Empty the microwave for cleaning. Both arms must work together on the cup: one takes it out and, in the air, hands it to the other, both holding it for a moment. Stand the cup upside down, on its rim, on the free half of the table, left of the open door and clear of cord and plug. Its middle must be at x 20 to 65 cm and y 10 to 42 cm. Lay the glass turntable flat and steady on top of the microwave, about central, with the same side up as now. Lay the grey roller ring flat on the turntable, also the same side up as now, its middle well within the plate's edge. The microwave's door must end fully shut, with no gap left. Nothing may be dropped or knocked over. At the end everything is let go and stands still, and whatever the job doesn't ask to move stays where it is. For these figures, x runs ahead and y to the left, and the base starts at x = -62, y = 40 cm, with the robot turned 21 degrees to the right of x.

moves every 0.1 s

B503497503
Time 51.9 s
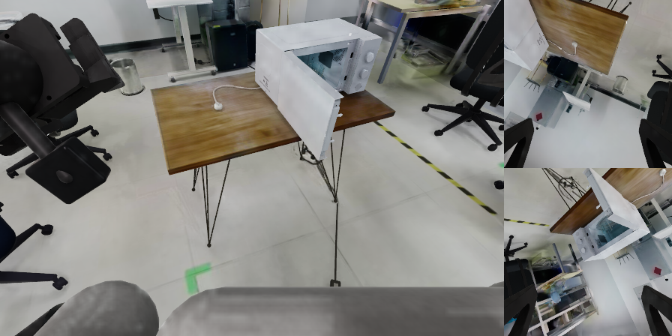C546 R578537314499563578413461530089e613564222 L451540316501565576415541466089e417565222

B507493504
B511490505
B514488506
B515487506
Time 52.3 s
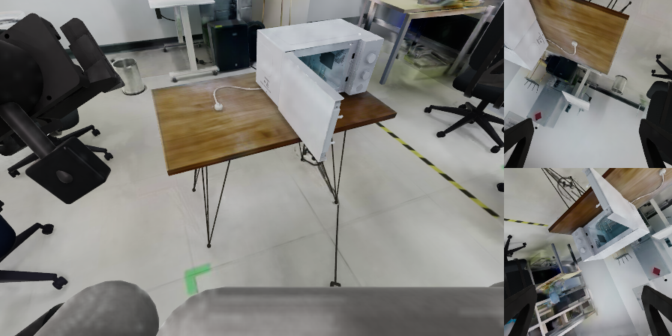C546 R577538316499563578413461529089e613565223 L450541317501565576415541466089e416566223

B515487506
B514487506
B514487507
B514487506
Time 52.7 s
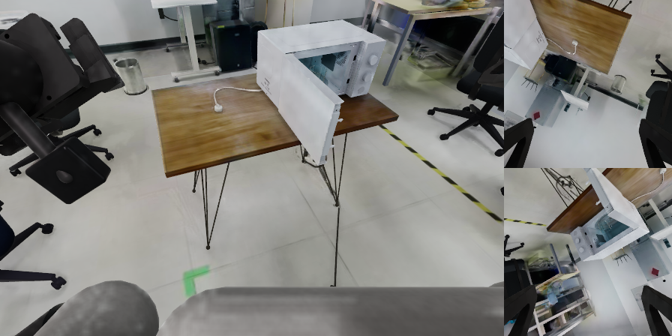C546 R575538316498563578413461529089e611565224 L448540317501565576415541466089e414565223

B514487506
B514487506
B515487506
B515486507
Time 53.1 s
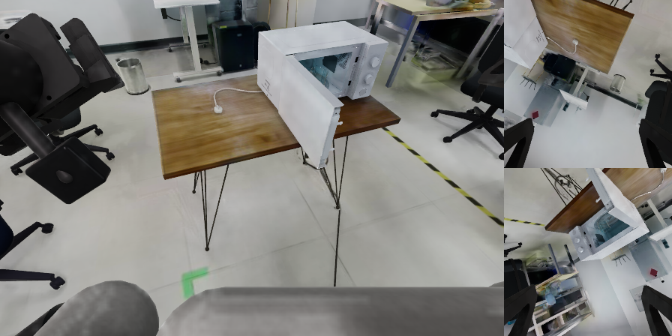C546 R577538316498563578412461529089e613565224 L450540316500565576415541466089e416565222

B515486507
B515486507
B514487506
B514487506
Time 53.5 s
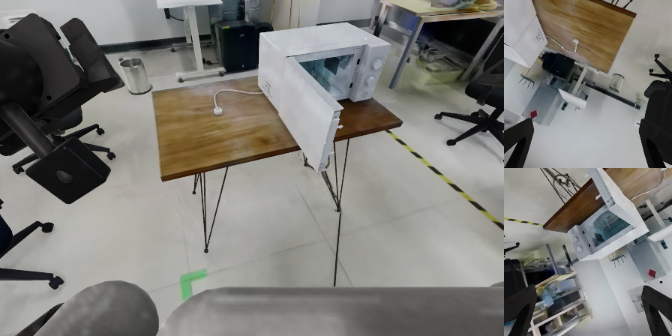C546 R578537317498563578412461529089e614564225 L451540318500565576415541466089e418565223

B514487506
B514487506
B514487506
B515487506
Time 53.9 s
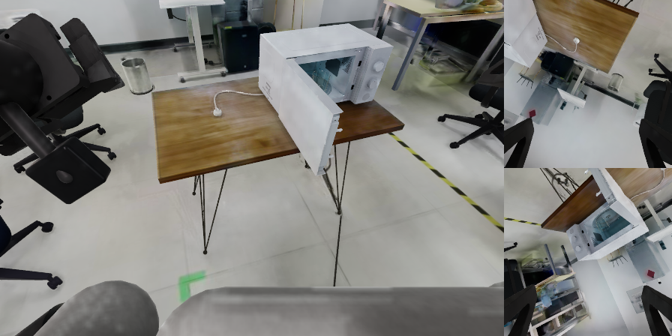C546 R583535315500563578413461531089e617562222 L456538318502565576415541467089e420563225

B515487506
B515486506
B514486506
B514486507
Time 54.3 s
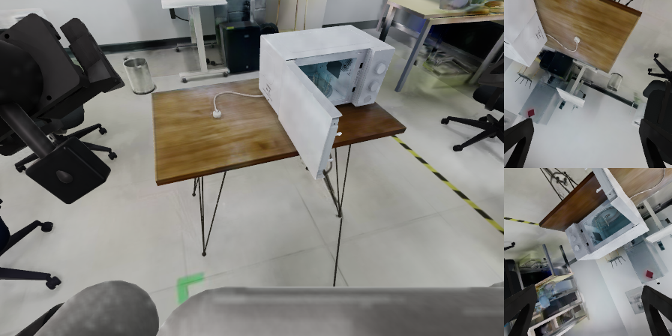C546 R580540316499563578413461530089e615567223 L453542317501565576415541466089e419568223

B514487507
B514487506
B515487506
B515487506
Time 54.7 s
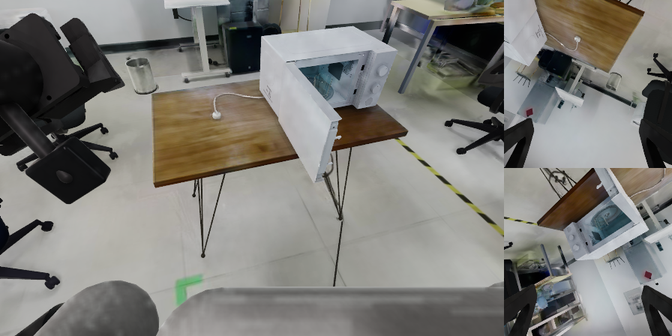C547 R578540314500563578413461531089e612567221 L451543318503565576414541468089e415568225

B515487506
B514487506
B514487506
B514487507
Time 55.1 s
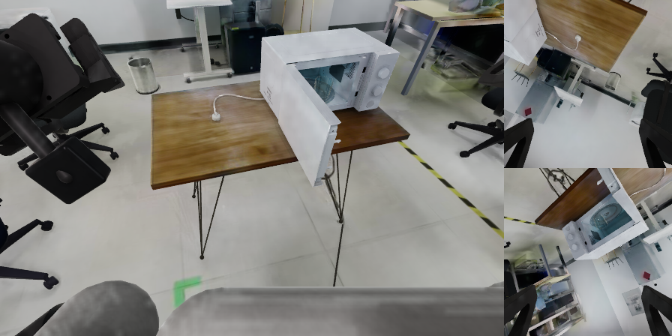C546 R577543315499563578413461530089e613570223 L450545317501565576415541466089e416571222

B514486507
B514486506
B514486506
B515487506
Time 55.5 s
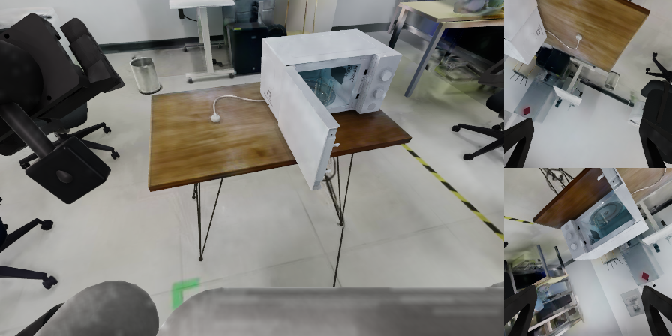C546 R577540316498563578413461529089e613567224 L450542317501565576415541466089e416568223

B515487506
B515487506
B514487506
B514487506
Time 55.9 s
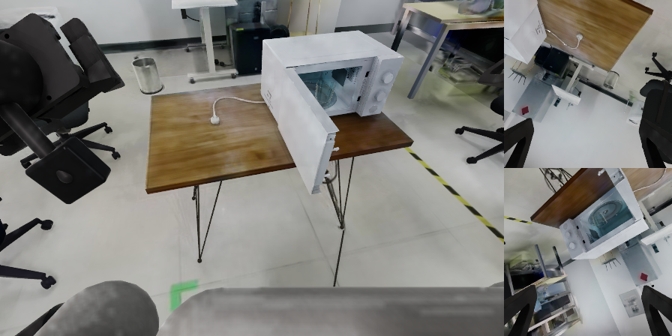C547 R577539315500563578413461531089e611566222 L451542318502565576415541468089e415567225

B514487507
B514487507
B514486506
B514486506
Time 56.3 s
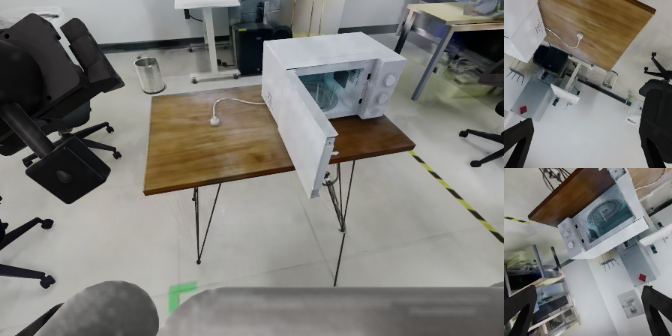C546 R578540317499563578413461530089e613567224 L451543319501565576415541467089e416568225

B514486506
B515487506
B515487506
B515487506
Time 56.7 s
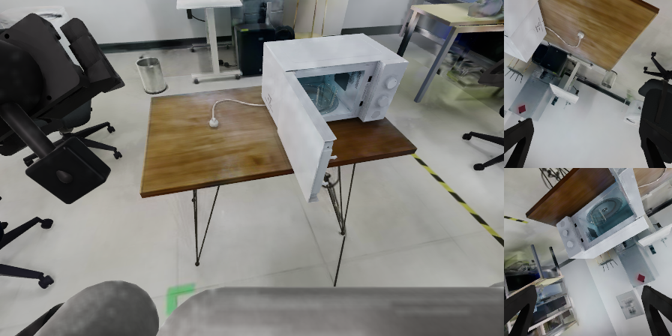C546 R577538316498563578413461529089e613565224 L450540317501565576415541466089e416566223

B514487506
B514486507
B514486507
B514486506
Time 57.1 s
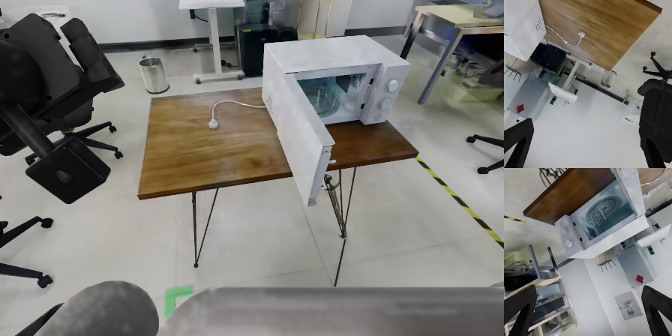C545 R576539312499563578413461530089e611566220 L449541314501565576415541466089e415567220

B514487506
B514487506
B514487506
B515487507
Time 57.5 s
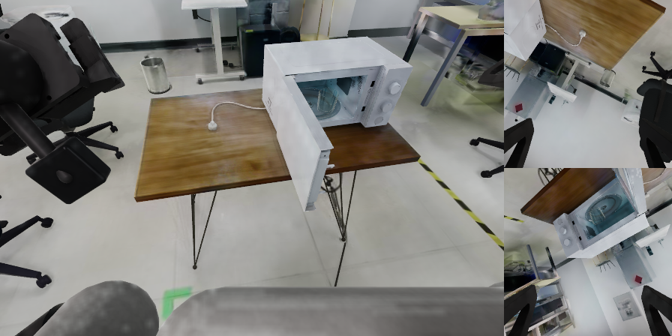C546 R579539317499563578413461530089e614566224 L452541319501565576415541467089e417566225

B515486506
B515486506
B514486506
B514487506
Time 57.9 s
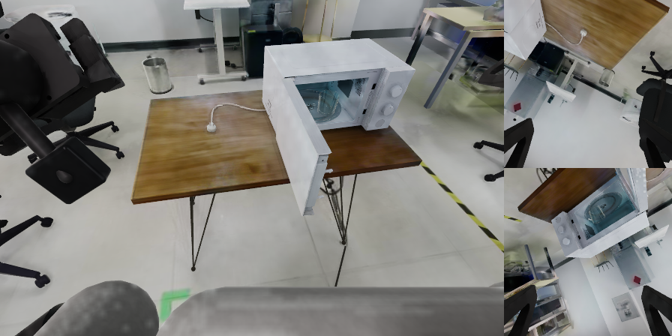C546 R578539319498563578412461529089e614566227 L451541319500565576415541466089e417566225

B514487506
B514487506
B514487507
B514486507
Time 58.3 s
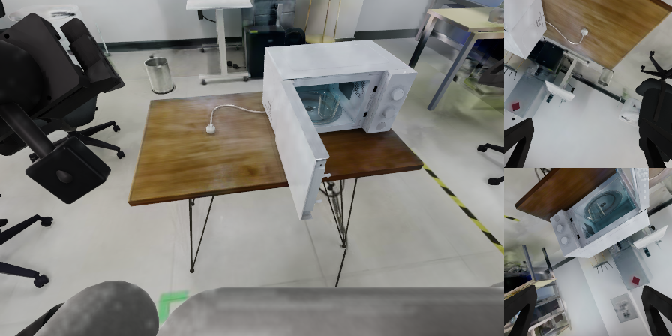C546 R581538316499563578413461530089e616565223 L454540317501565576415541466089e419565223

B514487506
B514486506
B514487506
B514486506
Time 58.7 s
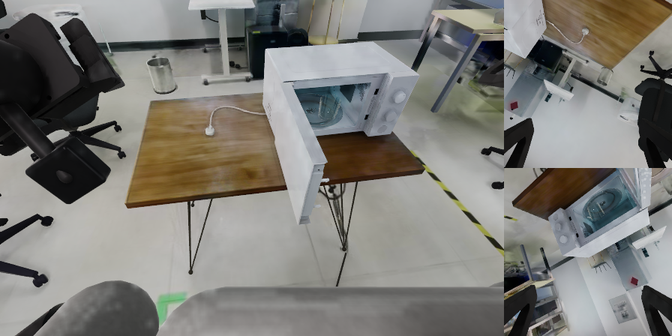C546 R577538316499563578413461530089e612565224 L450540318501565576415541466089e416565224

B515487507
B515486507
B515487506
B514486506
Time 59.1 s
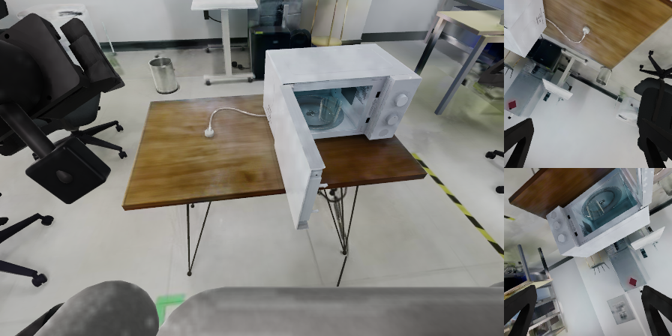C546 R578539313499563578413461530089e613566221 L452541316501565576415541467089e417566222

B514487506
B514486506
B514487507
B514486506
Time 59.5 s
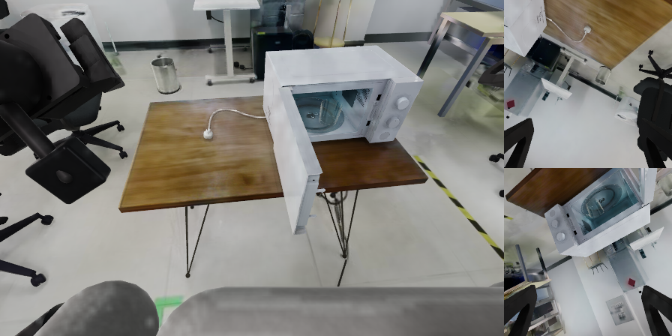C546 R578536315499563578413461530089e613563222 L451539317501565576415541467089e417564223

B514487506
B514486506
B514487506
B514486506
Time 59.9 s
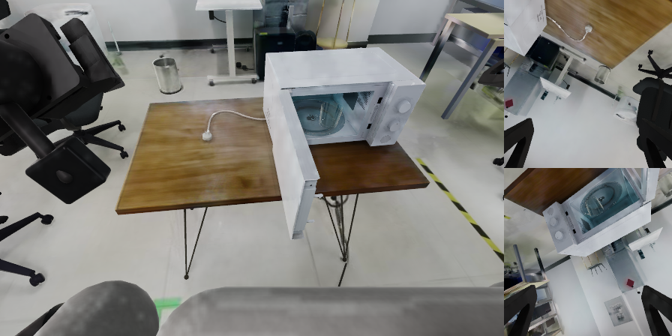C546 R580536312500563578413461531089e615563219 L453539315502565576415541467089e418564221

B514487506
B514486507
B514486507
B514486506
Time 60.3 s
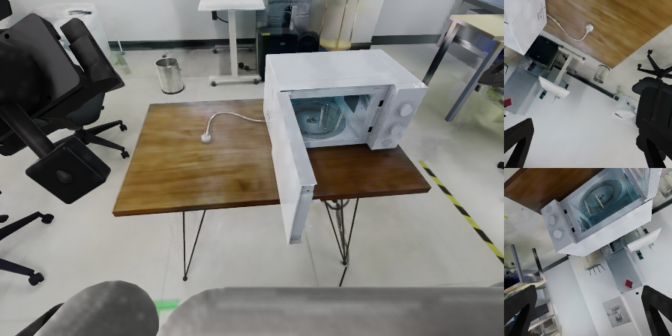C545 R577537316498563578413461529089e612564224 L450540317501565576415541466089e416565223

B515487506
B515487506
B515487506
B514487506
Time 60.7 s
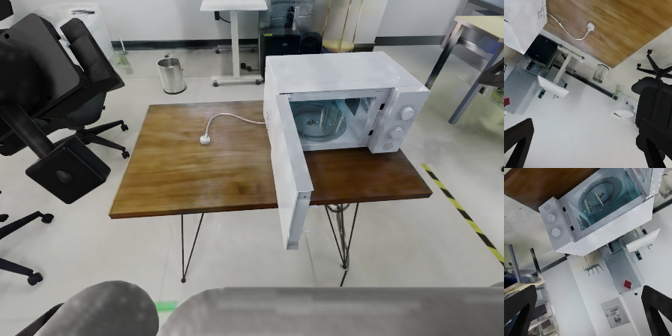C546 R579534314499563578413461530089e615561222 L453536316501565576415541466089e418561222

B514486506
B514486506
B514486507
B514487507
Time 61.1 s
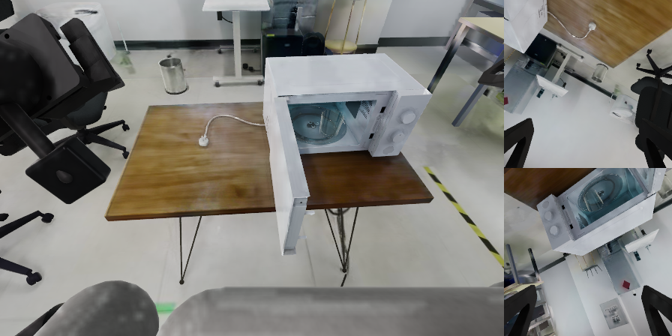C546 R580540316499563578413461530089e615567224 L453542318501565576415541466089e418568224

B514487506
B514487506
B514487506
B514486506
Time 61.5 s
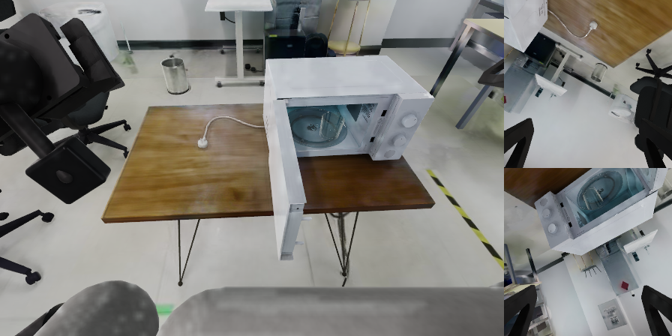C546 R579538315499563578413461530089e614565223 L452540317501565576415541466089e417566223

B514486506
B514486506
B514486507
B514487506
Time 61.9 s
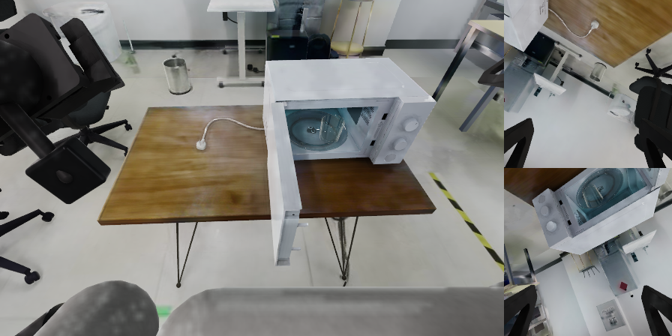C545 R577538320499563578413461530089e612565228 L450540322501565576415541466089e416566228

B514487506
B514487506
B514487506
B514486506
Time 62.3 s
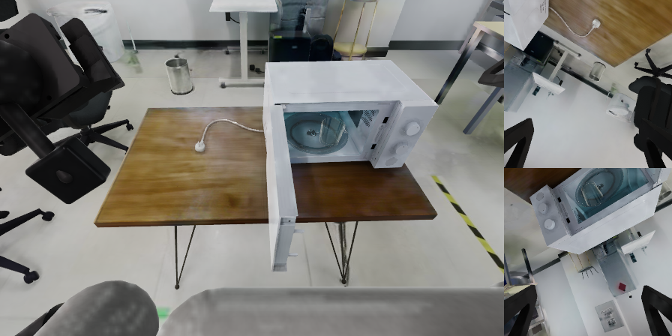C546 R576536318499563578413461530089e611563225 L449539319501565576415541467089e414564225

B514486507
B514486507
B514486506
B514487506
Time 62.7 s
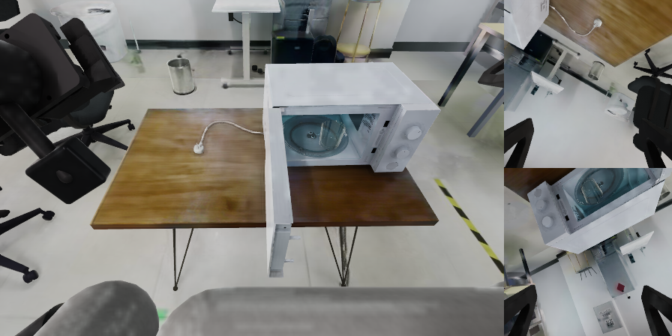C547 R578540316498563578413461529089e614567224 L451542317501565576415541466089e417567223

B514487506
B514487506
B514486506
B511490505
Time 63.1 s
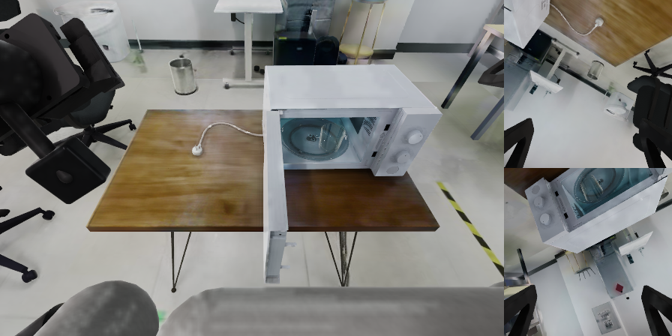C546 R578539317498563578413461529089e614566225 L451541318501565576415541466089e417566224

B507493503
B504496501
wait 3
R500500501e500500500
R501501502500500503500e500502500
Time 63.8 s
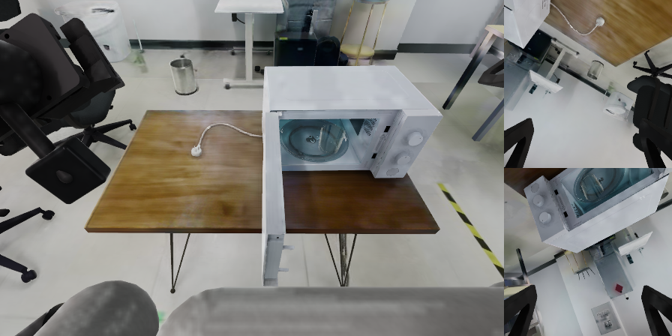C546 R578540317499563578413461530089e613567224 L451542319502565576415541467089e416567226

R503503505499500507500e499504499
R506503508499501511500e498506498
R508504510500502514500e497508498
R511504512501502518500e495511497
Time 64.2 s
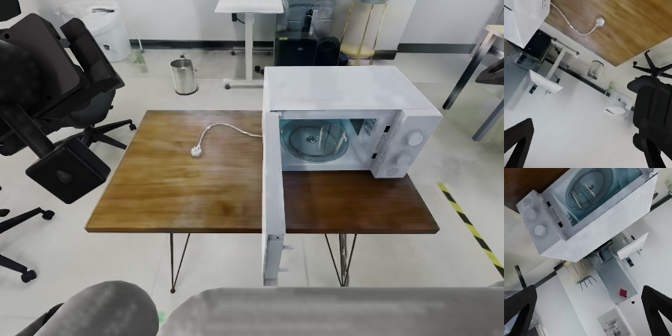C546 R580543320489563577421448531089e612569224 L451542319502565576415541467089e416567226

R512506514500502520500e495513497
R515507516500503522500e494513497
R516509518501504525500e493516497
R519511519502505527500e491518496
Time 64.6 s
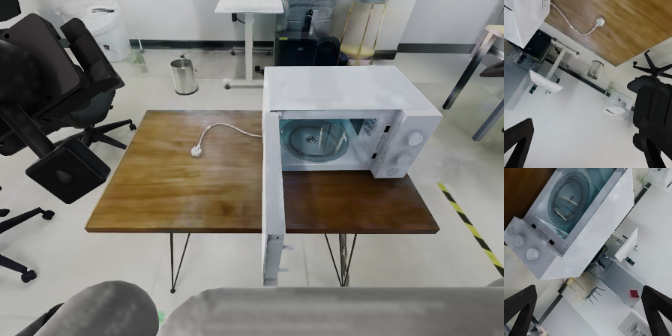C546 R585547327471556577444425534089e609575222 L451542319502565576415541467089e416567226

R521513520502506528500e490519496
R523515521503507529500e489520497
R524520522503508530500e487522498
R524523522503509531500e485523498
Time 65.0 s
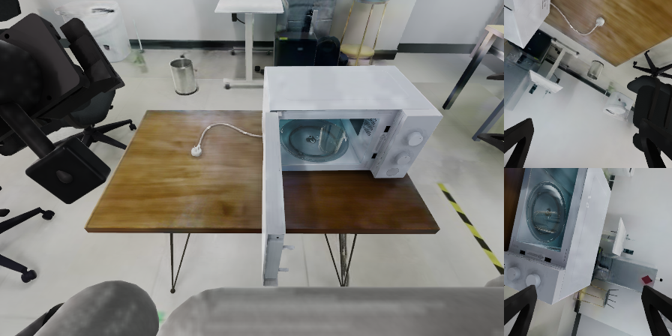C546 R593556336458538582484408535089e605583221 L451542319502565576415541467089e416567226

R524527521503510532500e484523499
R523531521502511532500e482523499
R520536521502512532500e480523500
R516539520502512531500e479523501
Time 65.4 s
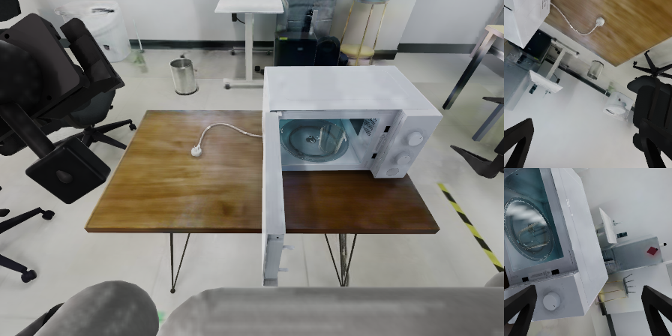C546 R599568344457518588527409531089e598592221 L451542319502565576415541467089e416567226

R511543519501512530500e477522502
R506546519500513529500e476521503
R499546518500513527500e475520504
R493546516499512526500e474519505
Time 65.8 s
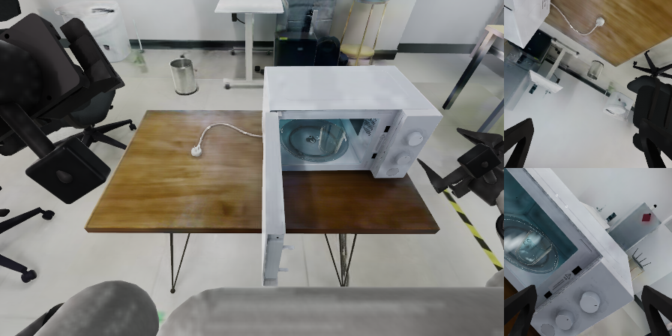C546 R599591352470500596570432522089e588601223 L451542319502565576415541467089e416567226

R486545515498512525500e474517506
R479543515498511524500e474515506
R474539513498510522500e474514507
R470535512497509520500e474512508
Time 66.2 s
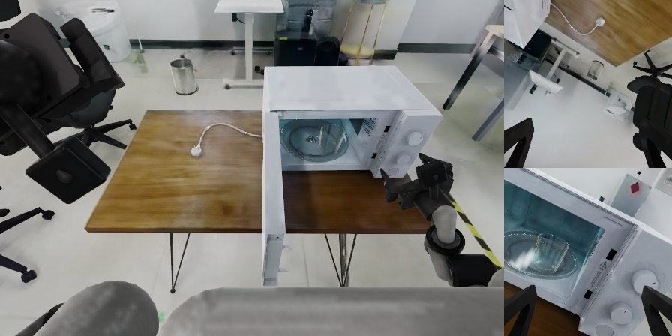C546 R590607357484496599590458513089e578607225 L451542319502565576415541467089e416567226

R466529511497508518500e475510508
R463524510497507516500e477509508
R463520509496506515500e479507508
R464515508496504513500e480506507
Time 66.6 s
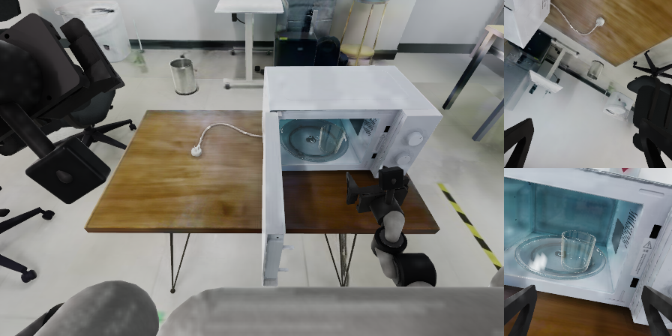C546 R572618362494499600599484506089e568611228 L451542319502565576415541467089e416567226

R466511506497504511500e482504507
R470507505498504509500e484503506
R473506504498502507500e487502506
R480503504498502505500e490502505
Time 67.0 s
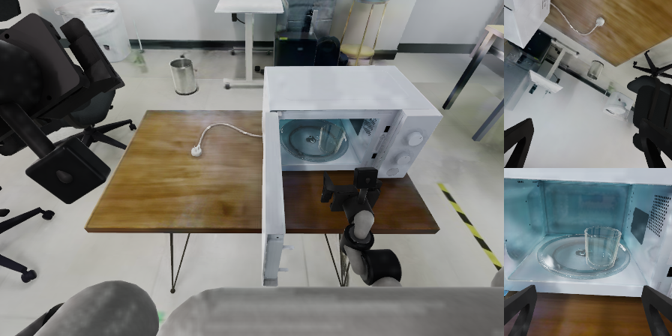C546 R560621363498501600600497502089e562612230 L451542319502565576415541467089e416567226

R485502503499502504500e492501504
R491501502e495501502
R497501501e498500501
hold
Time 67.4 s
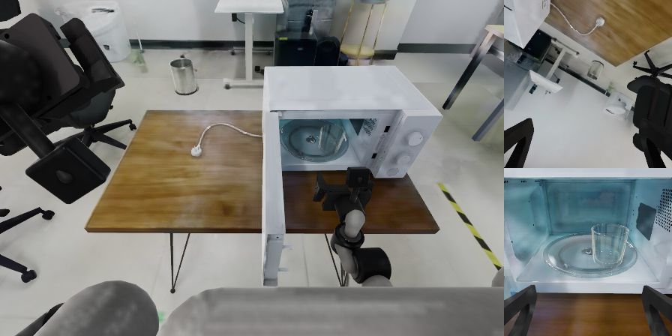C546 R557622364499502600600499501089e560612231 L451542319502565576415541467089e416567226

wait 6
R501501506
R503503512
R507506526500501500500
R511509537501503501500e487503536
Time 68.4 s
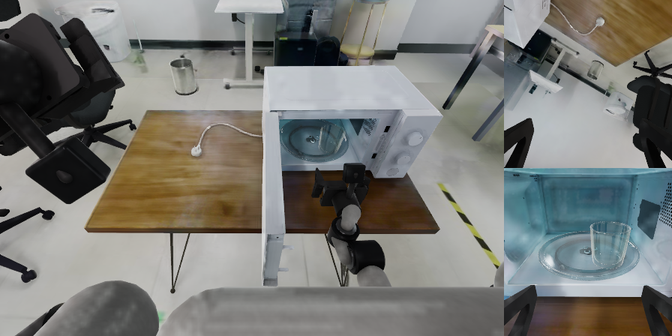C546 R558625371500503600600499500089e560613238 L451542319502565576415541467089e416567226

R514509544501503501500e485501544
R513507546501503500500
R512506545502502500500
R512506544502502500500
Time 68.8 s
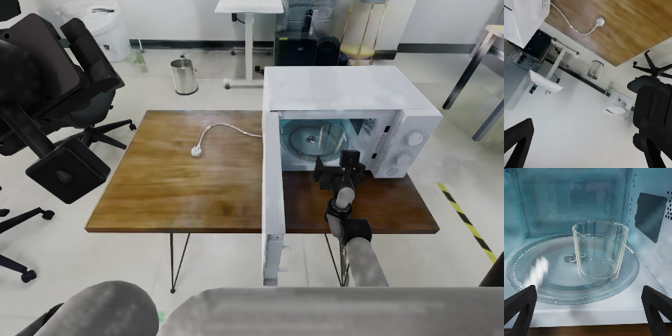C546 R563631388504502600600500496089e556612256 L451542319502565576415541467089e416567226

R509504532
R505500521501501500500
R503497510
R503501503
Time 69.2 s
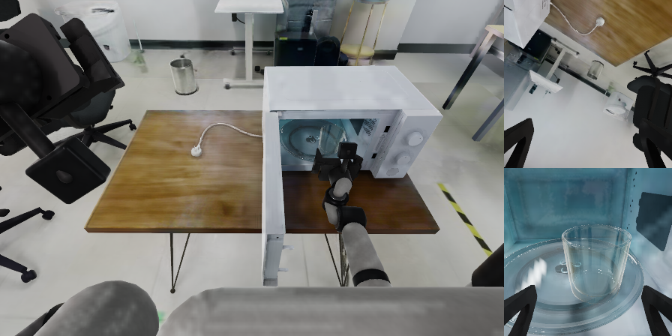C546 R564631396505501600600500495089e556609265 L451542319502565576415541467089e416567226

R503500500
R503501500
R503501499
hold
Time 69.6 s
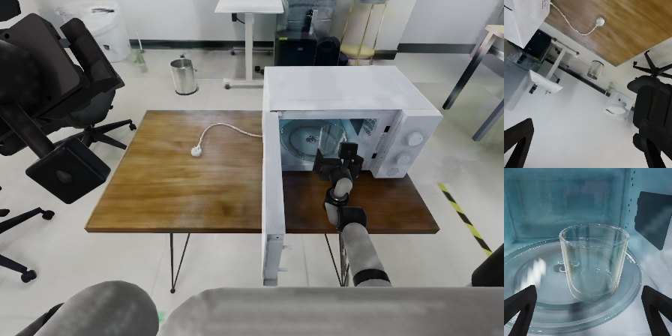C546 R565631396506501600600500494089e556609266 L451542319502565576415541467089e416567226

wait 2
R501500503
R501500506
R501499515
R500497521
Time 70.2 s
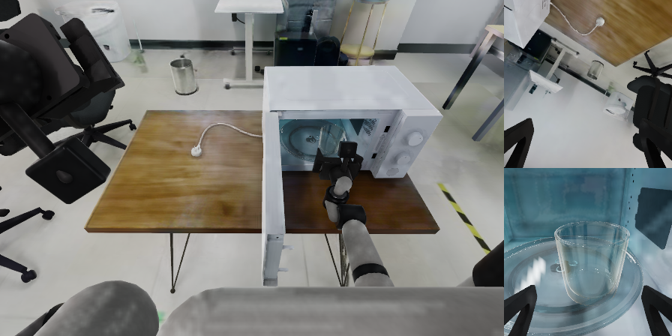C546 R565633399506502600600500494089e556607270 L451542319502565576415541467089e416567226

R501495526
R501495529
R501495528
R499493526
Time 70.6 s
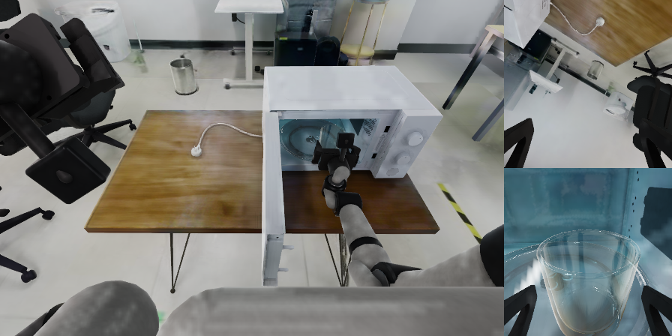C546 R567633409506502600600500494089e556600282 L451542319502565576415541467089e416567226

R498493519
R498495513501500500500
R498497506501501500492
R499498502500500500492
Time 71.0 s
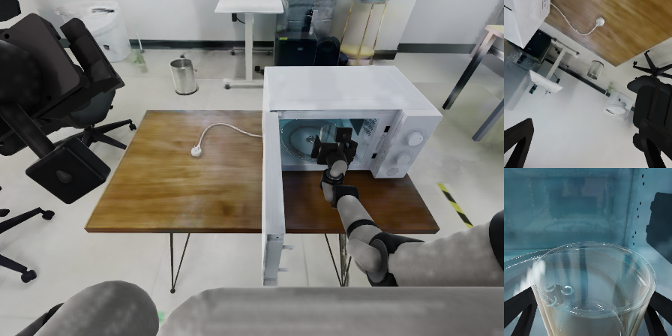C546 R566632414506501600600500494083e556594290 L451542319502565576415541467089e416567226

R499498501500500500485
R500499501500500500485
R500500500500500500485
R500501499500500500485
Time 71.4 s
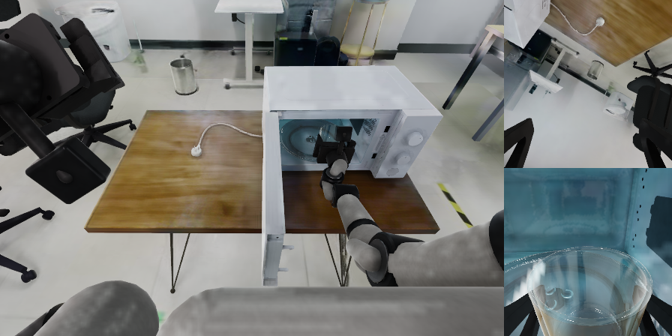C546 R566631414506500600600500494074e556594290 L451542319502565576415541467089e416567226

R500501500500500500492
R500500500500500500492
R500501500499500500492
hold
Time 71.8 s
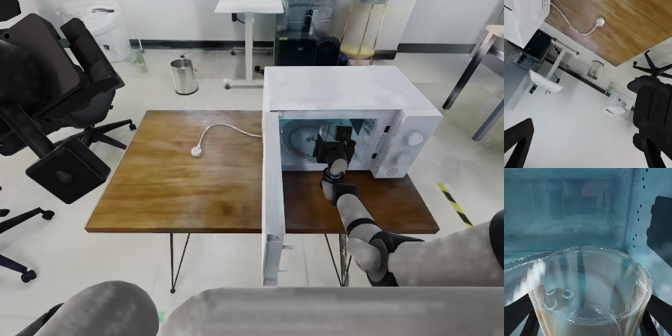C546 R566631414506501600600500494074e556594290 L451542319502565576415541467089e416567226

hold
hold
R500499499
hold
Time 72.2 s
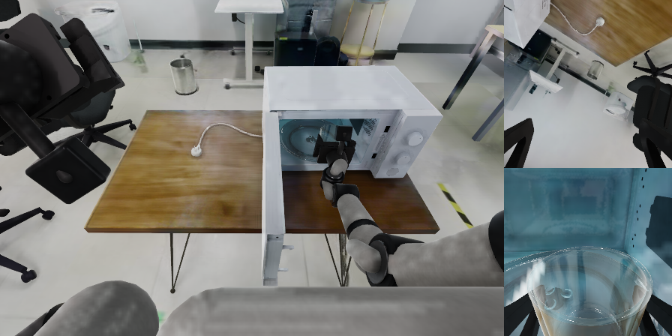C546 R567631414506501600600500494074e556596288 L451542319502565576415541467089e416567226

R499497491
R499495483
R499495464501496501490
R499496450500492501490
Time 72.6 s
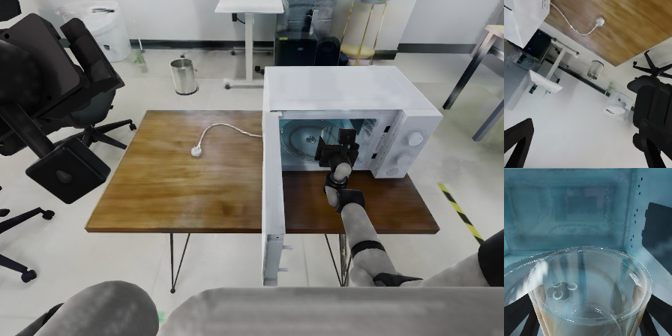C546 R566628405503500600600500497074e557604275 L451542319502565576415541467089e416567226

R498498441499487500490
R496499440499485499490
R496489448501484503490
R496481457501483507490
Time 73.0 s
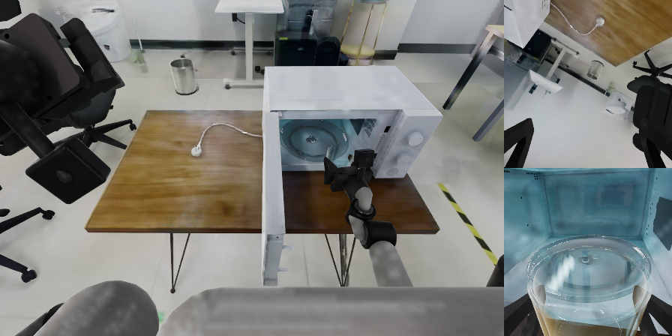C546 R564626382481501598598504519074e564612250 L451542319502565576415541467089e416567226

R500465471503483514490
R502457481503483519490
R500453489503484522490
R499450493503484524490
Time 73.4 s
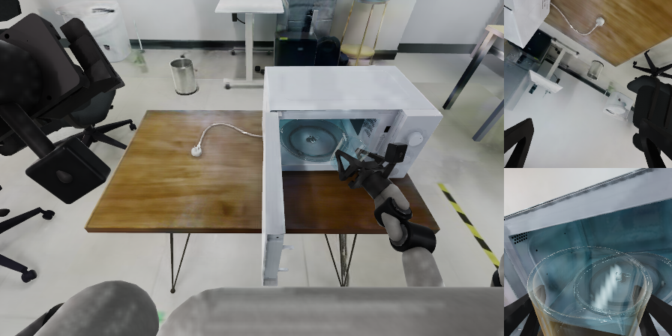C546 R565611375461489591586531541074e569612244 L451542319502565576415541467089e416567226

R499452498500486526490
R499451501499487526490
R497450504499488526490
R497451505497490527490
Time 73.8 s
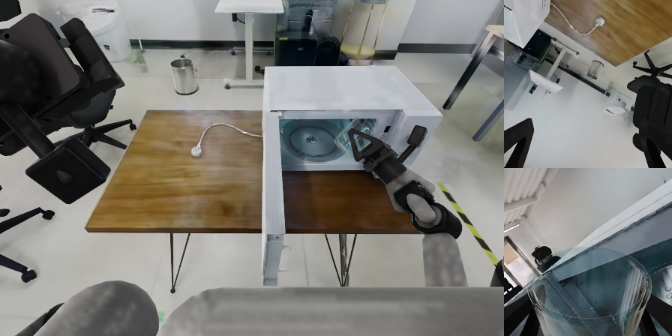C546 R566596375452476585559562551074e569611249 L451542319502565576415541467089e416567226

R496452506496490528490
R497453507496490527490
R498455507496490527490
R499457507495490528490
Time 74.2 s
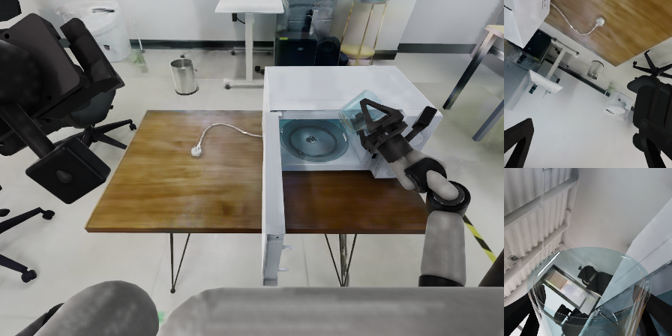C546 R565579378452464580522583550074e564610259 L451542319502565576415541467089e416567226

R498458506495491527490
R498458506496491526490
R498468504498493519490
R499477503500496512490
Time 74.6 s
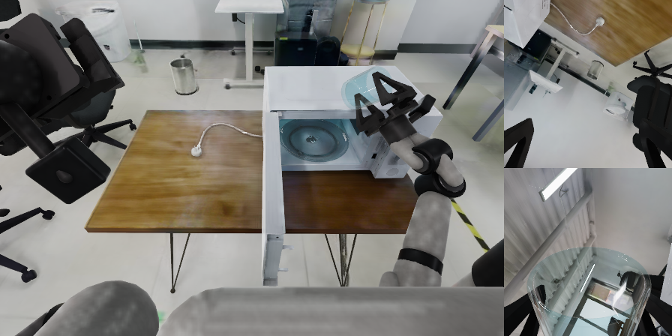C546 R564568380456456579492589545074e557608269 L451542319502565576415541467089e416567226

R500488500501498506490
R499493499
R499495499
R499494499
R499494499
R499494499
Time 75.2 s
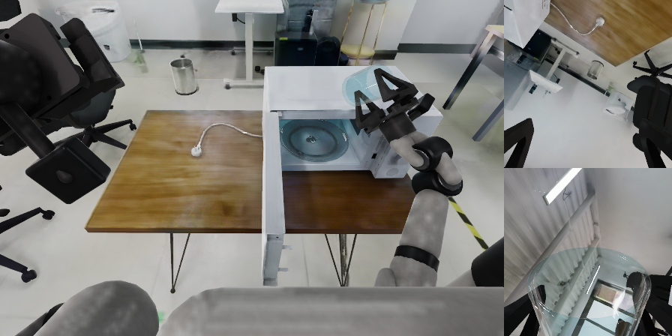C546 R564566380458454578487589545074e556607270 L451542319502565576415541467089e416567226

R500495499
R500496499
R500498499
hold
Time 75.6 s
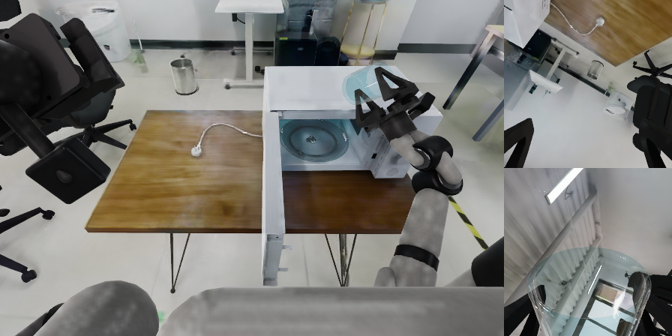C546 R564565380457454578487588545074e556607270 L451542319502565576415541467089e416567226

hold
Le500500500
L499499502500500498500e500501501
L499498504500500495500e500502502
L498498506501501493500e500503503
L497496508502501490500e500504503
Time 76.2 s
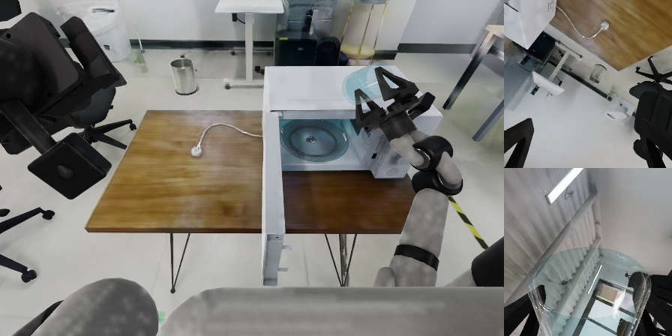C546 R564565380457453578487588546074e556607270 L452542321507565576417546468089e416568226

L495495511501500488500e500505505
L493493513502500486500e499506507
L493492514503500485500e500507507
L491492516502500483500e500508508
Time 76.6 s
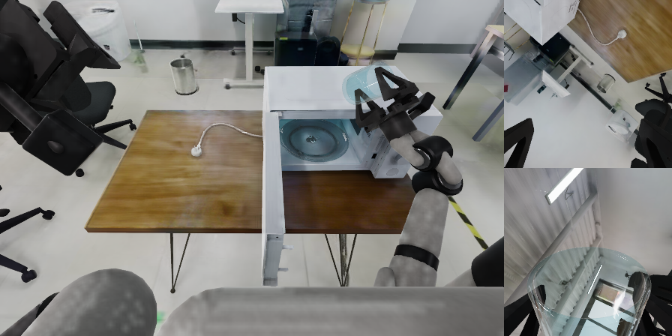C546 R564565380457453578487588546074e556607270 L450541326521562576428562469089e416571229

L491492518502501482500e500508510
L491491519503500480500e500509511
L491492520503500479500e501511511
L491492522503501478500e501511513
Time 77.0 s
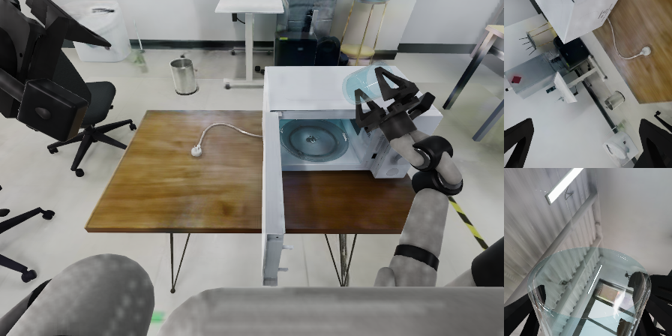C546 R564565380457453578487588546074e556607270 L448540333537554576445578471089e416574233

L490492525503500477500e501511515
L491492526503500476500e502511516
L493494527502501476500e502511517
L494495529502501475500e503511519
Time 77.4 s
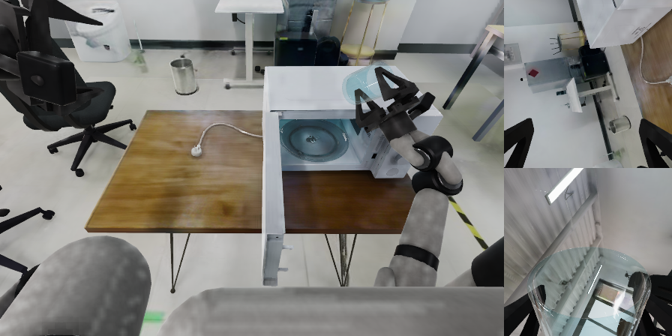C546 R564565380458453578487588546074e556607270 L446539345557535575478594473089e416579240

L496496531502501475500e504511520
L499498532501501475500e505510521
L503499532500502476500e505509522
L508501533499503477500e506509524
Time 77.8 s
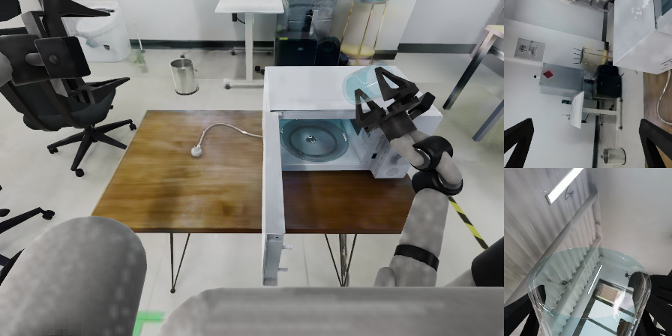C546 R564565380458453578487588546074e556607270 L448540358568513572511595472089e418583248

L512502534499502477500e507508525
L518503534498502478500e508507525
L523505533497503479500e509505525
L529506533496504480500e509504526
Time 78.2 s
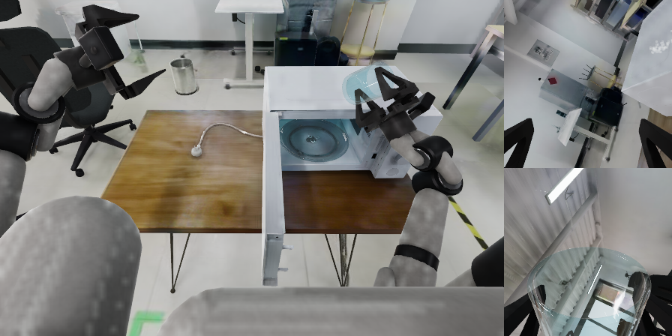C546 R564565380458453578487588546074e556607270 L458544371573495568538585465089e422586258

L535507531495505482500e510503526
L541507528495505484500e511501526
L546506524494505486500e511500525
L551507520493505487500e512499524
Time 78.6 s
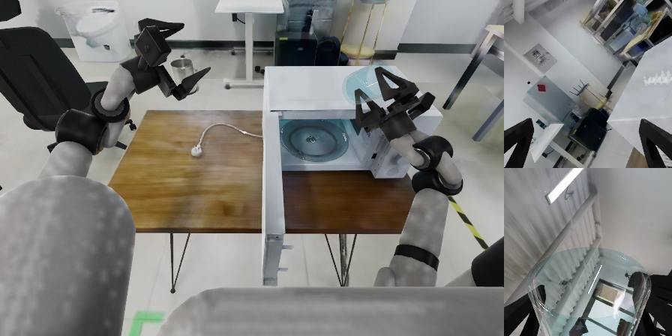C546 R564565380458453578487588546074e556607270 L477549382577485562553570453089e426586268

L553508516494505489500e512498524
L556509512494506491500e512497523
L557510508493506493500e513496522
L558508503494506495500e512495521
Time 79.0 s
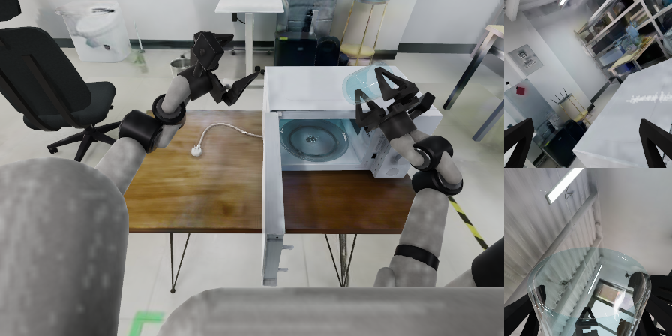C546 R564565380458453578487588546074e556607270 L498554385580481557556559442089e431586276

L557508499494506496500e512494519
L555510495494506498500e511493518
L553510492495505499500e511493516
L550510489496505500500e510493515
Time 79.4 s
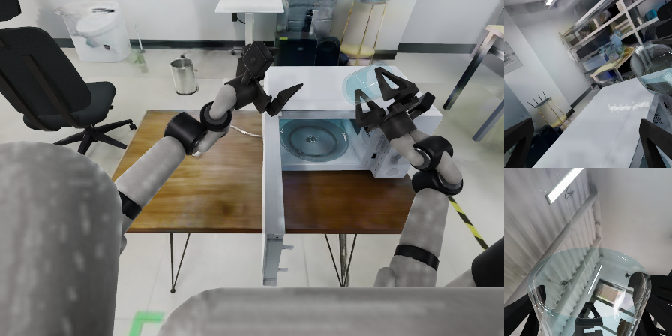C546 R564565380458453578487588546074e556607270 L524560381585484550551550430089e436583283

L545510488496505501500e510493513
L539509487497504502500e509493512
L535509487497504502500e508494510
L530509487498503502500e507495509
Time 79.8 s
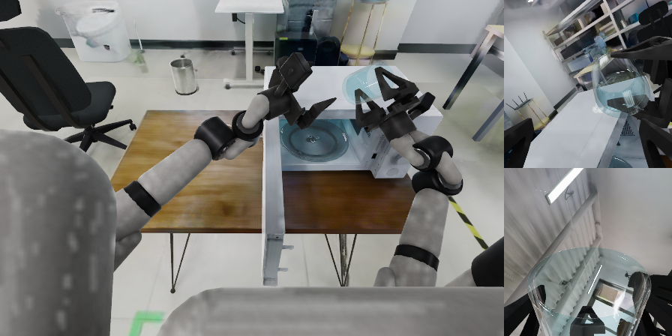C546 R564565380458453578487588546074e556607270 L539564375588487545545547425089e439581287

L524508490498502502500e506495507
L519506491e505496506
L514504495499501501500e504497505
L508504497e503498503
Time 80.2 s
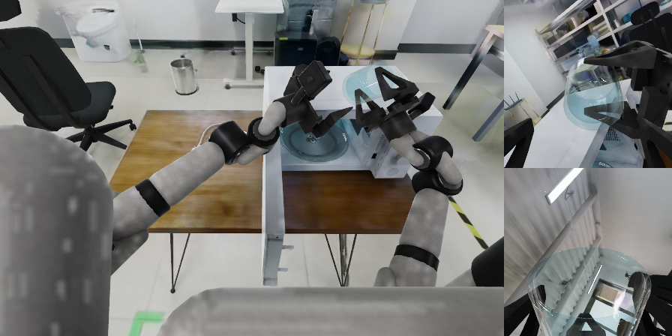C546 R564565380458453578487588546074e556607270 L547566370590490543542546422089e441580289

L503502500e501498502
L501502501
L500501501
hold
hold
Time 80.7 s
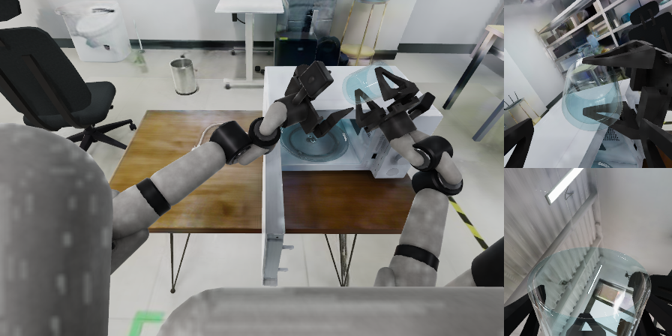C546 R564565380458453578487588546074e556607270 L548567370590490543542546422089e441580290

hold
hold
L510501505500500500495
L519501509500500500495
L525499510
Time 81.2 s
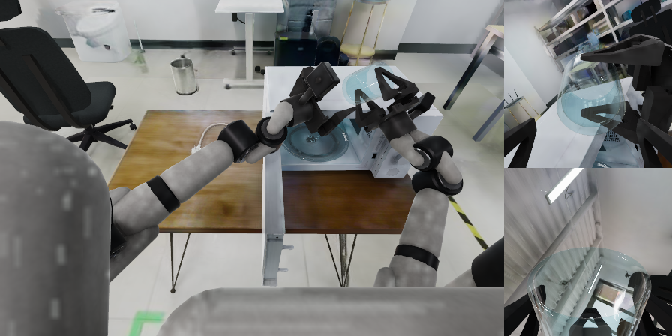C546 R564565380458453578487588546074e556607270 L552568373590491543542546422085e445580292

L525496509
L524497510
L525498510
L516498505501501500492
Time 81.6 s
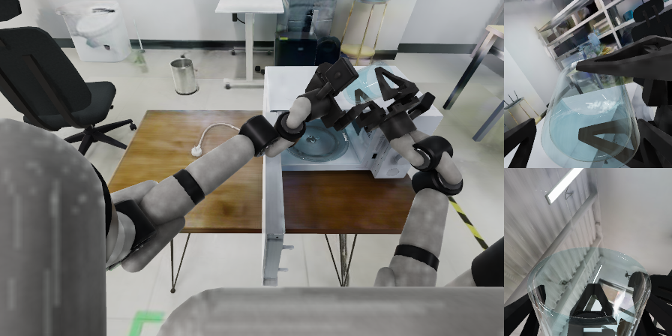C546 R564565380458453578487588546074e556607270 L561568377589490544543546422083e453580296

L507496500501501500492
L502498498500501500485
L501499498500501500485
L500498499500500500485
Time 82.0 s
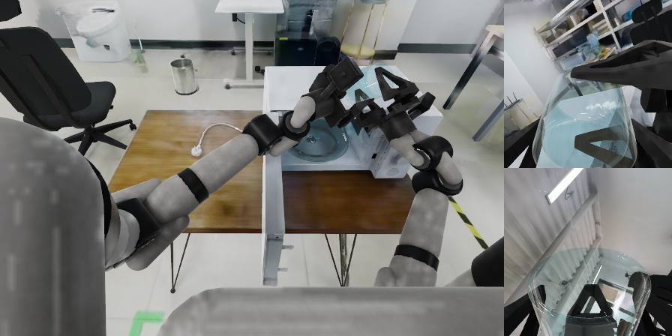C546 R564565380458453578487588546074e556607270 L562568377590490543542546422070e455580296

L500498500500500500485
L499499500500500500492
L500499500500500500492
L500499500500500500492
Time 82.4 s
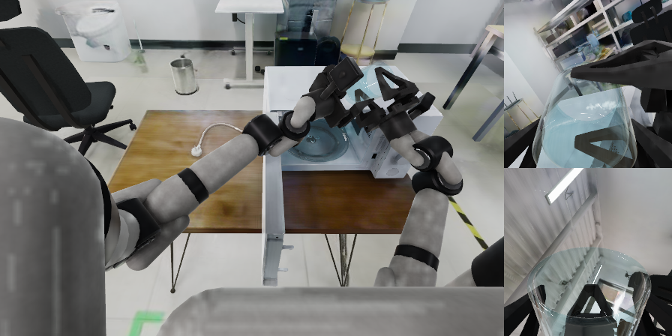C546 R564565380458453578487588546074e556607270 L562568377590490543542546422070e455580296

hold
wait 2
R500499500500500500517
R500499500500500500517
R500500500500500499512
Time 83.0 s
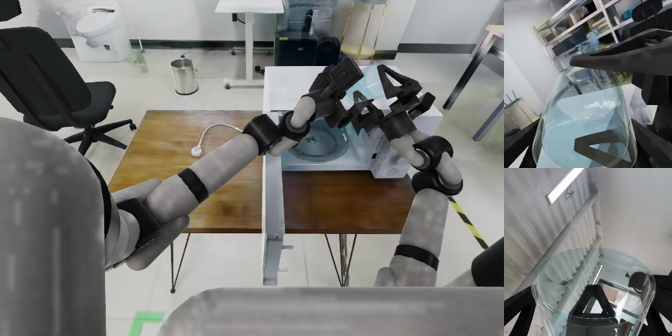C546 R564565380458453578487588546089e556607270 L562568377590491543542546422070e454580296

hold
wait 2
R502502498 L495498497
R503504495 L490498495
R507509488 L479497489
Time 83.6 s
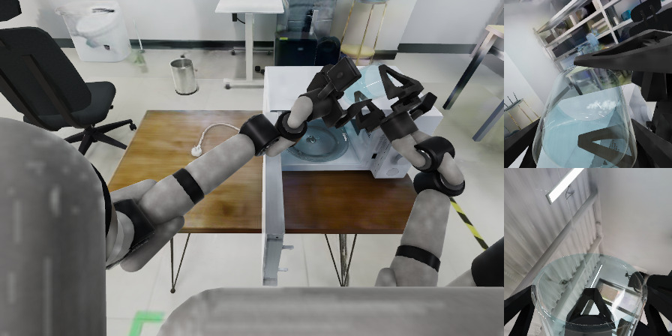C546 R565565379457453577487588546089e556607270 L560567376590491543542547422070e453580296

R510513483 L469497486
R511519483500502496500 L459500487499500502490
R508520485500503492500 L453502490498501505490
R504523490502505482500 L448506497497502511490
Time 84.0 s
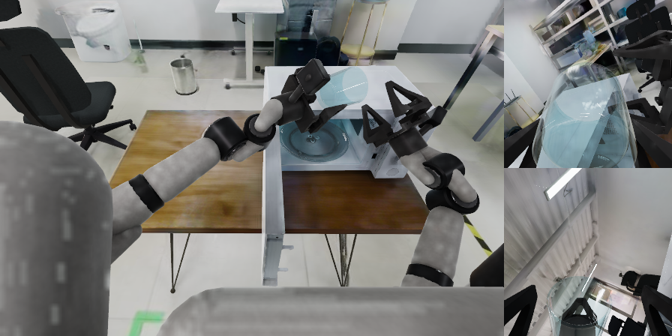C546 R568572373456455578496587548089e559610263 L543567370591496541538548421070e437576289

R502524494504507475500 L446508503497503516490
R501525497504509471500 L444508508497504519490
R500525499505510469500 L443506508497504519490
R498526499505509467500 L443506508497503519490
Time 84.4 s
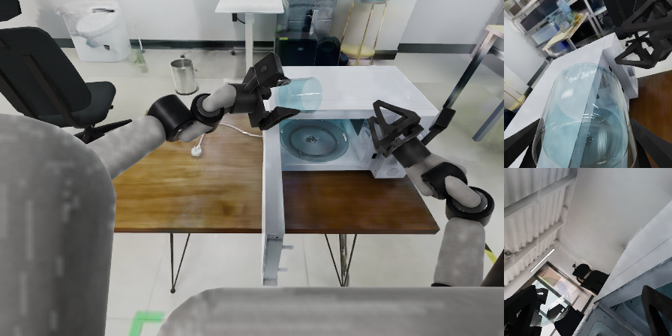C546 R570581372451470582539576552089e566611254 L521571372592521534519551416070e423562284

R497526499505509467500 L442507508497504519490
R498525499506509468500 L442507510497504519490
R497525499506508468500 L440507512497502519490
R499526499506507468500 L442506510497503518490
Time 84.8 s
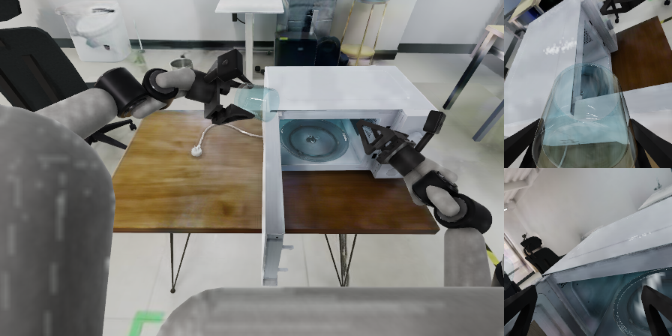C546 R569590372452486587575544549089e573610246 L499576374585547526499550413070e417550281

R499525500506506468500 L442505510497504519490
R499525501507505468500 L445511510497503520490
R500524502507504468500 L449514510498503519490
R502526504507502468492 L455521509497504518490
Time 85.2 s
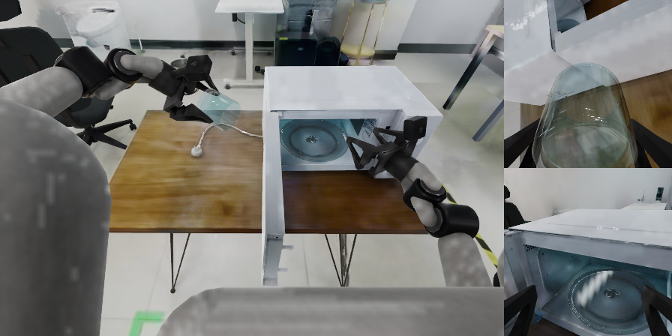C546 R569598373454498589589499546087e579608242 L477582377569570518480542412070e417545282

R504528505507501468492 L457525510497503519490
R504527506507499468485 L466530509497504518490
R504522508508497468485 L470534509497505518490
R505521509509495467485 L474543508497505518490
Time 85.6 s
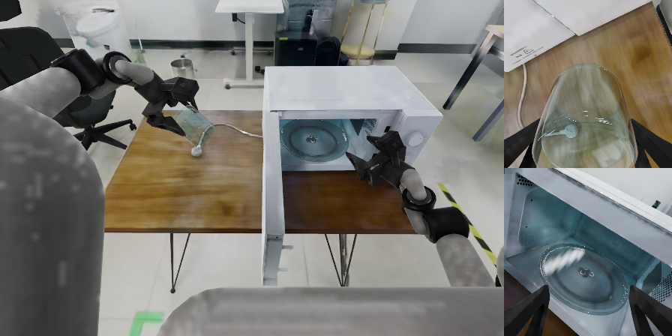C546 R570609375454510588577455545065e587605244 L461597381548587511464531412070e421547287

R506522510508494467485 L478547507497505519490
R506522510508493467485 L480549507496505519490
R506521511508493467485 L480549507495505518490
R506521511508493468485 L480548507496504518490
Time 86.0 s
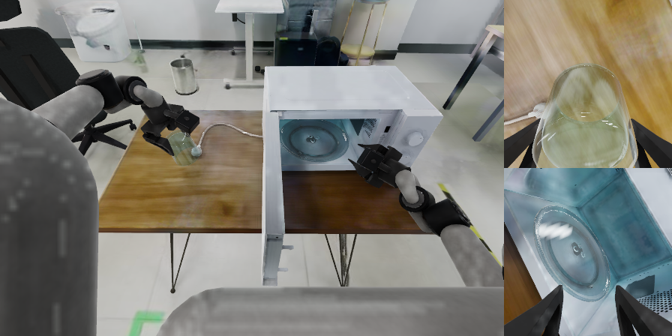C546 R573619379454523585542421544040e594599251 L451617383522598504451514414070e428552294

R506520511508493468486 L481548507496505519490
R507520511508493468493 L486542507497504515490
R506519511508492469500 L492538507498503510490
R504518511505494476500 L498529507501502505490
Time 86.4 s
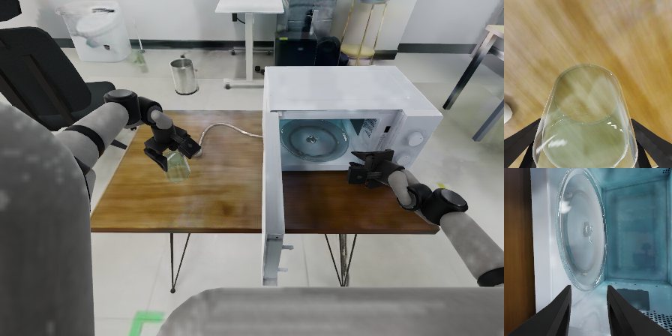C546 R575628384458535584499407538030e597595259 L443635385500600498445499416070e439557301

R502516511503496482500 L503526504
R498515511501497488500 L504521503e520505511
R495515511500498493500 L504519501
R494512511499499497500 L504512501
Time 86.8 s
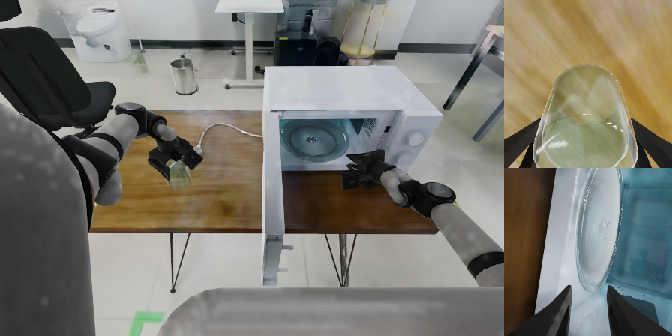C546 R575634388461541583483409537030e596593265 L443644385499600498445498417070e445559304

R493512510 L504507503
R495508508499499499500 L504505502
R495506505 L503505500
R497502502 L503504500
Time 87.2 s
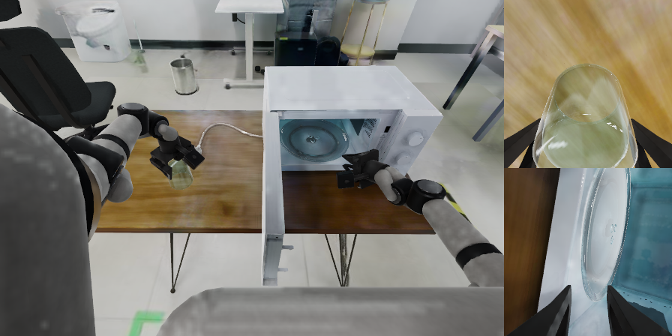C546 R574637391462542582482409538030e594593269 L444644386499600500444499417070e447560305

R498502500 L501502500
R498502499 L501502499
R498502499 L501502499
R498502499 L501502499
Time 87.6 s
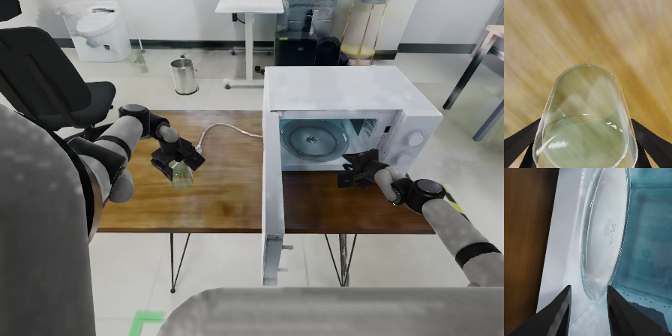C546 R574637391462542582482409538030e594593269 L444645386500600499444499417070e448561305

R498502499
R499501499
hold
hold
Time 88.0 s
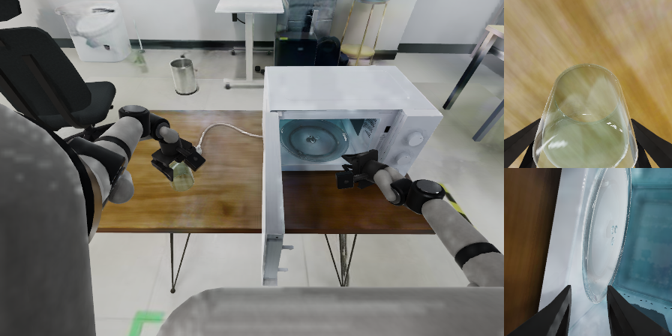C546 R573638391461542582482409538030e594593269 L444646386500600499444500417070e447561305

hold
hold
hold
L500498501
R497502505 L500499501500500500520
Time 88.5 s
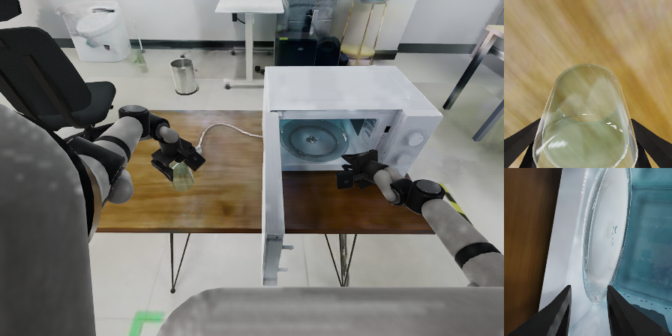C546 R573638391461542582481409538030e594593270 L444645386500600500445500417072e447561305

R495503510 L500499501500500500520
R493502513 L500500500499500500515
R493500514 L502502498
R494502512 L502503497
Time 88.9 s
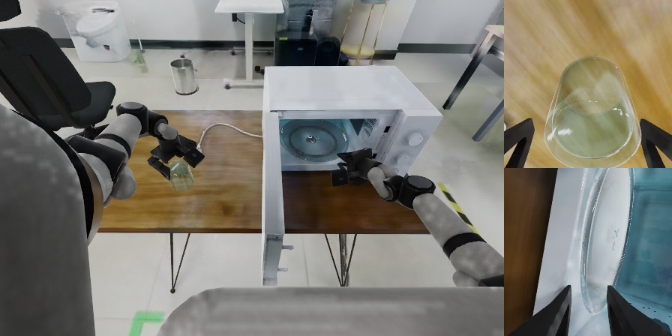C546 R571640395461542582481409538030e591592275 L444644387501600501445501416088e448560306

R495504509 L501504496
R496503508 L500496497
R496502509 L499487498
R495500510 L495471502
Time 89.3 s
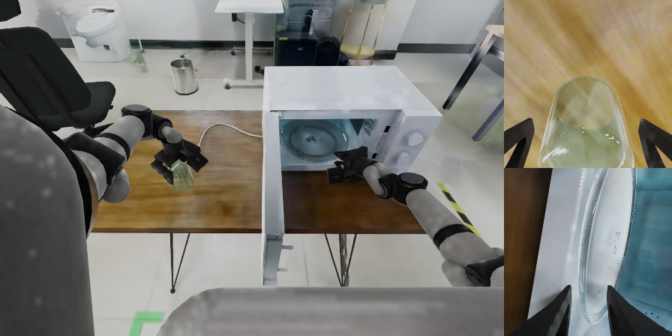C546 R570641399461542582481409538030e588591280 L446644383501600496443498418088e446558305

R494499509 L491455508503498501500
R494500509 L492450510504499501500e476476490
R495500509 L494452508e479480490
R494500509 L495473504
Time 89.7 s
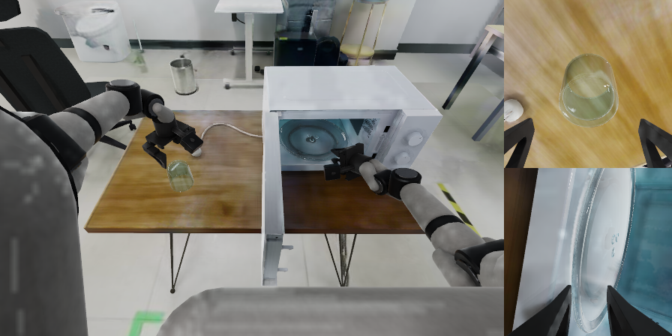C546 R568641402461542582481409538030e585589284 L445628386501600499444500417088e439549302

R494500509 L495490502
R493499509 L499497502
R493497509 L500498501
R493492508501500502500 L500498501
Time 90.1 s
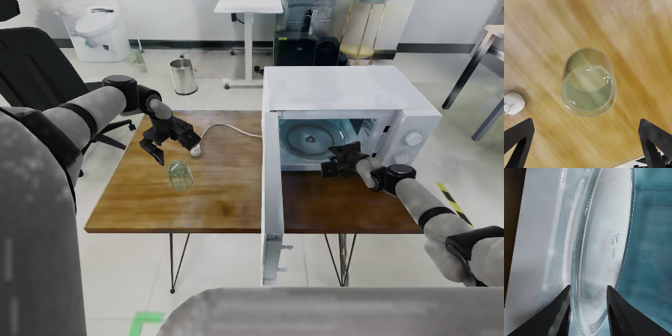C546 R566641404461542582481409538029e583587288 L444627386500600499444500417088e438548302

R495487507503500502500 L500498501
R496483508504500502500 L501498501
R496480509506501503500 L500498501
R495477512508501504500
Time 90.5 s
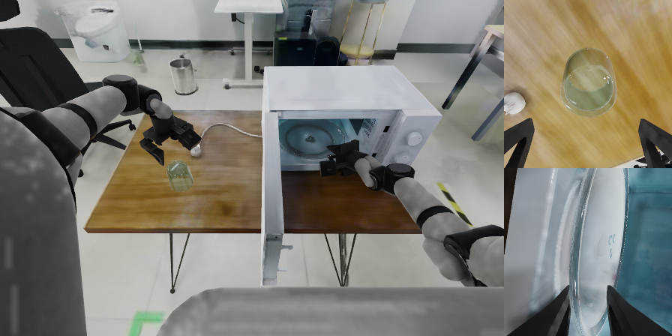C546 R565640405460541582482409536030e583587288 L444626386500600500444500417088e438548302

R494476514509500505500
R494478516509500505500
R494477518510501505500
R494480515507501504500
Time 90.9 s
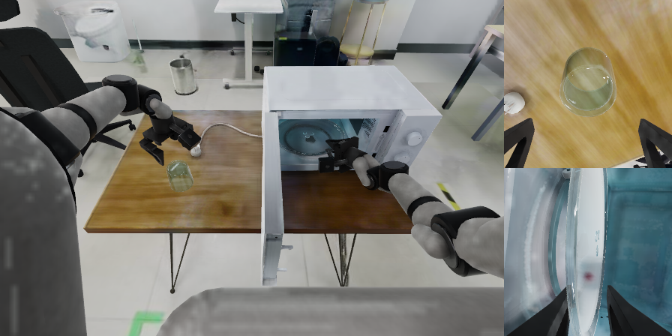C546 R564636409458530586487405527030e578583294 L444626386500600500444500417088e438548302

R494484510504500502500
R498487507e498501500
R501490505e499502498
R499492504501501501470
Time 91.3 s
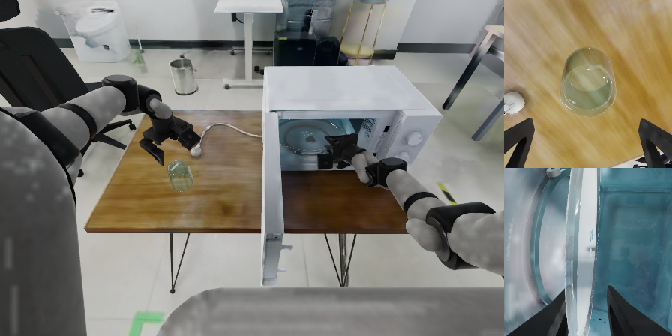C546 R563634410458528586487404525030e577582295 L444626386500600500445499417088e438548302

R500493503501501501470
R501494503502501501485
R501497502
R499498502
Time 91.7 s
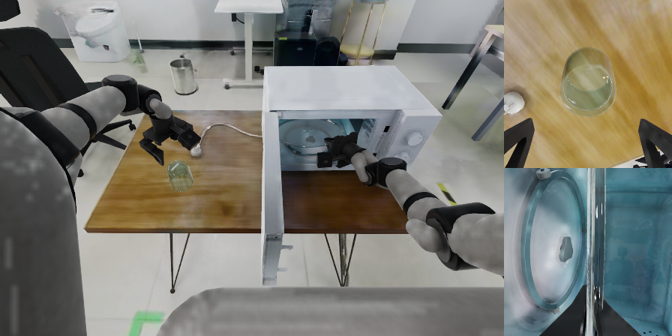C546 R563633411458526587489403523004e577582295 L444626386500600500444500417088e438548302

hold
hold
hold
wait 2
R501498499501500500496
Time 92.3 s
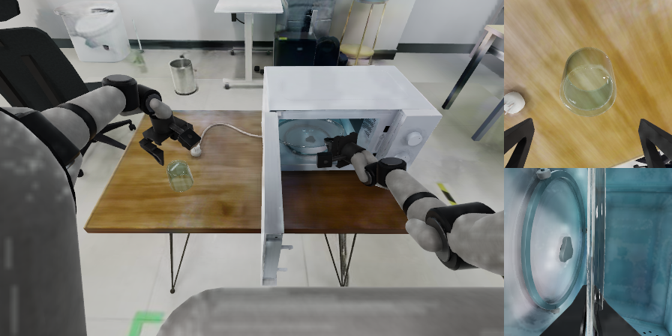C546 R563632411458526587489403523004e577583295 L444626386500600500445500417088e438548302

R501497498502500501496
R504495493506500503497
R506494489509500505497
R505491480508501505497e507532465
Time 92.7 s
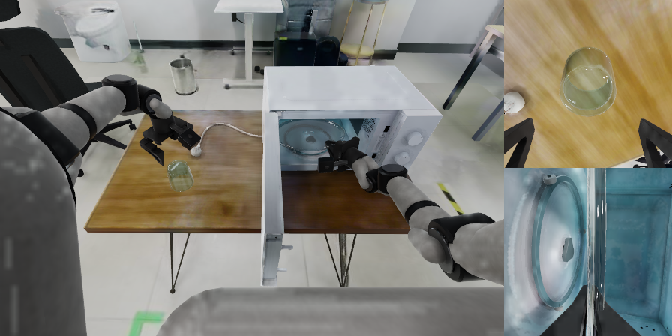C546 R563633408457521588491402519004e578585293 L444626386500600500445500417088e438548302

R503486474507501503497e510540451
R503487466506500504497
R505496461503500503497
R508498458503500502497
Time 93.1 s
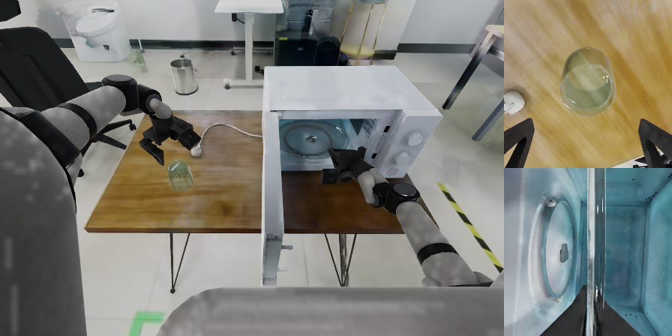C546 R562630395456514588494401512004e581599273 L444626386500600500445500417088e438548302

R509495457504500502497
R507493457504499502497
R505493457504499502497e501512456
R506494452505498503497e500510455
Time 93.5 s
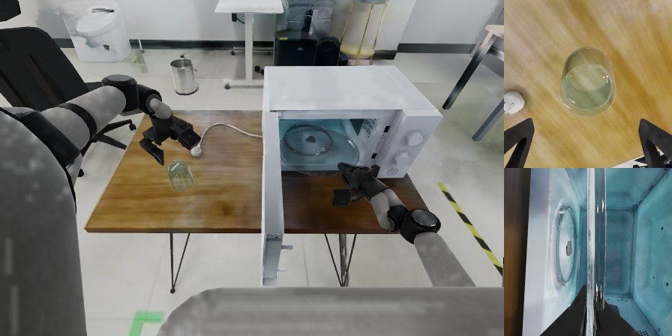C546 R565629376455509589495400508004e585605252 L444626386500600500445500417088e438548302

R505494447506496505497
R505494443507494506497
R508493442507495505497
R509483447509496506497e495500460
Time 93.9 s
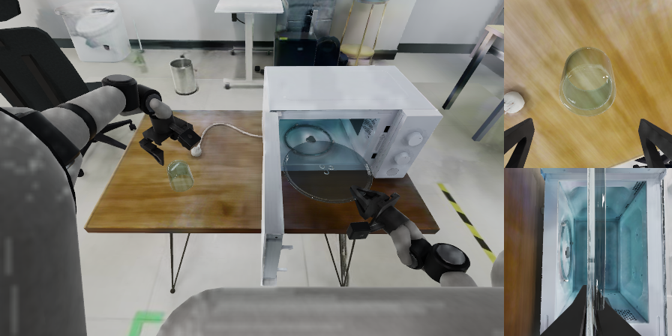C546 R568628353449501586500400500004e585605235 L444626386500600500445500417088e438548302

R508475452510495507497e489501465
R509459464513497509497
R511448473514498510497
R510440487512500508497
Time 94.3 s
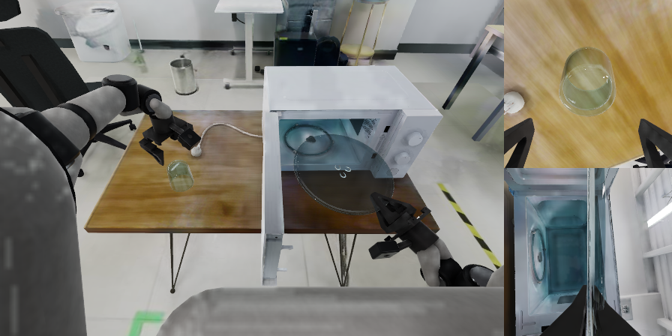C546 R571617341445486583508401488004e581606225 L444626386500600500445500417088e438548302

R509440498508502506497
R507442511504504503497e484507506
R507443518502506501497e484508512
R503448527501508501497
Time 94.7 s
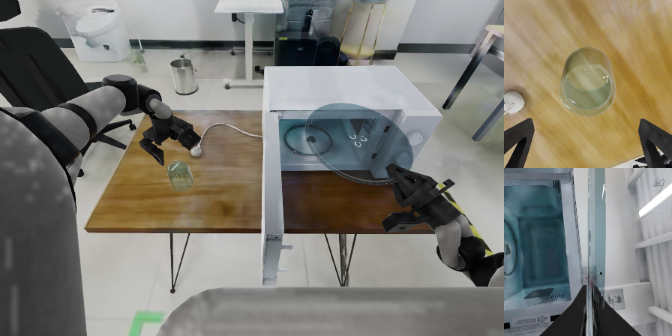C546 R575594346452482586509402485004e576608227 L444626386500600500445500417088e438548302

R501452534501509500497
R499467543498510499497
R495476549496511499497
R494480553495512497497
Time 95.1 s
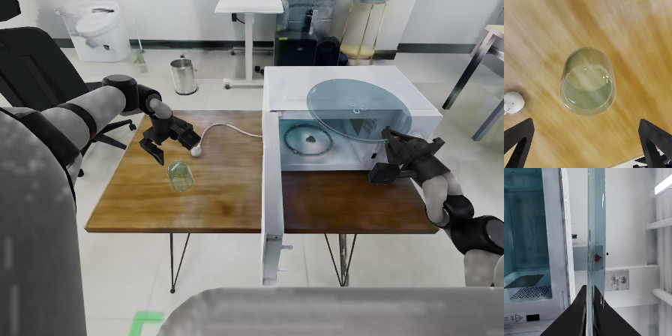C546 R575586365467492594504400493004e575610239 L444626386500600500445500417088e438548302

R495480554496513497497
R494481552497512498497
R496486550497511499497
R497491545498509499497
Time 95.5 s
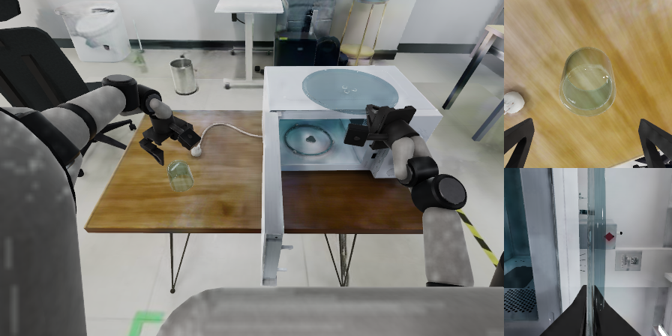C546 R573585386483502598500400502004e572609255 L444626386500600500445500417088e438548302

R496493542499507499497
R496494537499505499497
R496495535499505499497
R498494524498503499497
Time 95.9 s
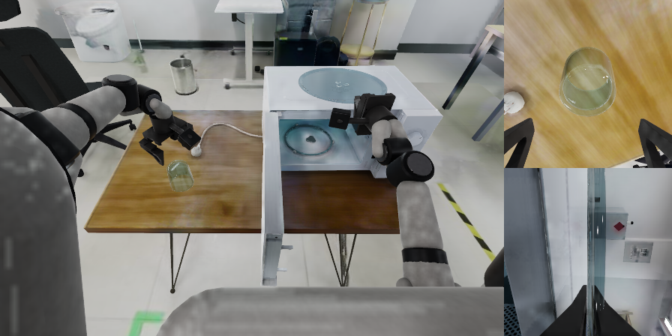C546 R571587400490508599499400508004e569606267 L444626386500600500445500417088e438548302

R498493515496501500497
R500495508497500500497
R501499505498500500497
R501500502
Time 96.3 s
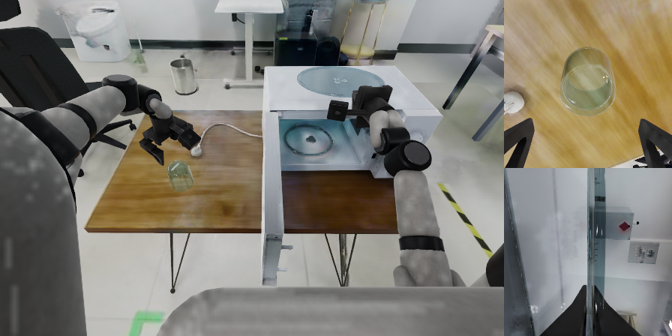C546 R571586403490512599498401512004e569605271 L444626386500600500445500417088e438548302

hold
hold
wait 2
R500499500498500500514
R500498501496500500511
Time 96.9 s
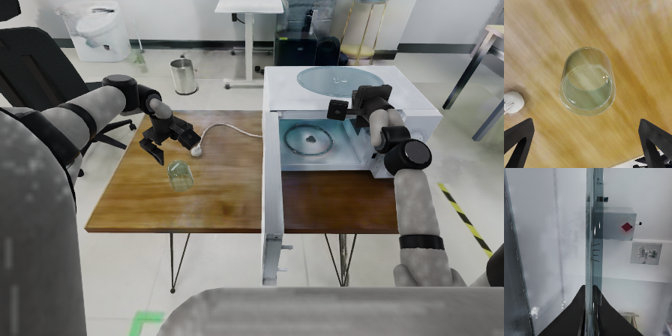C546 R571587404490515598499401515010e570604271 L444626386500600500445500417088e438548302

R500495501492501499521
R500492502489500498512
R500491502486500498516
R500494502484500498510
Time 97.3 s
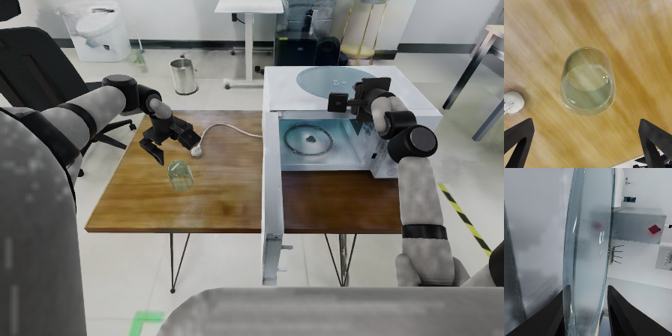C546 R570587404491535593497406535033e571602275 L444626386500600500445500417088e438548302

R500496502482500497513
R500496503482500497508
R500498503482500498509
R499501502481500498505
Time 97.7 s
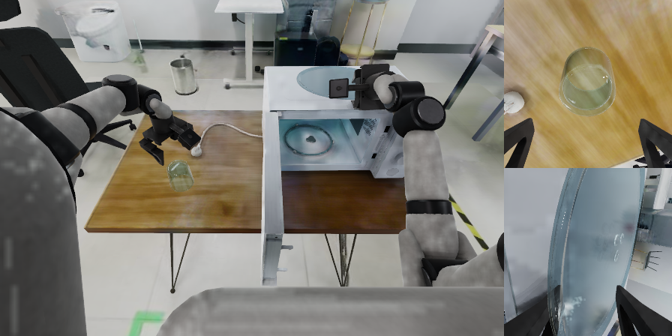C546 R570587405492559580495419559046e572597282 L444626386500600500445500417088e438548302

R500502497485500498505
R501500493489500498500
R503502485494500499500
R503501479
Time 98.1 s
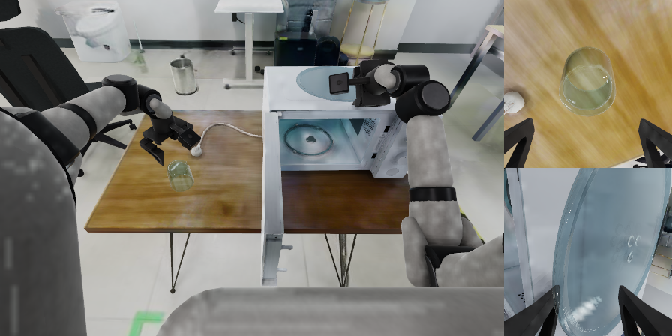C546 R570586401492569572493428569050e574595285 L444626386500600500445500417088e438548302

R503501477e511510481
R506505476e513509480
R505505485
R503505494
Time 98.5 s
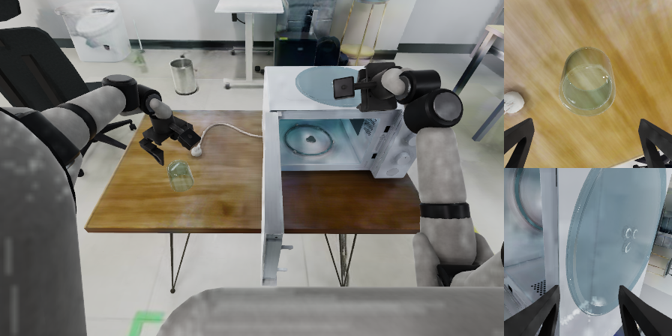C546 R570585395492568573493427568050e577597279 L444626386500600500445500417088e438548302

R503507497
R503507497
R502505498
R502502499
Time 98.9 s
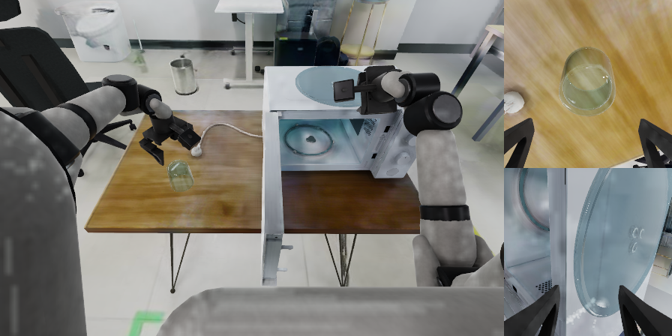C546 R571586394492569572493428569050e577598279 L444626386500600500445500417088e438548302

hold
hold
hold
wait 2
R500502494502498502500
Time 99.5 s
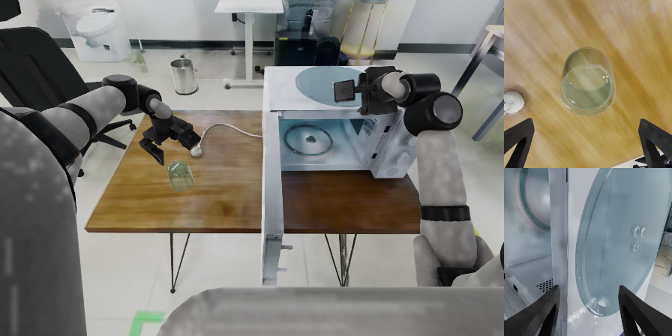C546 R571587394492569572493428569050e577599277 L444626386500600500445500417088e438548302

R501505488503497505500
R502514475507494511500
R500519465509491516500
R500530469503495519500
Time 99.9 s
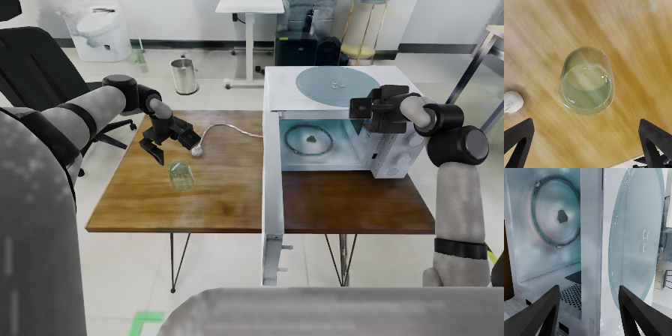C546 R573593383475560576502422562050e575605266 L444626386500600500444500417088e438548302

R496535479498500522500
R492532490495504524500
R492533496492506525500
R495535498490507525500
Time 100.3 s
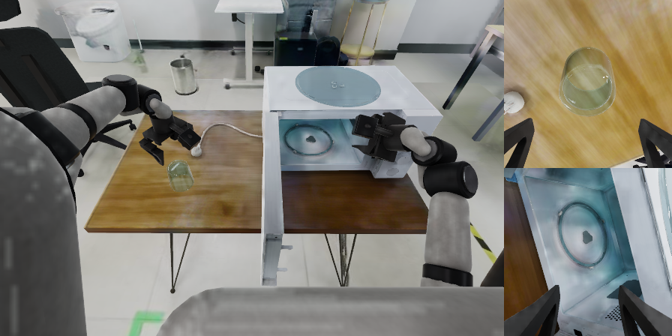C546 R570604379461555574526430566050e568609260 L444626386500600500445500417088e438548302

R494534498490507525500
R494534498490507525500
R493534498490507525500e484503498
R491532501490507523470e487501501
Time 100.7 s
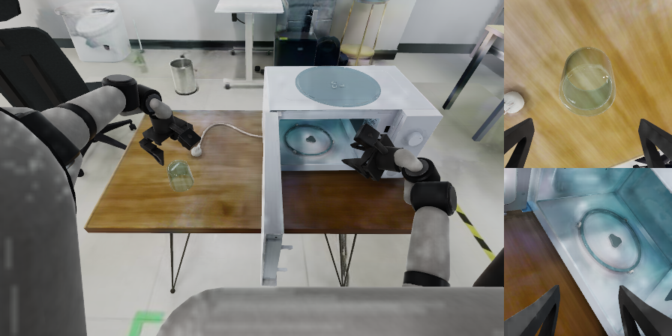C546 R567620378448549570556458571043e560611260 L444626386500600500445500417088e438548302

R490531505490507520470
R486528513490506517484
R484525519490506515500
R480518526490505513500
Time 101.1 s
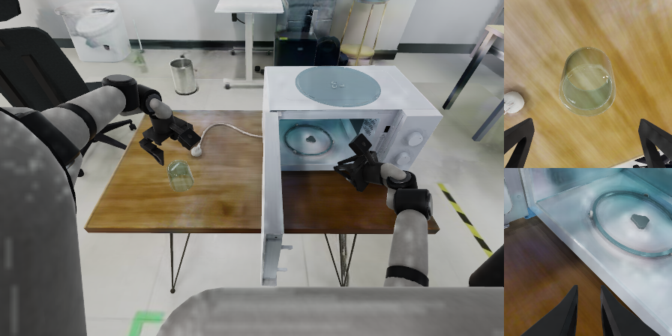C546 R563634382443548567570486570019e556609265 L444626386500600500445500417088e438548302

R477516530490504511500
R478512531491503506500
R479507530493502502500
R480500529496501498500
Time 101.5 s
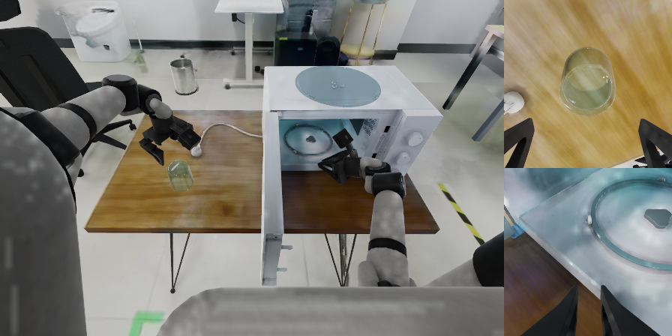C546 R556641391441551563573500568019e554605275 L444626386500600500445500417088e438548302

R480497528497500496500
R481497526497500496500
R482496526497500496500
R486496519498500497500
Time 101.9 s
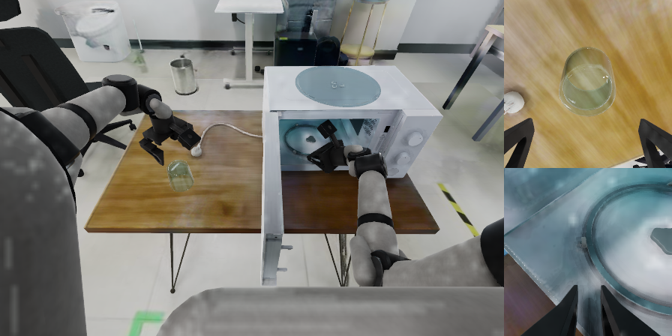C546 R549642400444557560574501568019e553599285 L444626386500600500445500417088e438548302

R490494514
R495497507
R497499503
R499499502
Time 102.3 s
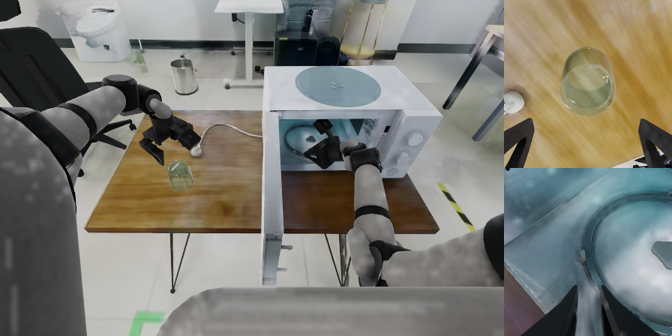C546 R547641403444558559574501568019e553597287 L444626386500600500445500417088e438548302

R499499502
R499498502
R499498502
R498498502
R499498502
hold
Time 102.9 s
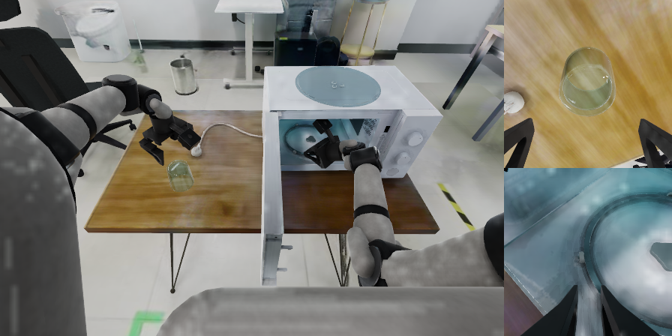C546 R547641404445558560574501568019e553597288 L444626386500600500445500417088e438548302

hold
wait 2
R497500502499501499500
R495501504499503499500
R489500511499506500500
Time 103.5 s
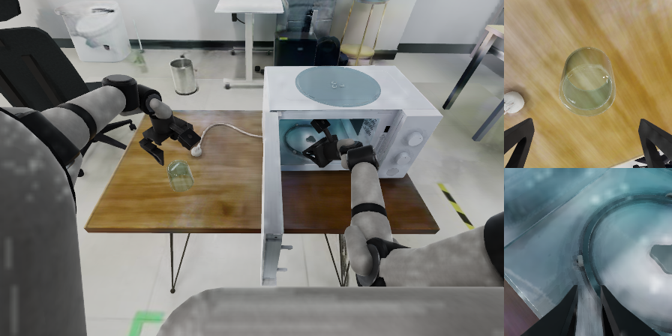C546 R546641405448560561576500565019e552596289 L444626386500600500445500417088e438548302

R485501515499508501500
R482499517498509501500
R483498518498510501500
R483498519499510500500
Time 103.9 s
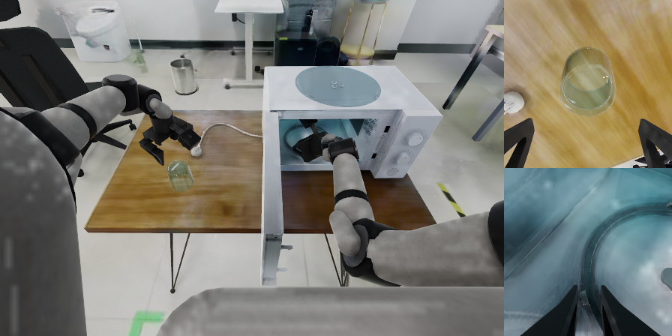C546 R539642411454561565582501557019e547591294 L444626386500600500445500417088e438548302

R484500518499510500500
R488502513499507501500
R492502510500504501500
R497504507
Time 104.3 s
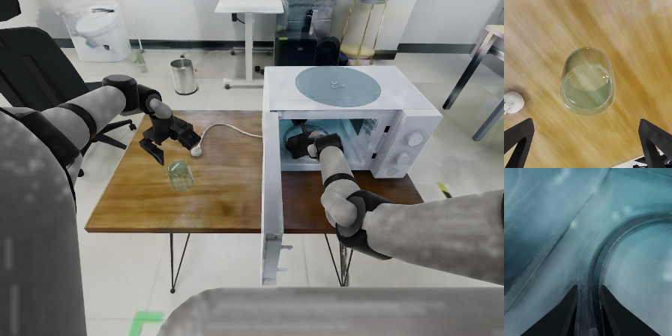C546 R533644417462562568588501548019e545582301 L444626386500600500445500417088e438548302

R500506504
R502506502
R503505501
R503505500
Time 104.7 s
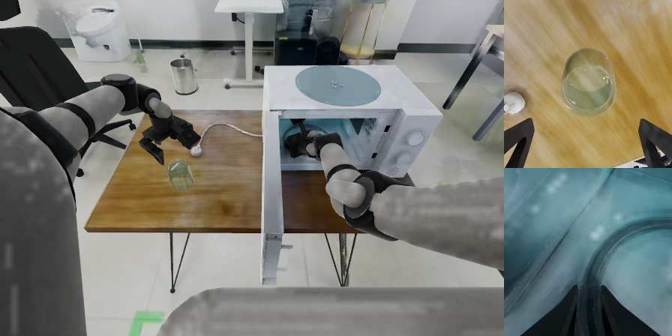C546 R533644419462561569588500548019e547576305 L444626386501600500445500417088e438548301

R503506498
R502504498499501501495e503498502
R502505498499501501495e504496502
R501505497499501501491
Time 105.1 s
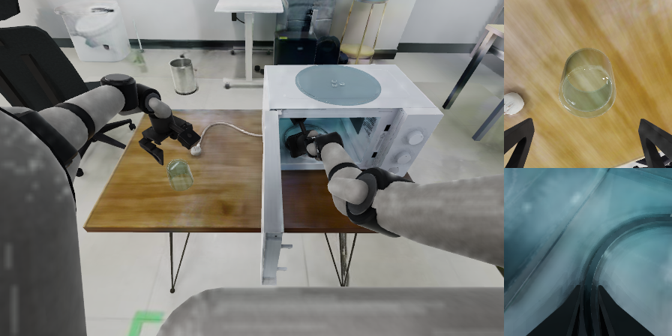C546 R533644419462561569588501548015e548575305 L444626386500600499445500417088e438548301

R501502498499501501493
R501503498499501501495
R500502498499500501495
R499500499499500500495
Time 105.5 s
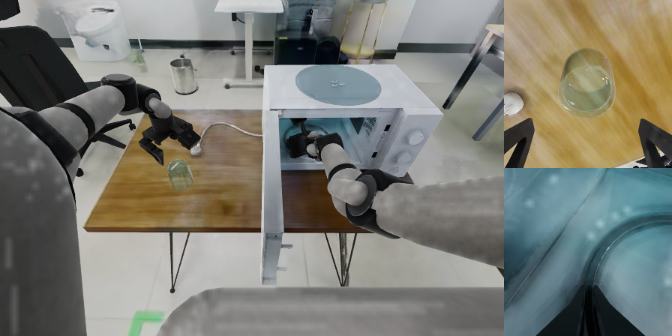C546 R533644418462562569588501547007e548575305 L444626386500600499445500417088e438548301

R501500500500500500495
R501502499500500500505
hold
hold
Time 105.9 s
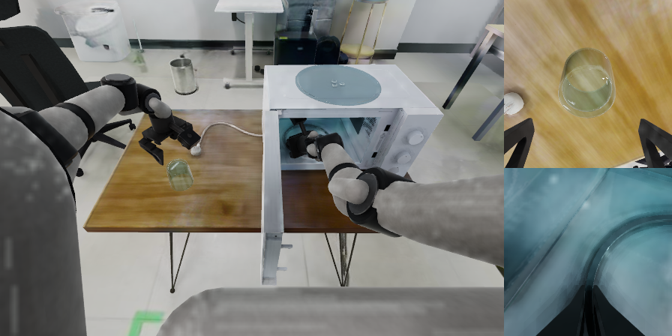C546 R533644418462561569588501547007e548576305 L444626386500600499445500417088e438548301

hold
R501497499
R501494499
R498489494
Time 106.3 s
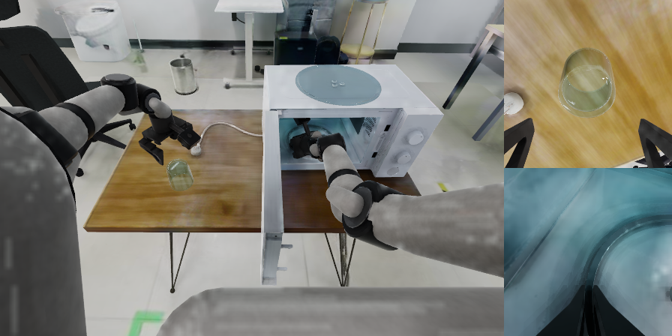C546 R536644417463562569589502546007e546581301 L444626386500600499445500417088e438548301

R495481492
R498485477502496501500
R504494462502493500500
R510504452502493500500
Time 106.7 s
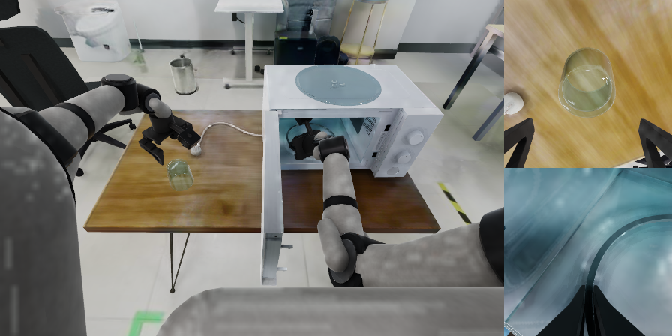C546 R535638407458560568585502552007e542596287 L444626386500600499445500417088e438548301

R513506451502494499500
R512502453502493498500
R508499454503492499500
R515495452508491498500
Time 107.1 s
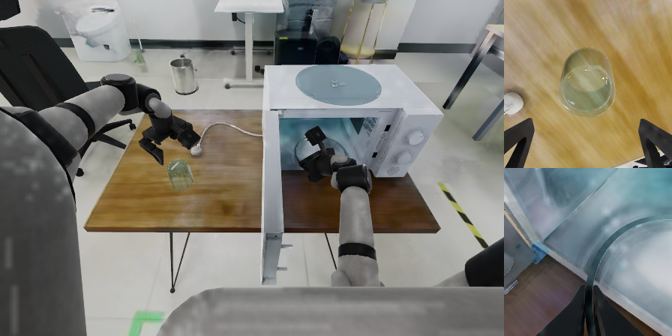C546 R541639388452557566580498560007e545608267 L444626386500600499445500417088e438548301

R517493449514489498500e520519442
R519493447516489497500e521514441
R523495446515489497500
R520488452516489497500
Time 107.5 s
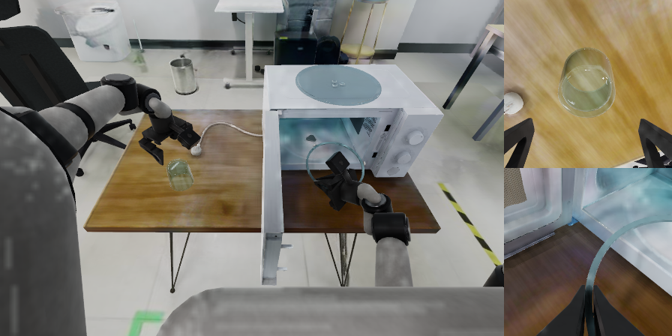C546 R549636366443544569570482569007e552613246 L444626386500600499445500417088e438548301

R519481459517489497500
R518466475520490496500
R520455488522491495500 L500499500
R516444500521492496500 L503486499
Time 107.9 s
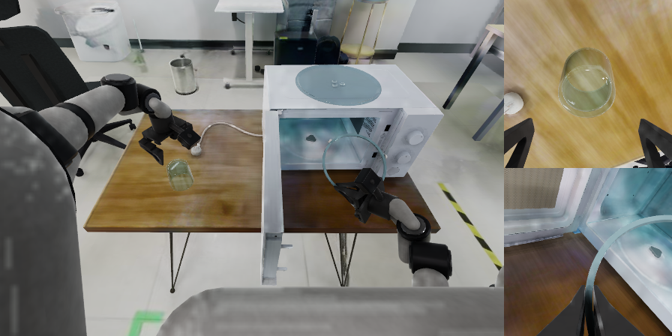C546 R557625356436528571560460569007e557613237 L444626385500600499445499417088e437547301

R515442505518493496500 L504473497501501499500
R508439514511495497500e520497518 L512470491504503496460
R504439519503497497500e520496523 L515476484506504495460
R500439523497498498500 L521486476507505493460
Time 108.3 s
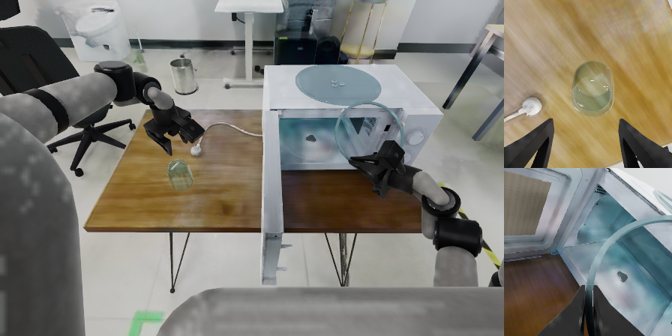C546 R561604361433524570556454569007e564612244 L451616380506600504440507420046e429541294

R498440525495499499500 L522491473508505492460
R495448531493499498500 L523489473508505492461
R492455535491499497500 L524489474508505492477
R487466543488498498500 L525488474508506492500
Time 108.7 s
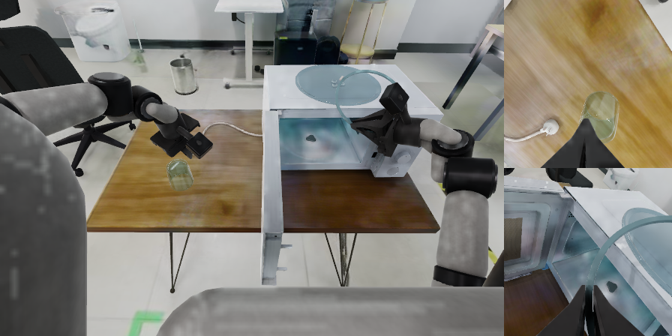C546 R560588374433535565555465575007e571607261 L462613369517598513435521427000e420535284

R487476549486499498500 L526487474508506492500
R485483553485499498500e525458560 L526487475508505492500
R484481554485499498500e521450561 L526488475507505492500
R488485550485499498500 L526488475508506492500
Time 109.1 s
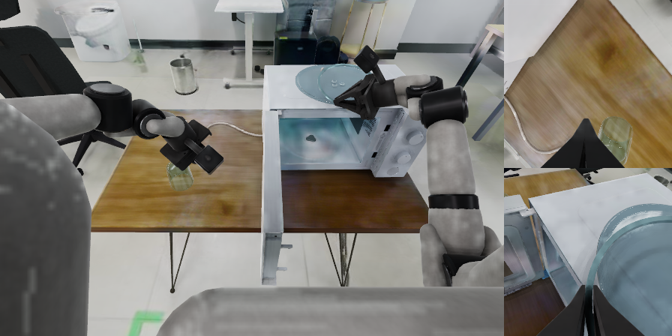C546 R554585394432551553554486583007e579592284 L474609357530593521433536436000e416530276

R490488546486499498500 L526487475508506492500
R493497537486499498500 L526488474508506493500
R493503530487499499500 L526488475509506493500
R495502517493499499500 L527488474508506492500
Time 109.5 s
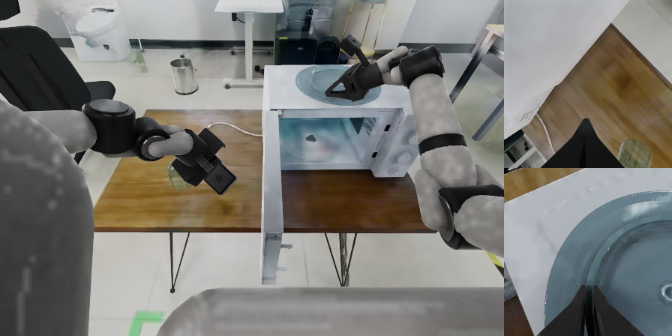C546 R553588408433561542555503584007e578576299 L486605346542587527432550446000e414526269

R496499506e503487505 L526487475508506492500
R496501501e506496499 L525488476508506493500
R500501502 L525489476508506493500
R501500502 L518492483506504495500
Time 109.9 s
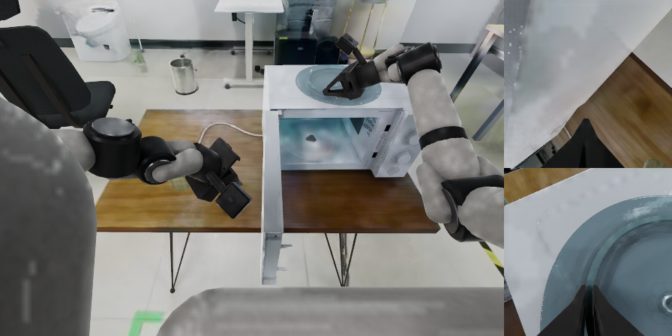C546 R552588408432561541553503585007e578573301 L496601336553579531433561458000e413524265

L511494489503502496500
L504497496
L503499498
hold
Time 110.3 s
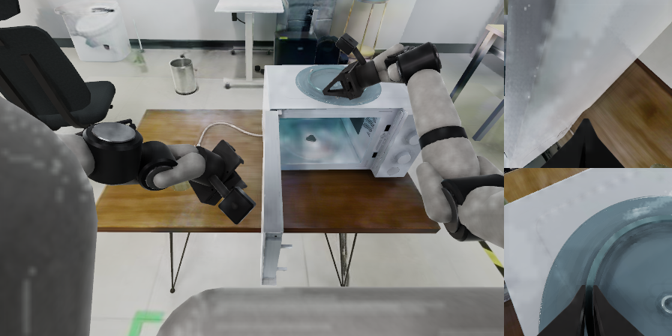C546 R552588409432561541553503585006e578573301 L497600335554577532434563459000e413523264

hold
L501499499
hold
L501499499
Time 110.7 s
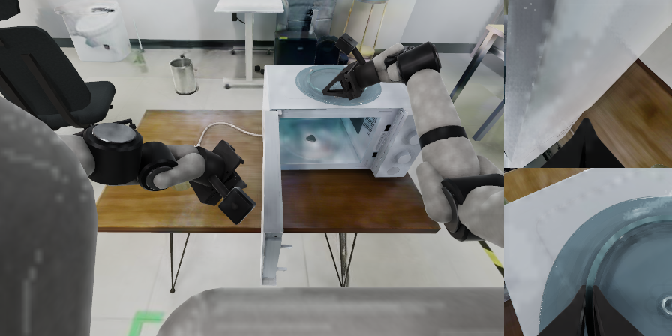C546 R552588409432561541553502585006e578573301 L498600335555577532434564459000e413523264

hold
hold
hold
R500499500500500500514
R500499500500500500512
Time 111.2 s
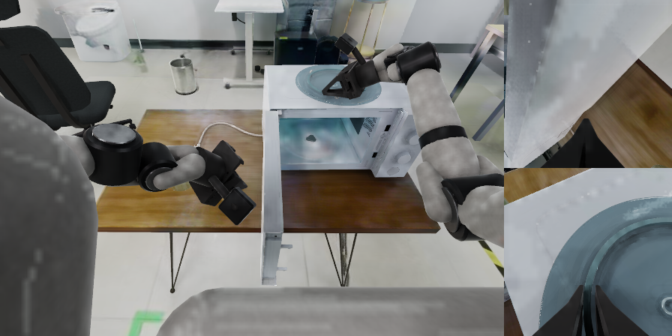C546 R551588409432562541553502585014e578573301 L498600334555577532435564459000e413523264

R500499499500500500508
hold
hold
hold
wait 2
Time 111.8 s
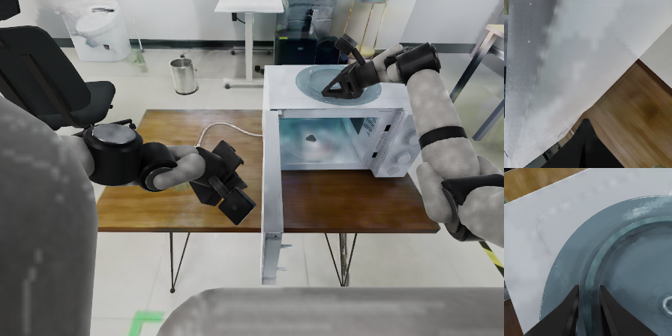C546 R552589409433562540553502585017e578573301 L498600334555577532435564459000e413523264

hold
R500498500
R502487499
R504475498 Le504493502
R510464495 L509499500e505495507
R513454493e521481499 L516496505
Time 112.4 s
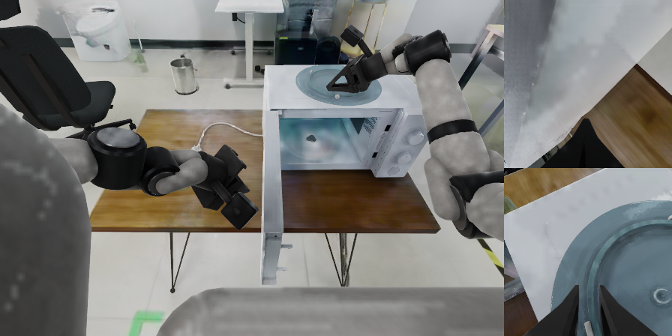C546 R554581407432562540553504585017e582571300 L500600334555577532435564460000e414523265

R527462485503503500540e530491488 L528495503501499500500
R541475478504506499540 L534500498499497501500
R547490472503507500540 L548500494499494500500
R550499470501508501539 L554501495499491500500
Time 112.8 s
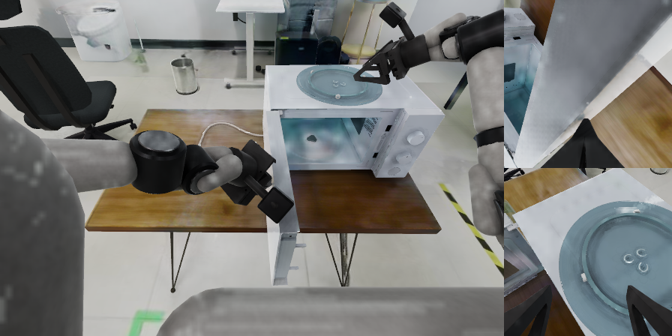C546 R570570398436560549560499580071e593572292 L513599336551577539438564454000e418529275

R547498469502507501527 L559499498499492499500e529520549
R545493469503506500511e528506467 L559500502499491499500e538519553
R545493469502506500500e528502467 L556499511499491500500
R548494470502507499500 L553499516499490500500
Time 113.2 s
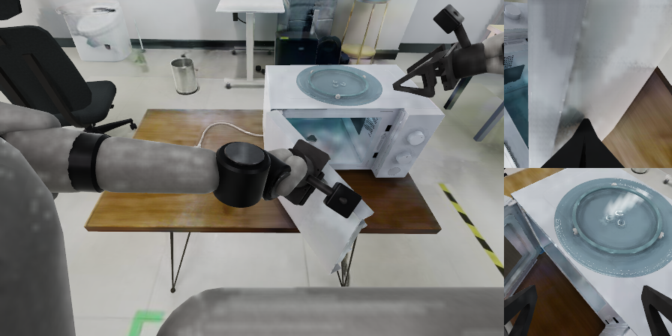C546 R590567385441557558568496573089e603576280 L535599338546576546446564445000e432539293

R547494471503507500500 L550500521499489500500
R543495470502506500500 L549502523499490501500
R541495471502506500500e515501471 L545502528499490501500
R540493473503505500500e515497471 L543502532499489501500
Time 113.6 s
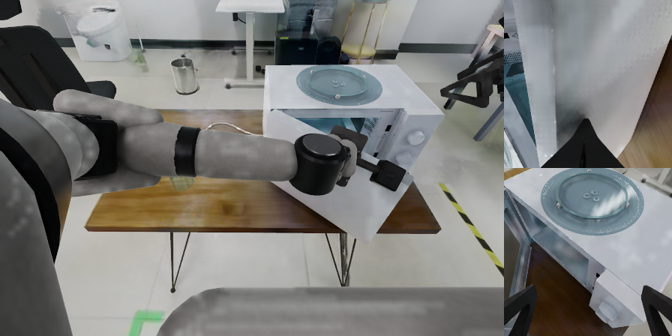C546 R608564372447554565575494566089e607579269 L553599351537576553456565438000e453548306

R530495481502504499500 L538502536499489500500
R519498488501503500500 L534501538499489500500
R506500495 L528501538498489501500
R501500498e506494493 L525501538499489501500
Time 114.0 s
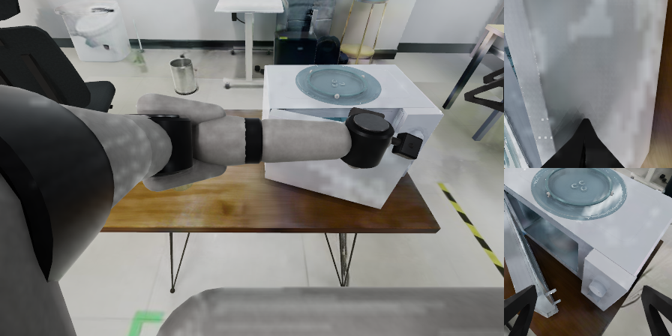C546 R615564368450553568577493563089e609579264 L564599368528576558468565431000e473551310

R499497500e507491494 L517501533499491501500
R504498500 L513501526499494501500
R503498500 L509499520500496501500
R502498500 L508499517500497501500
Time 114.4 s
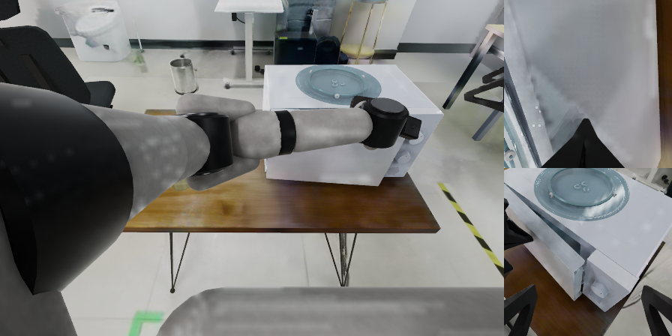C546 R615564368450553568577493563089e611577262 L568600380522577560475564427000e484551310

R501498500 L506500512
Re505493496 L504499508500499501500
Re505493496 L502500506
L503499507500499501500
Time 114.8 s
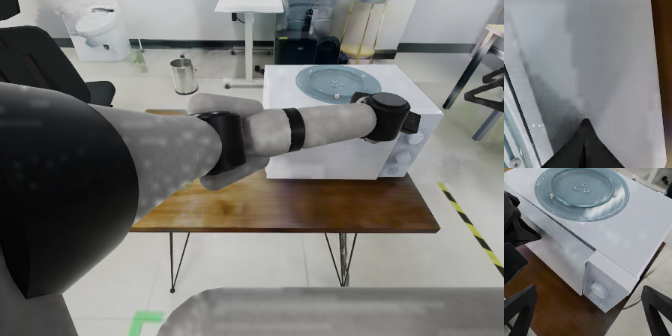C546 R615564368449553568577493563089e612576261 L569600384521577560477564427000e487551310

L502499506
L502499503
hold
hold
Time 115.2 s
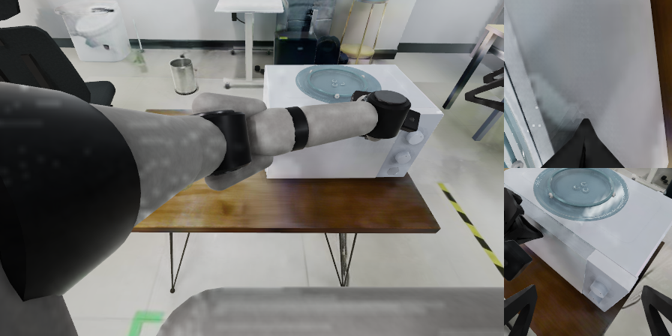C546 R615564368450553568577492563089e612576261 L570600385521577560477564426000e489550310

hold
hold
hold
hold
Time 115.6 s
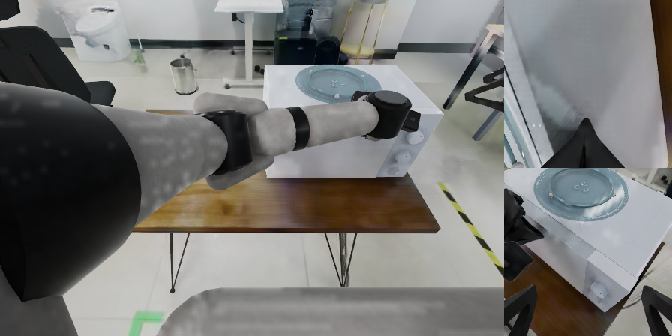C546 R615564368449553568577493563089e612576261 L570600385520577560477564426000e488550310

hold
L493494487500500500540
L486489473500500500540
L483487466500500500540
L481489468499499501540
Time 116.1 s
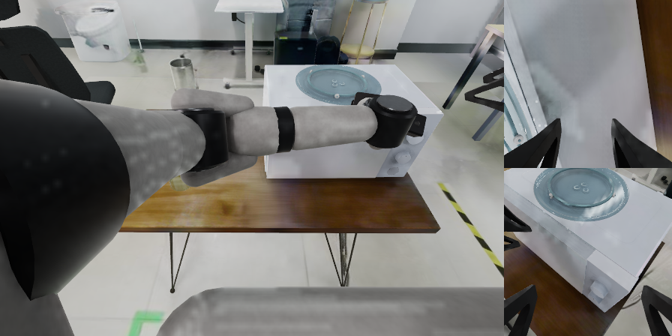C546 R615564368449553568577493563089e612576261 L567596376521576561477565428042e482550310

L480491467499499501540
L481489466499500501532
L488495479499500501516
L494499494499499500506
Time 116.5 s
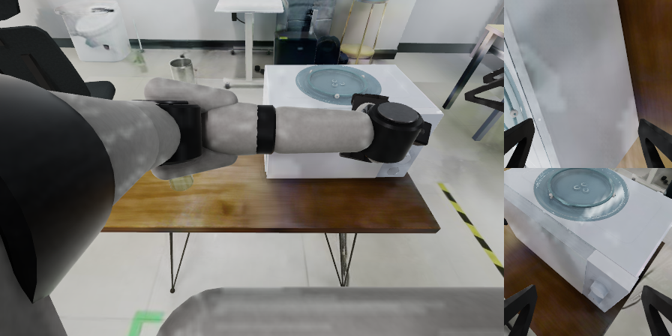C546 R615564368449553568577493563089e612576261 L561591365521576561476565428088e474547311

L496502499
L497501498
L497501498
L498501498
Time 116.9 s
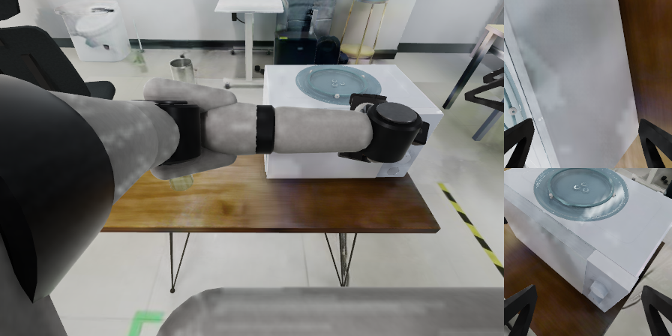C546 R615564368449553568577493563089e612576261 L560592365520576561477565427088e474547311

L498501499
hold
hold
hold
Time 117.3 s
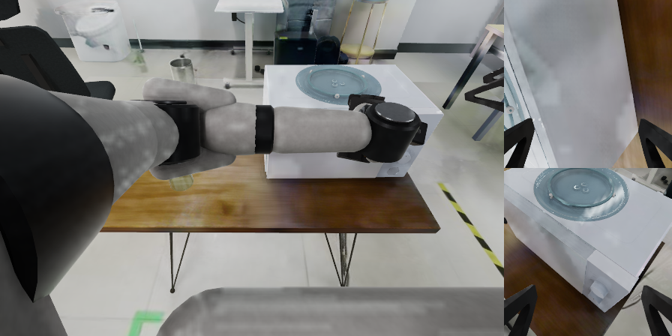C546 R615564368449553568577493563089e612576261 L560592365520577561477564427088e474547311

hold
hold
hold
hold
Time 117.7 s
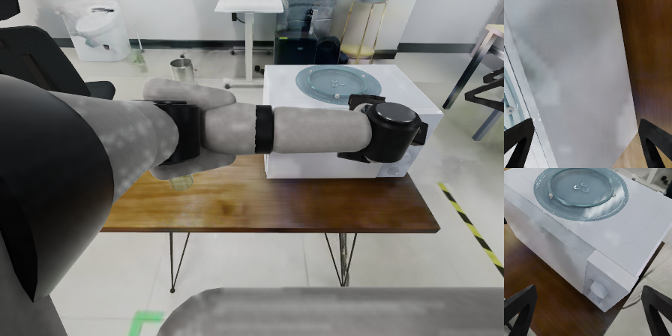C546 R615564368449553568577493563089e612576261 L560592365520577561477564427088e474547311

hold
hold
hold
hold
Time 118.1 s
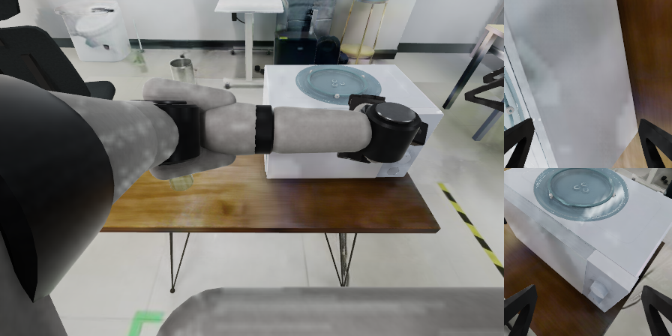C546 R615564368449553568577493563089e612576261 L560592365520577561477564427088e474547311

hold
hold
hold
hold
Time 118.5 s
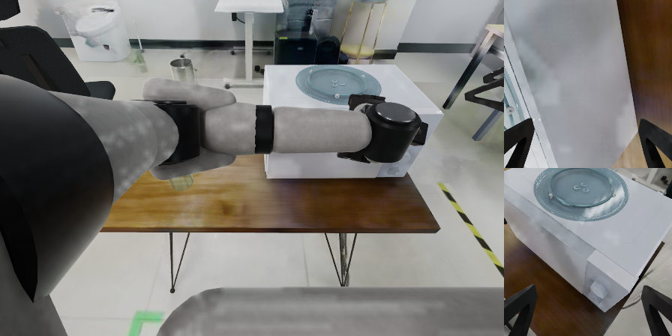C546 R615564368449553568577493563089e612576261 L560592365520577561477564427088e474547311

done
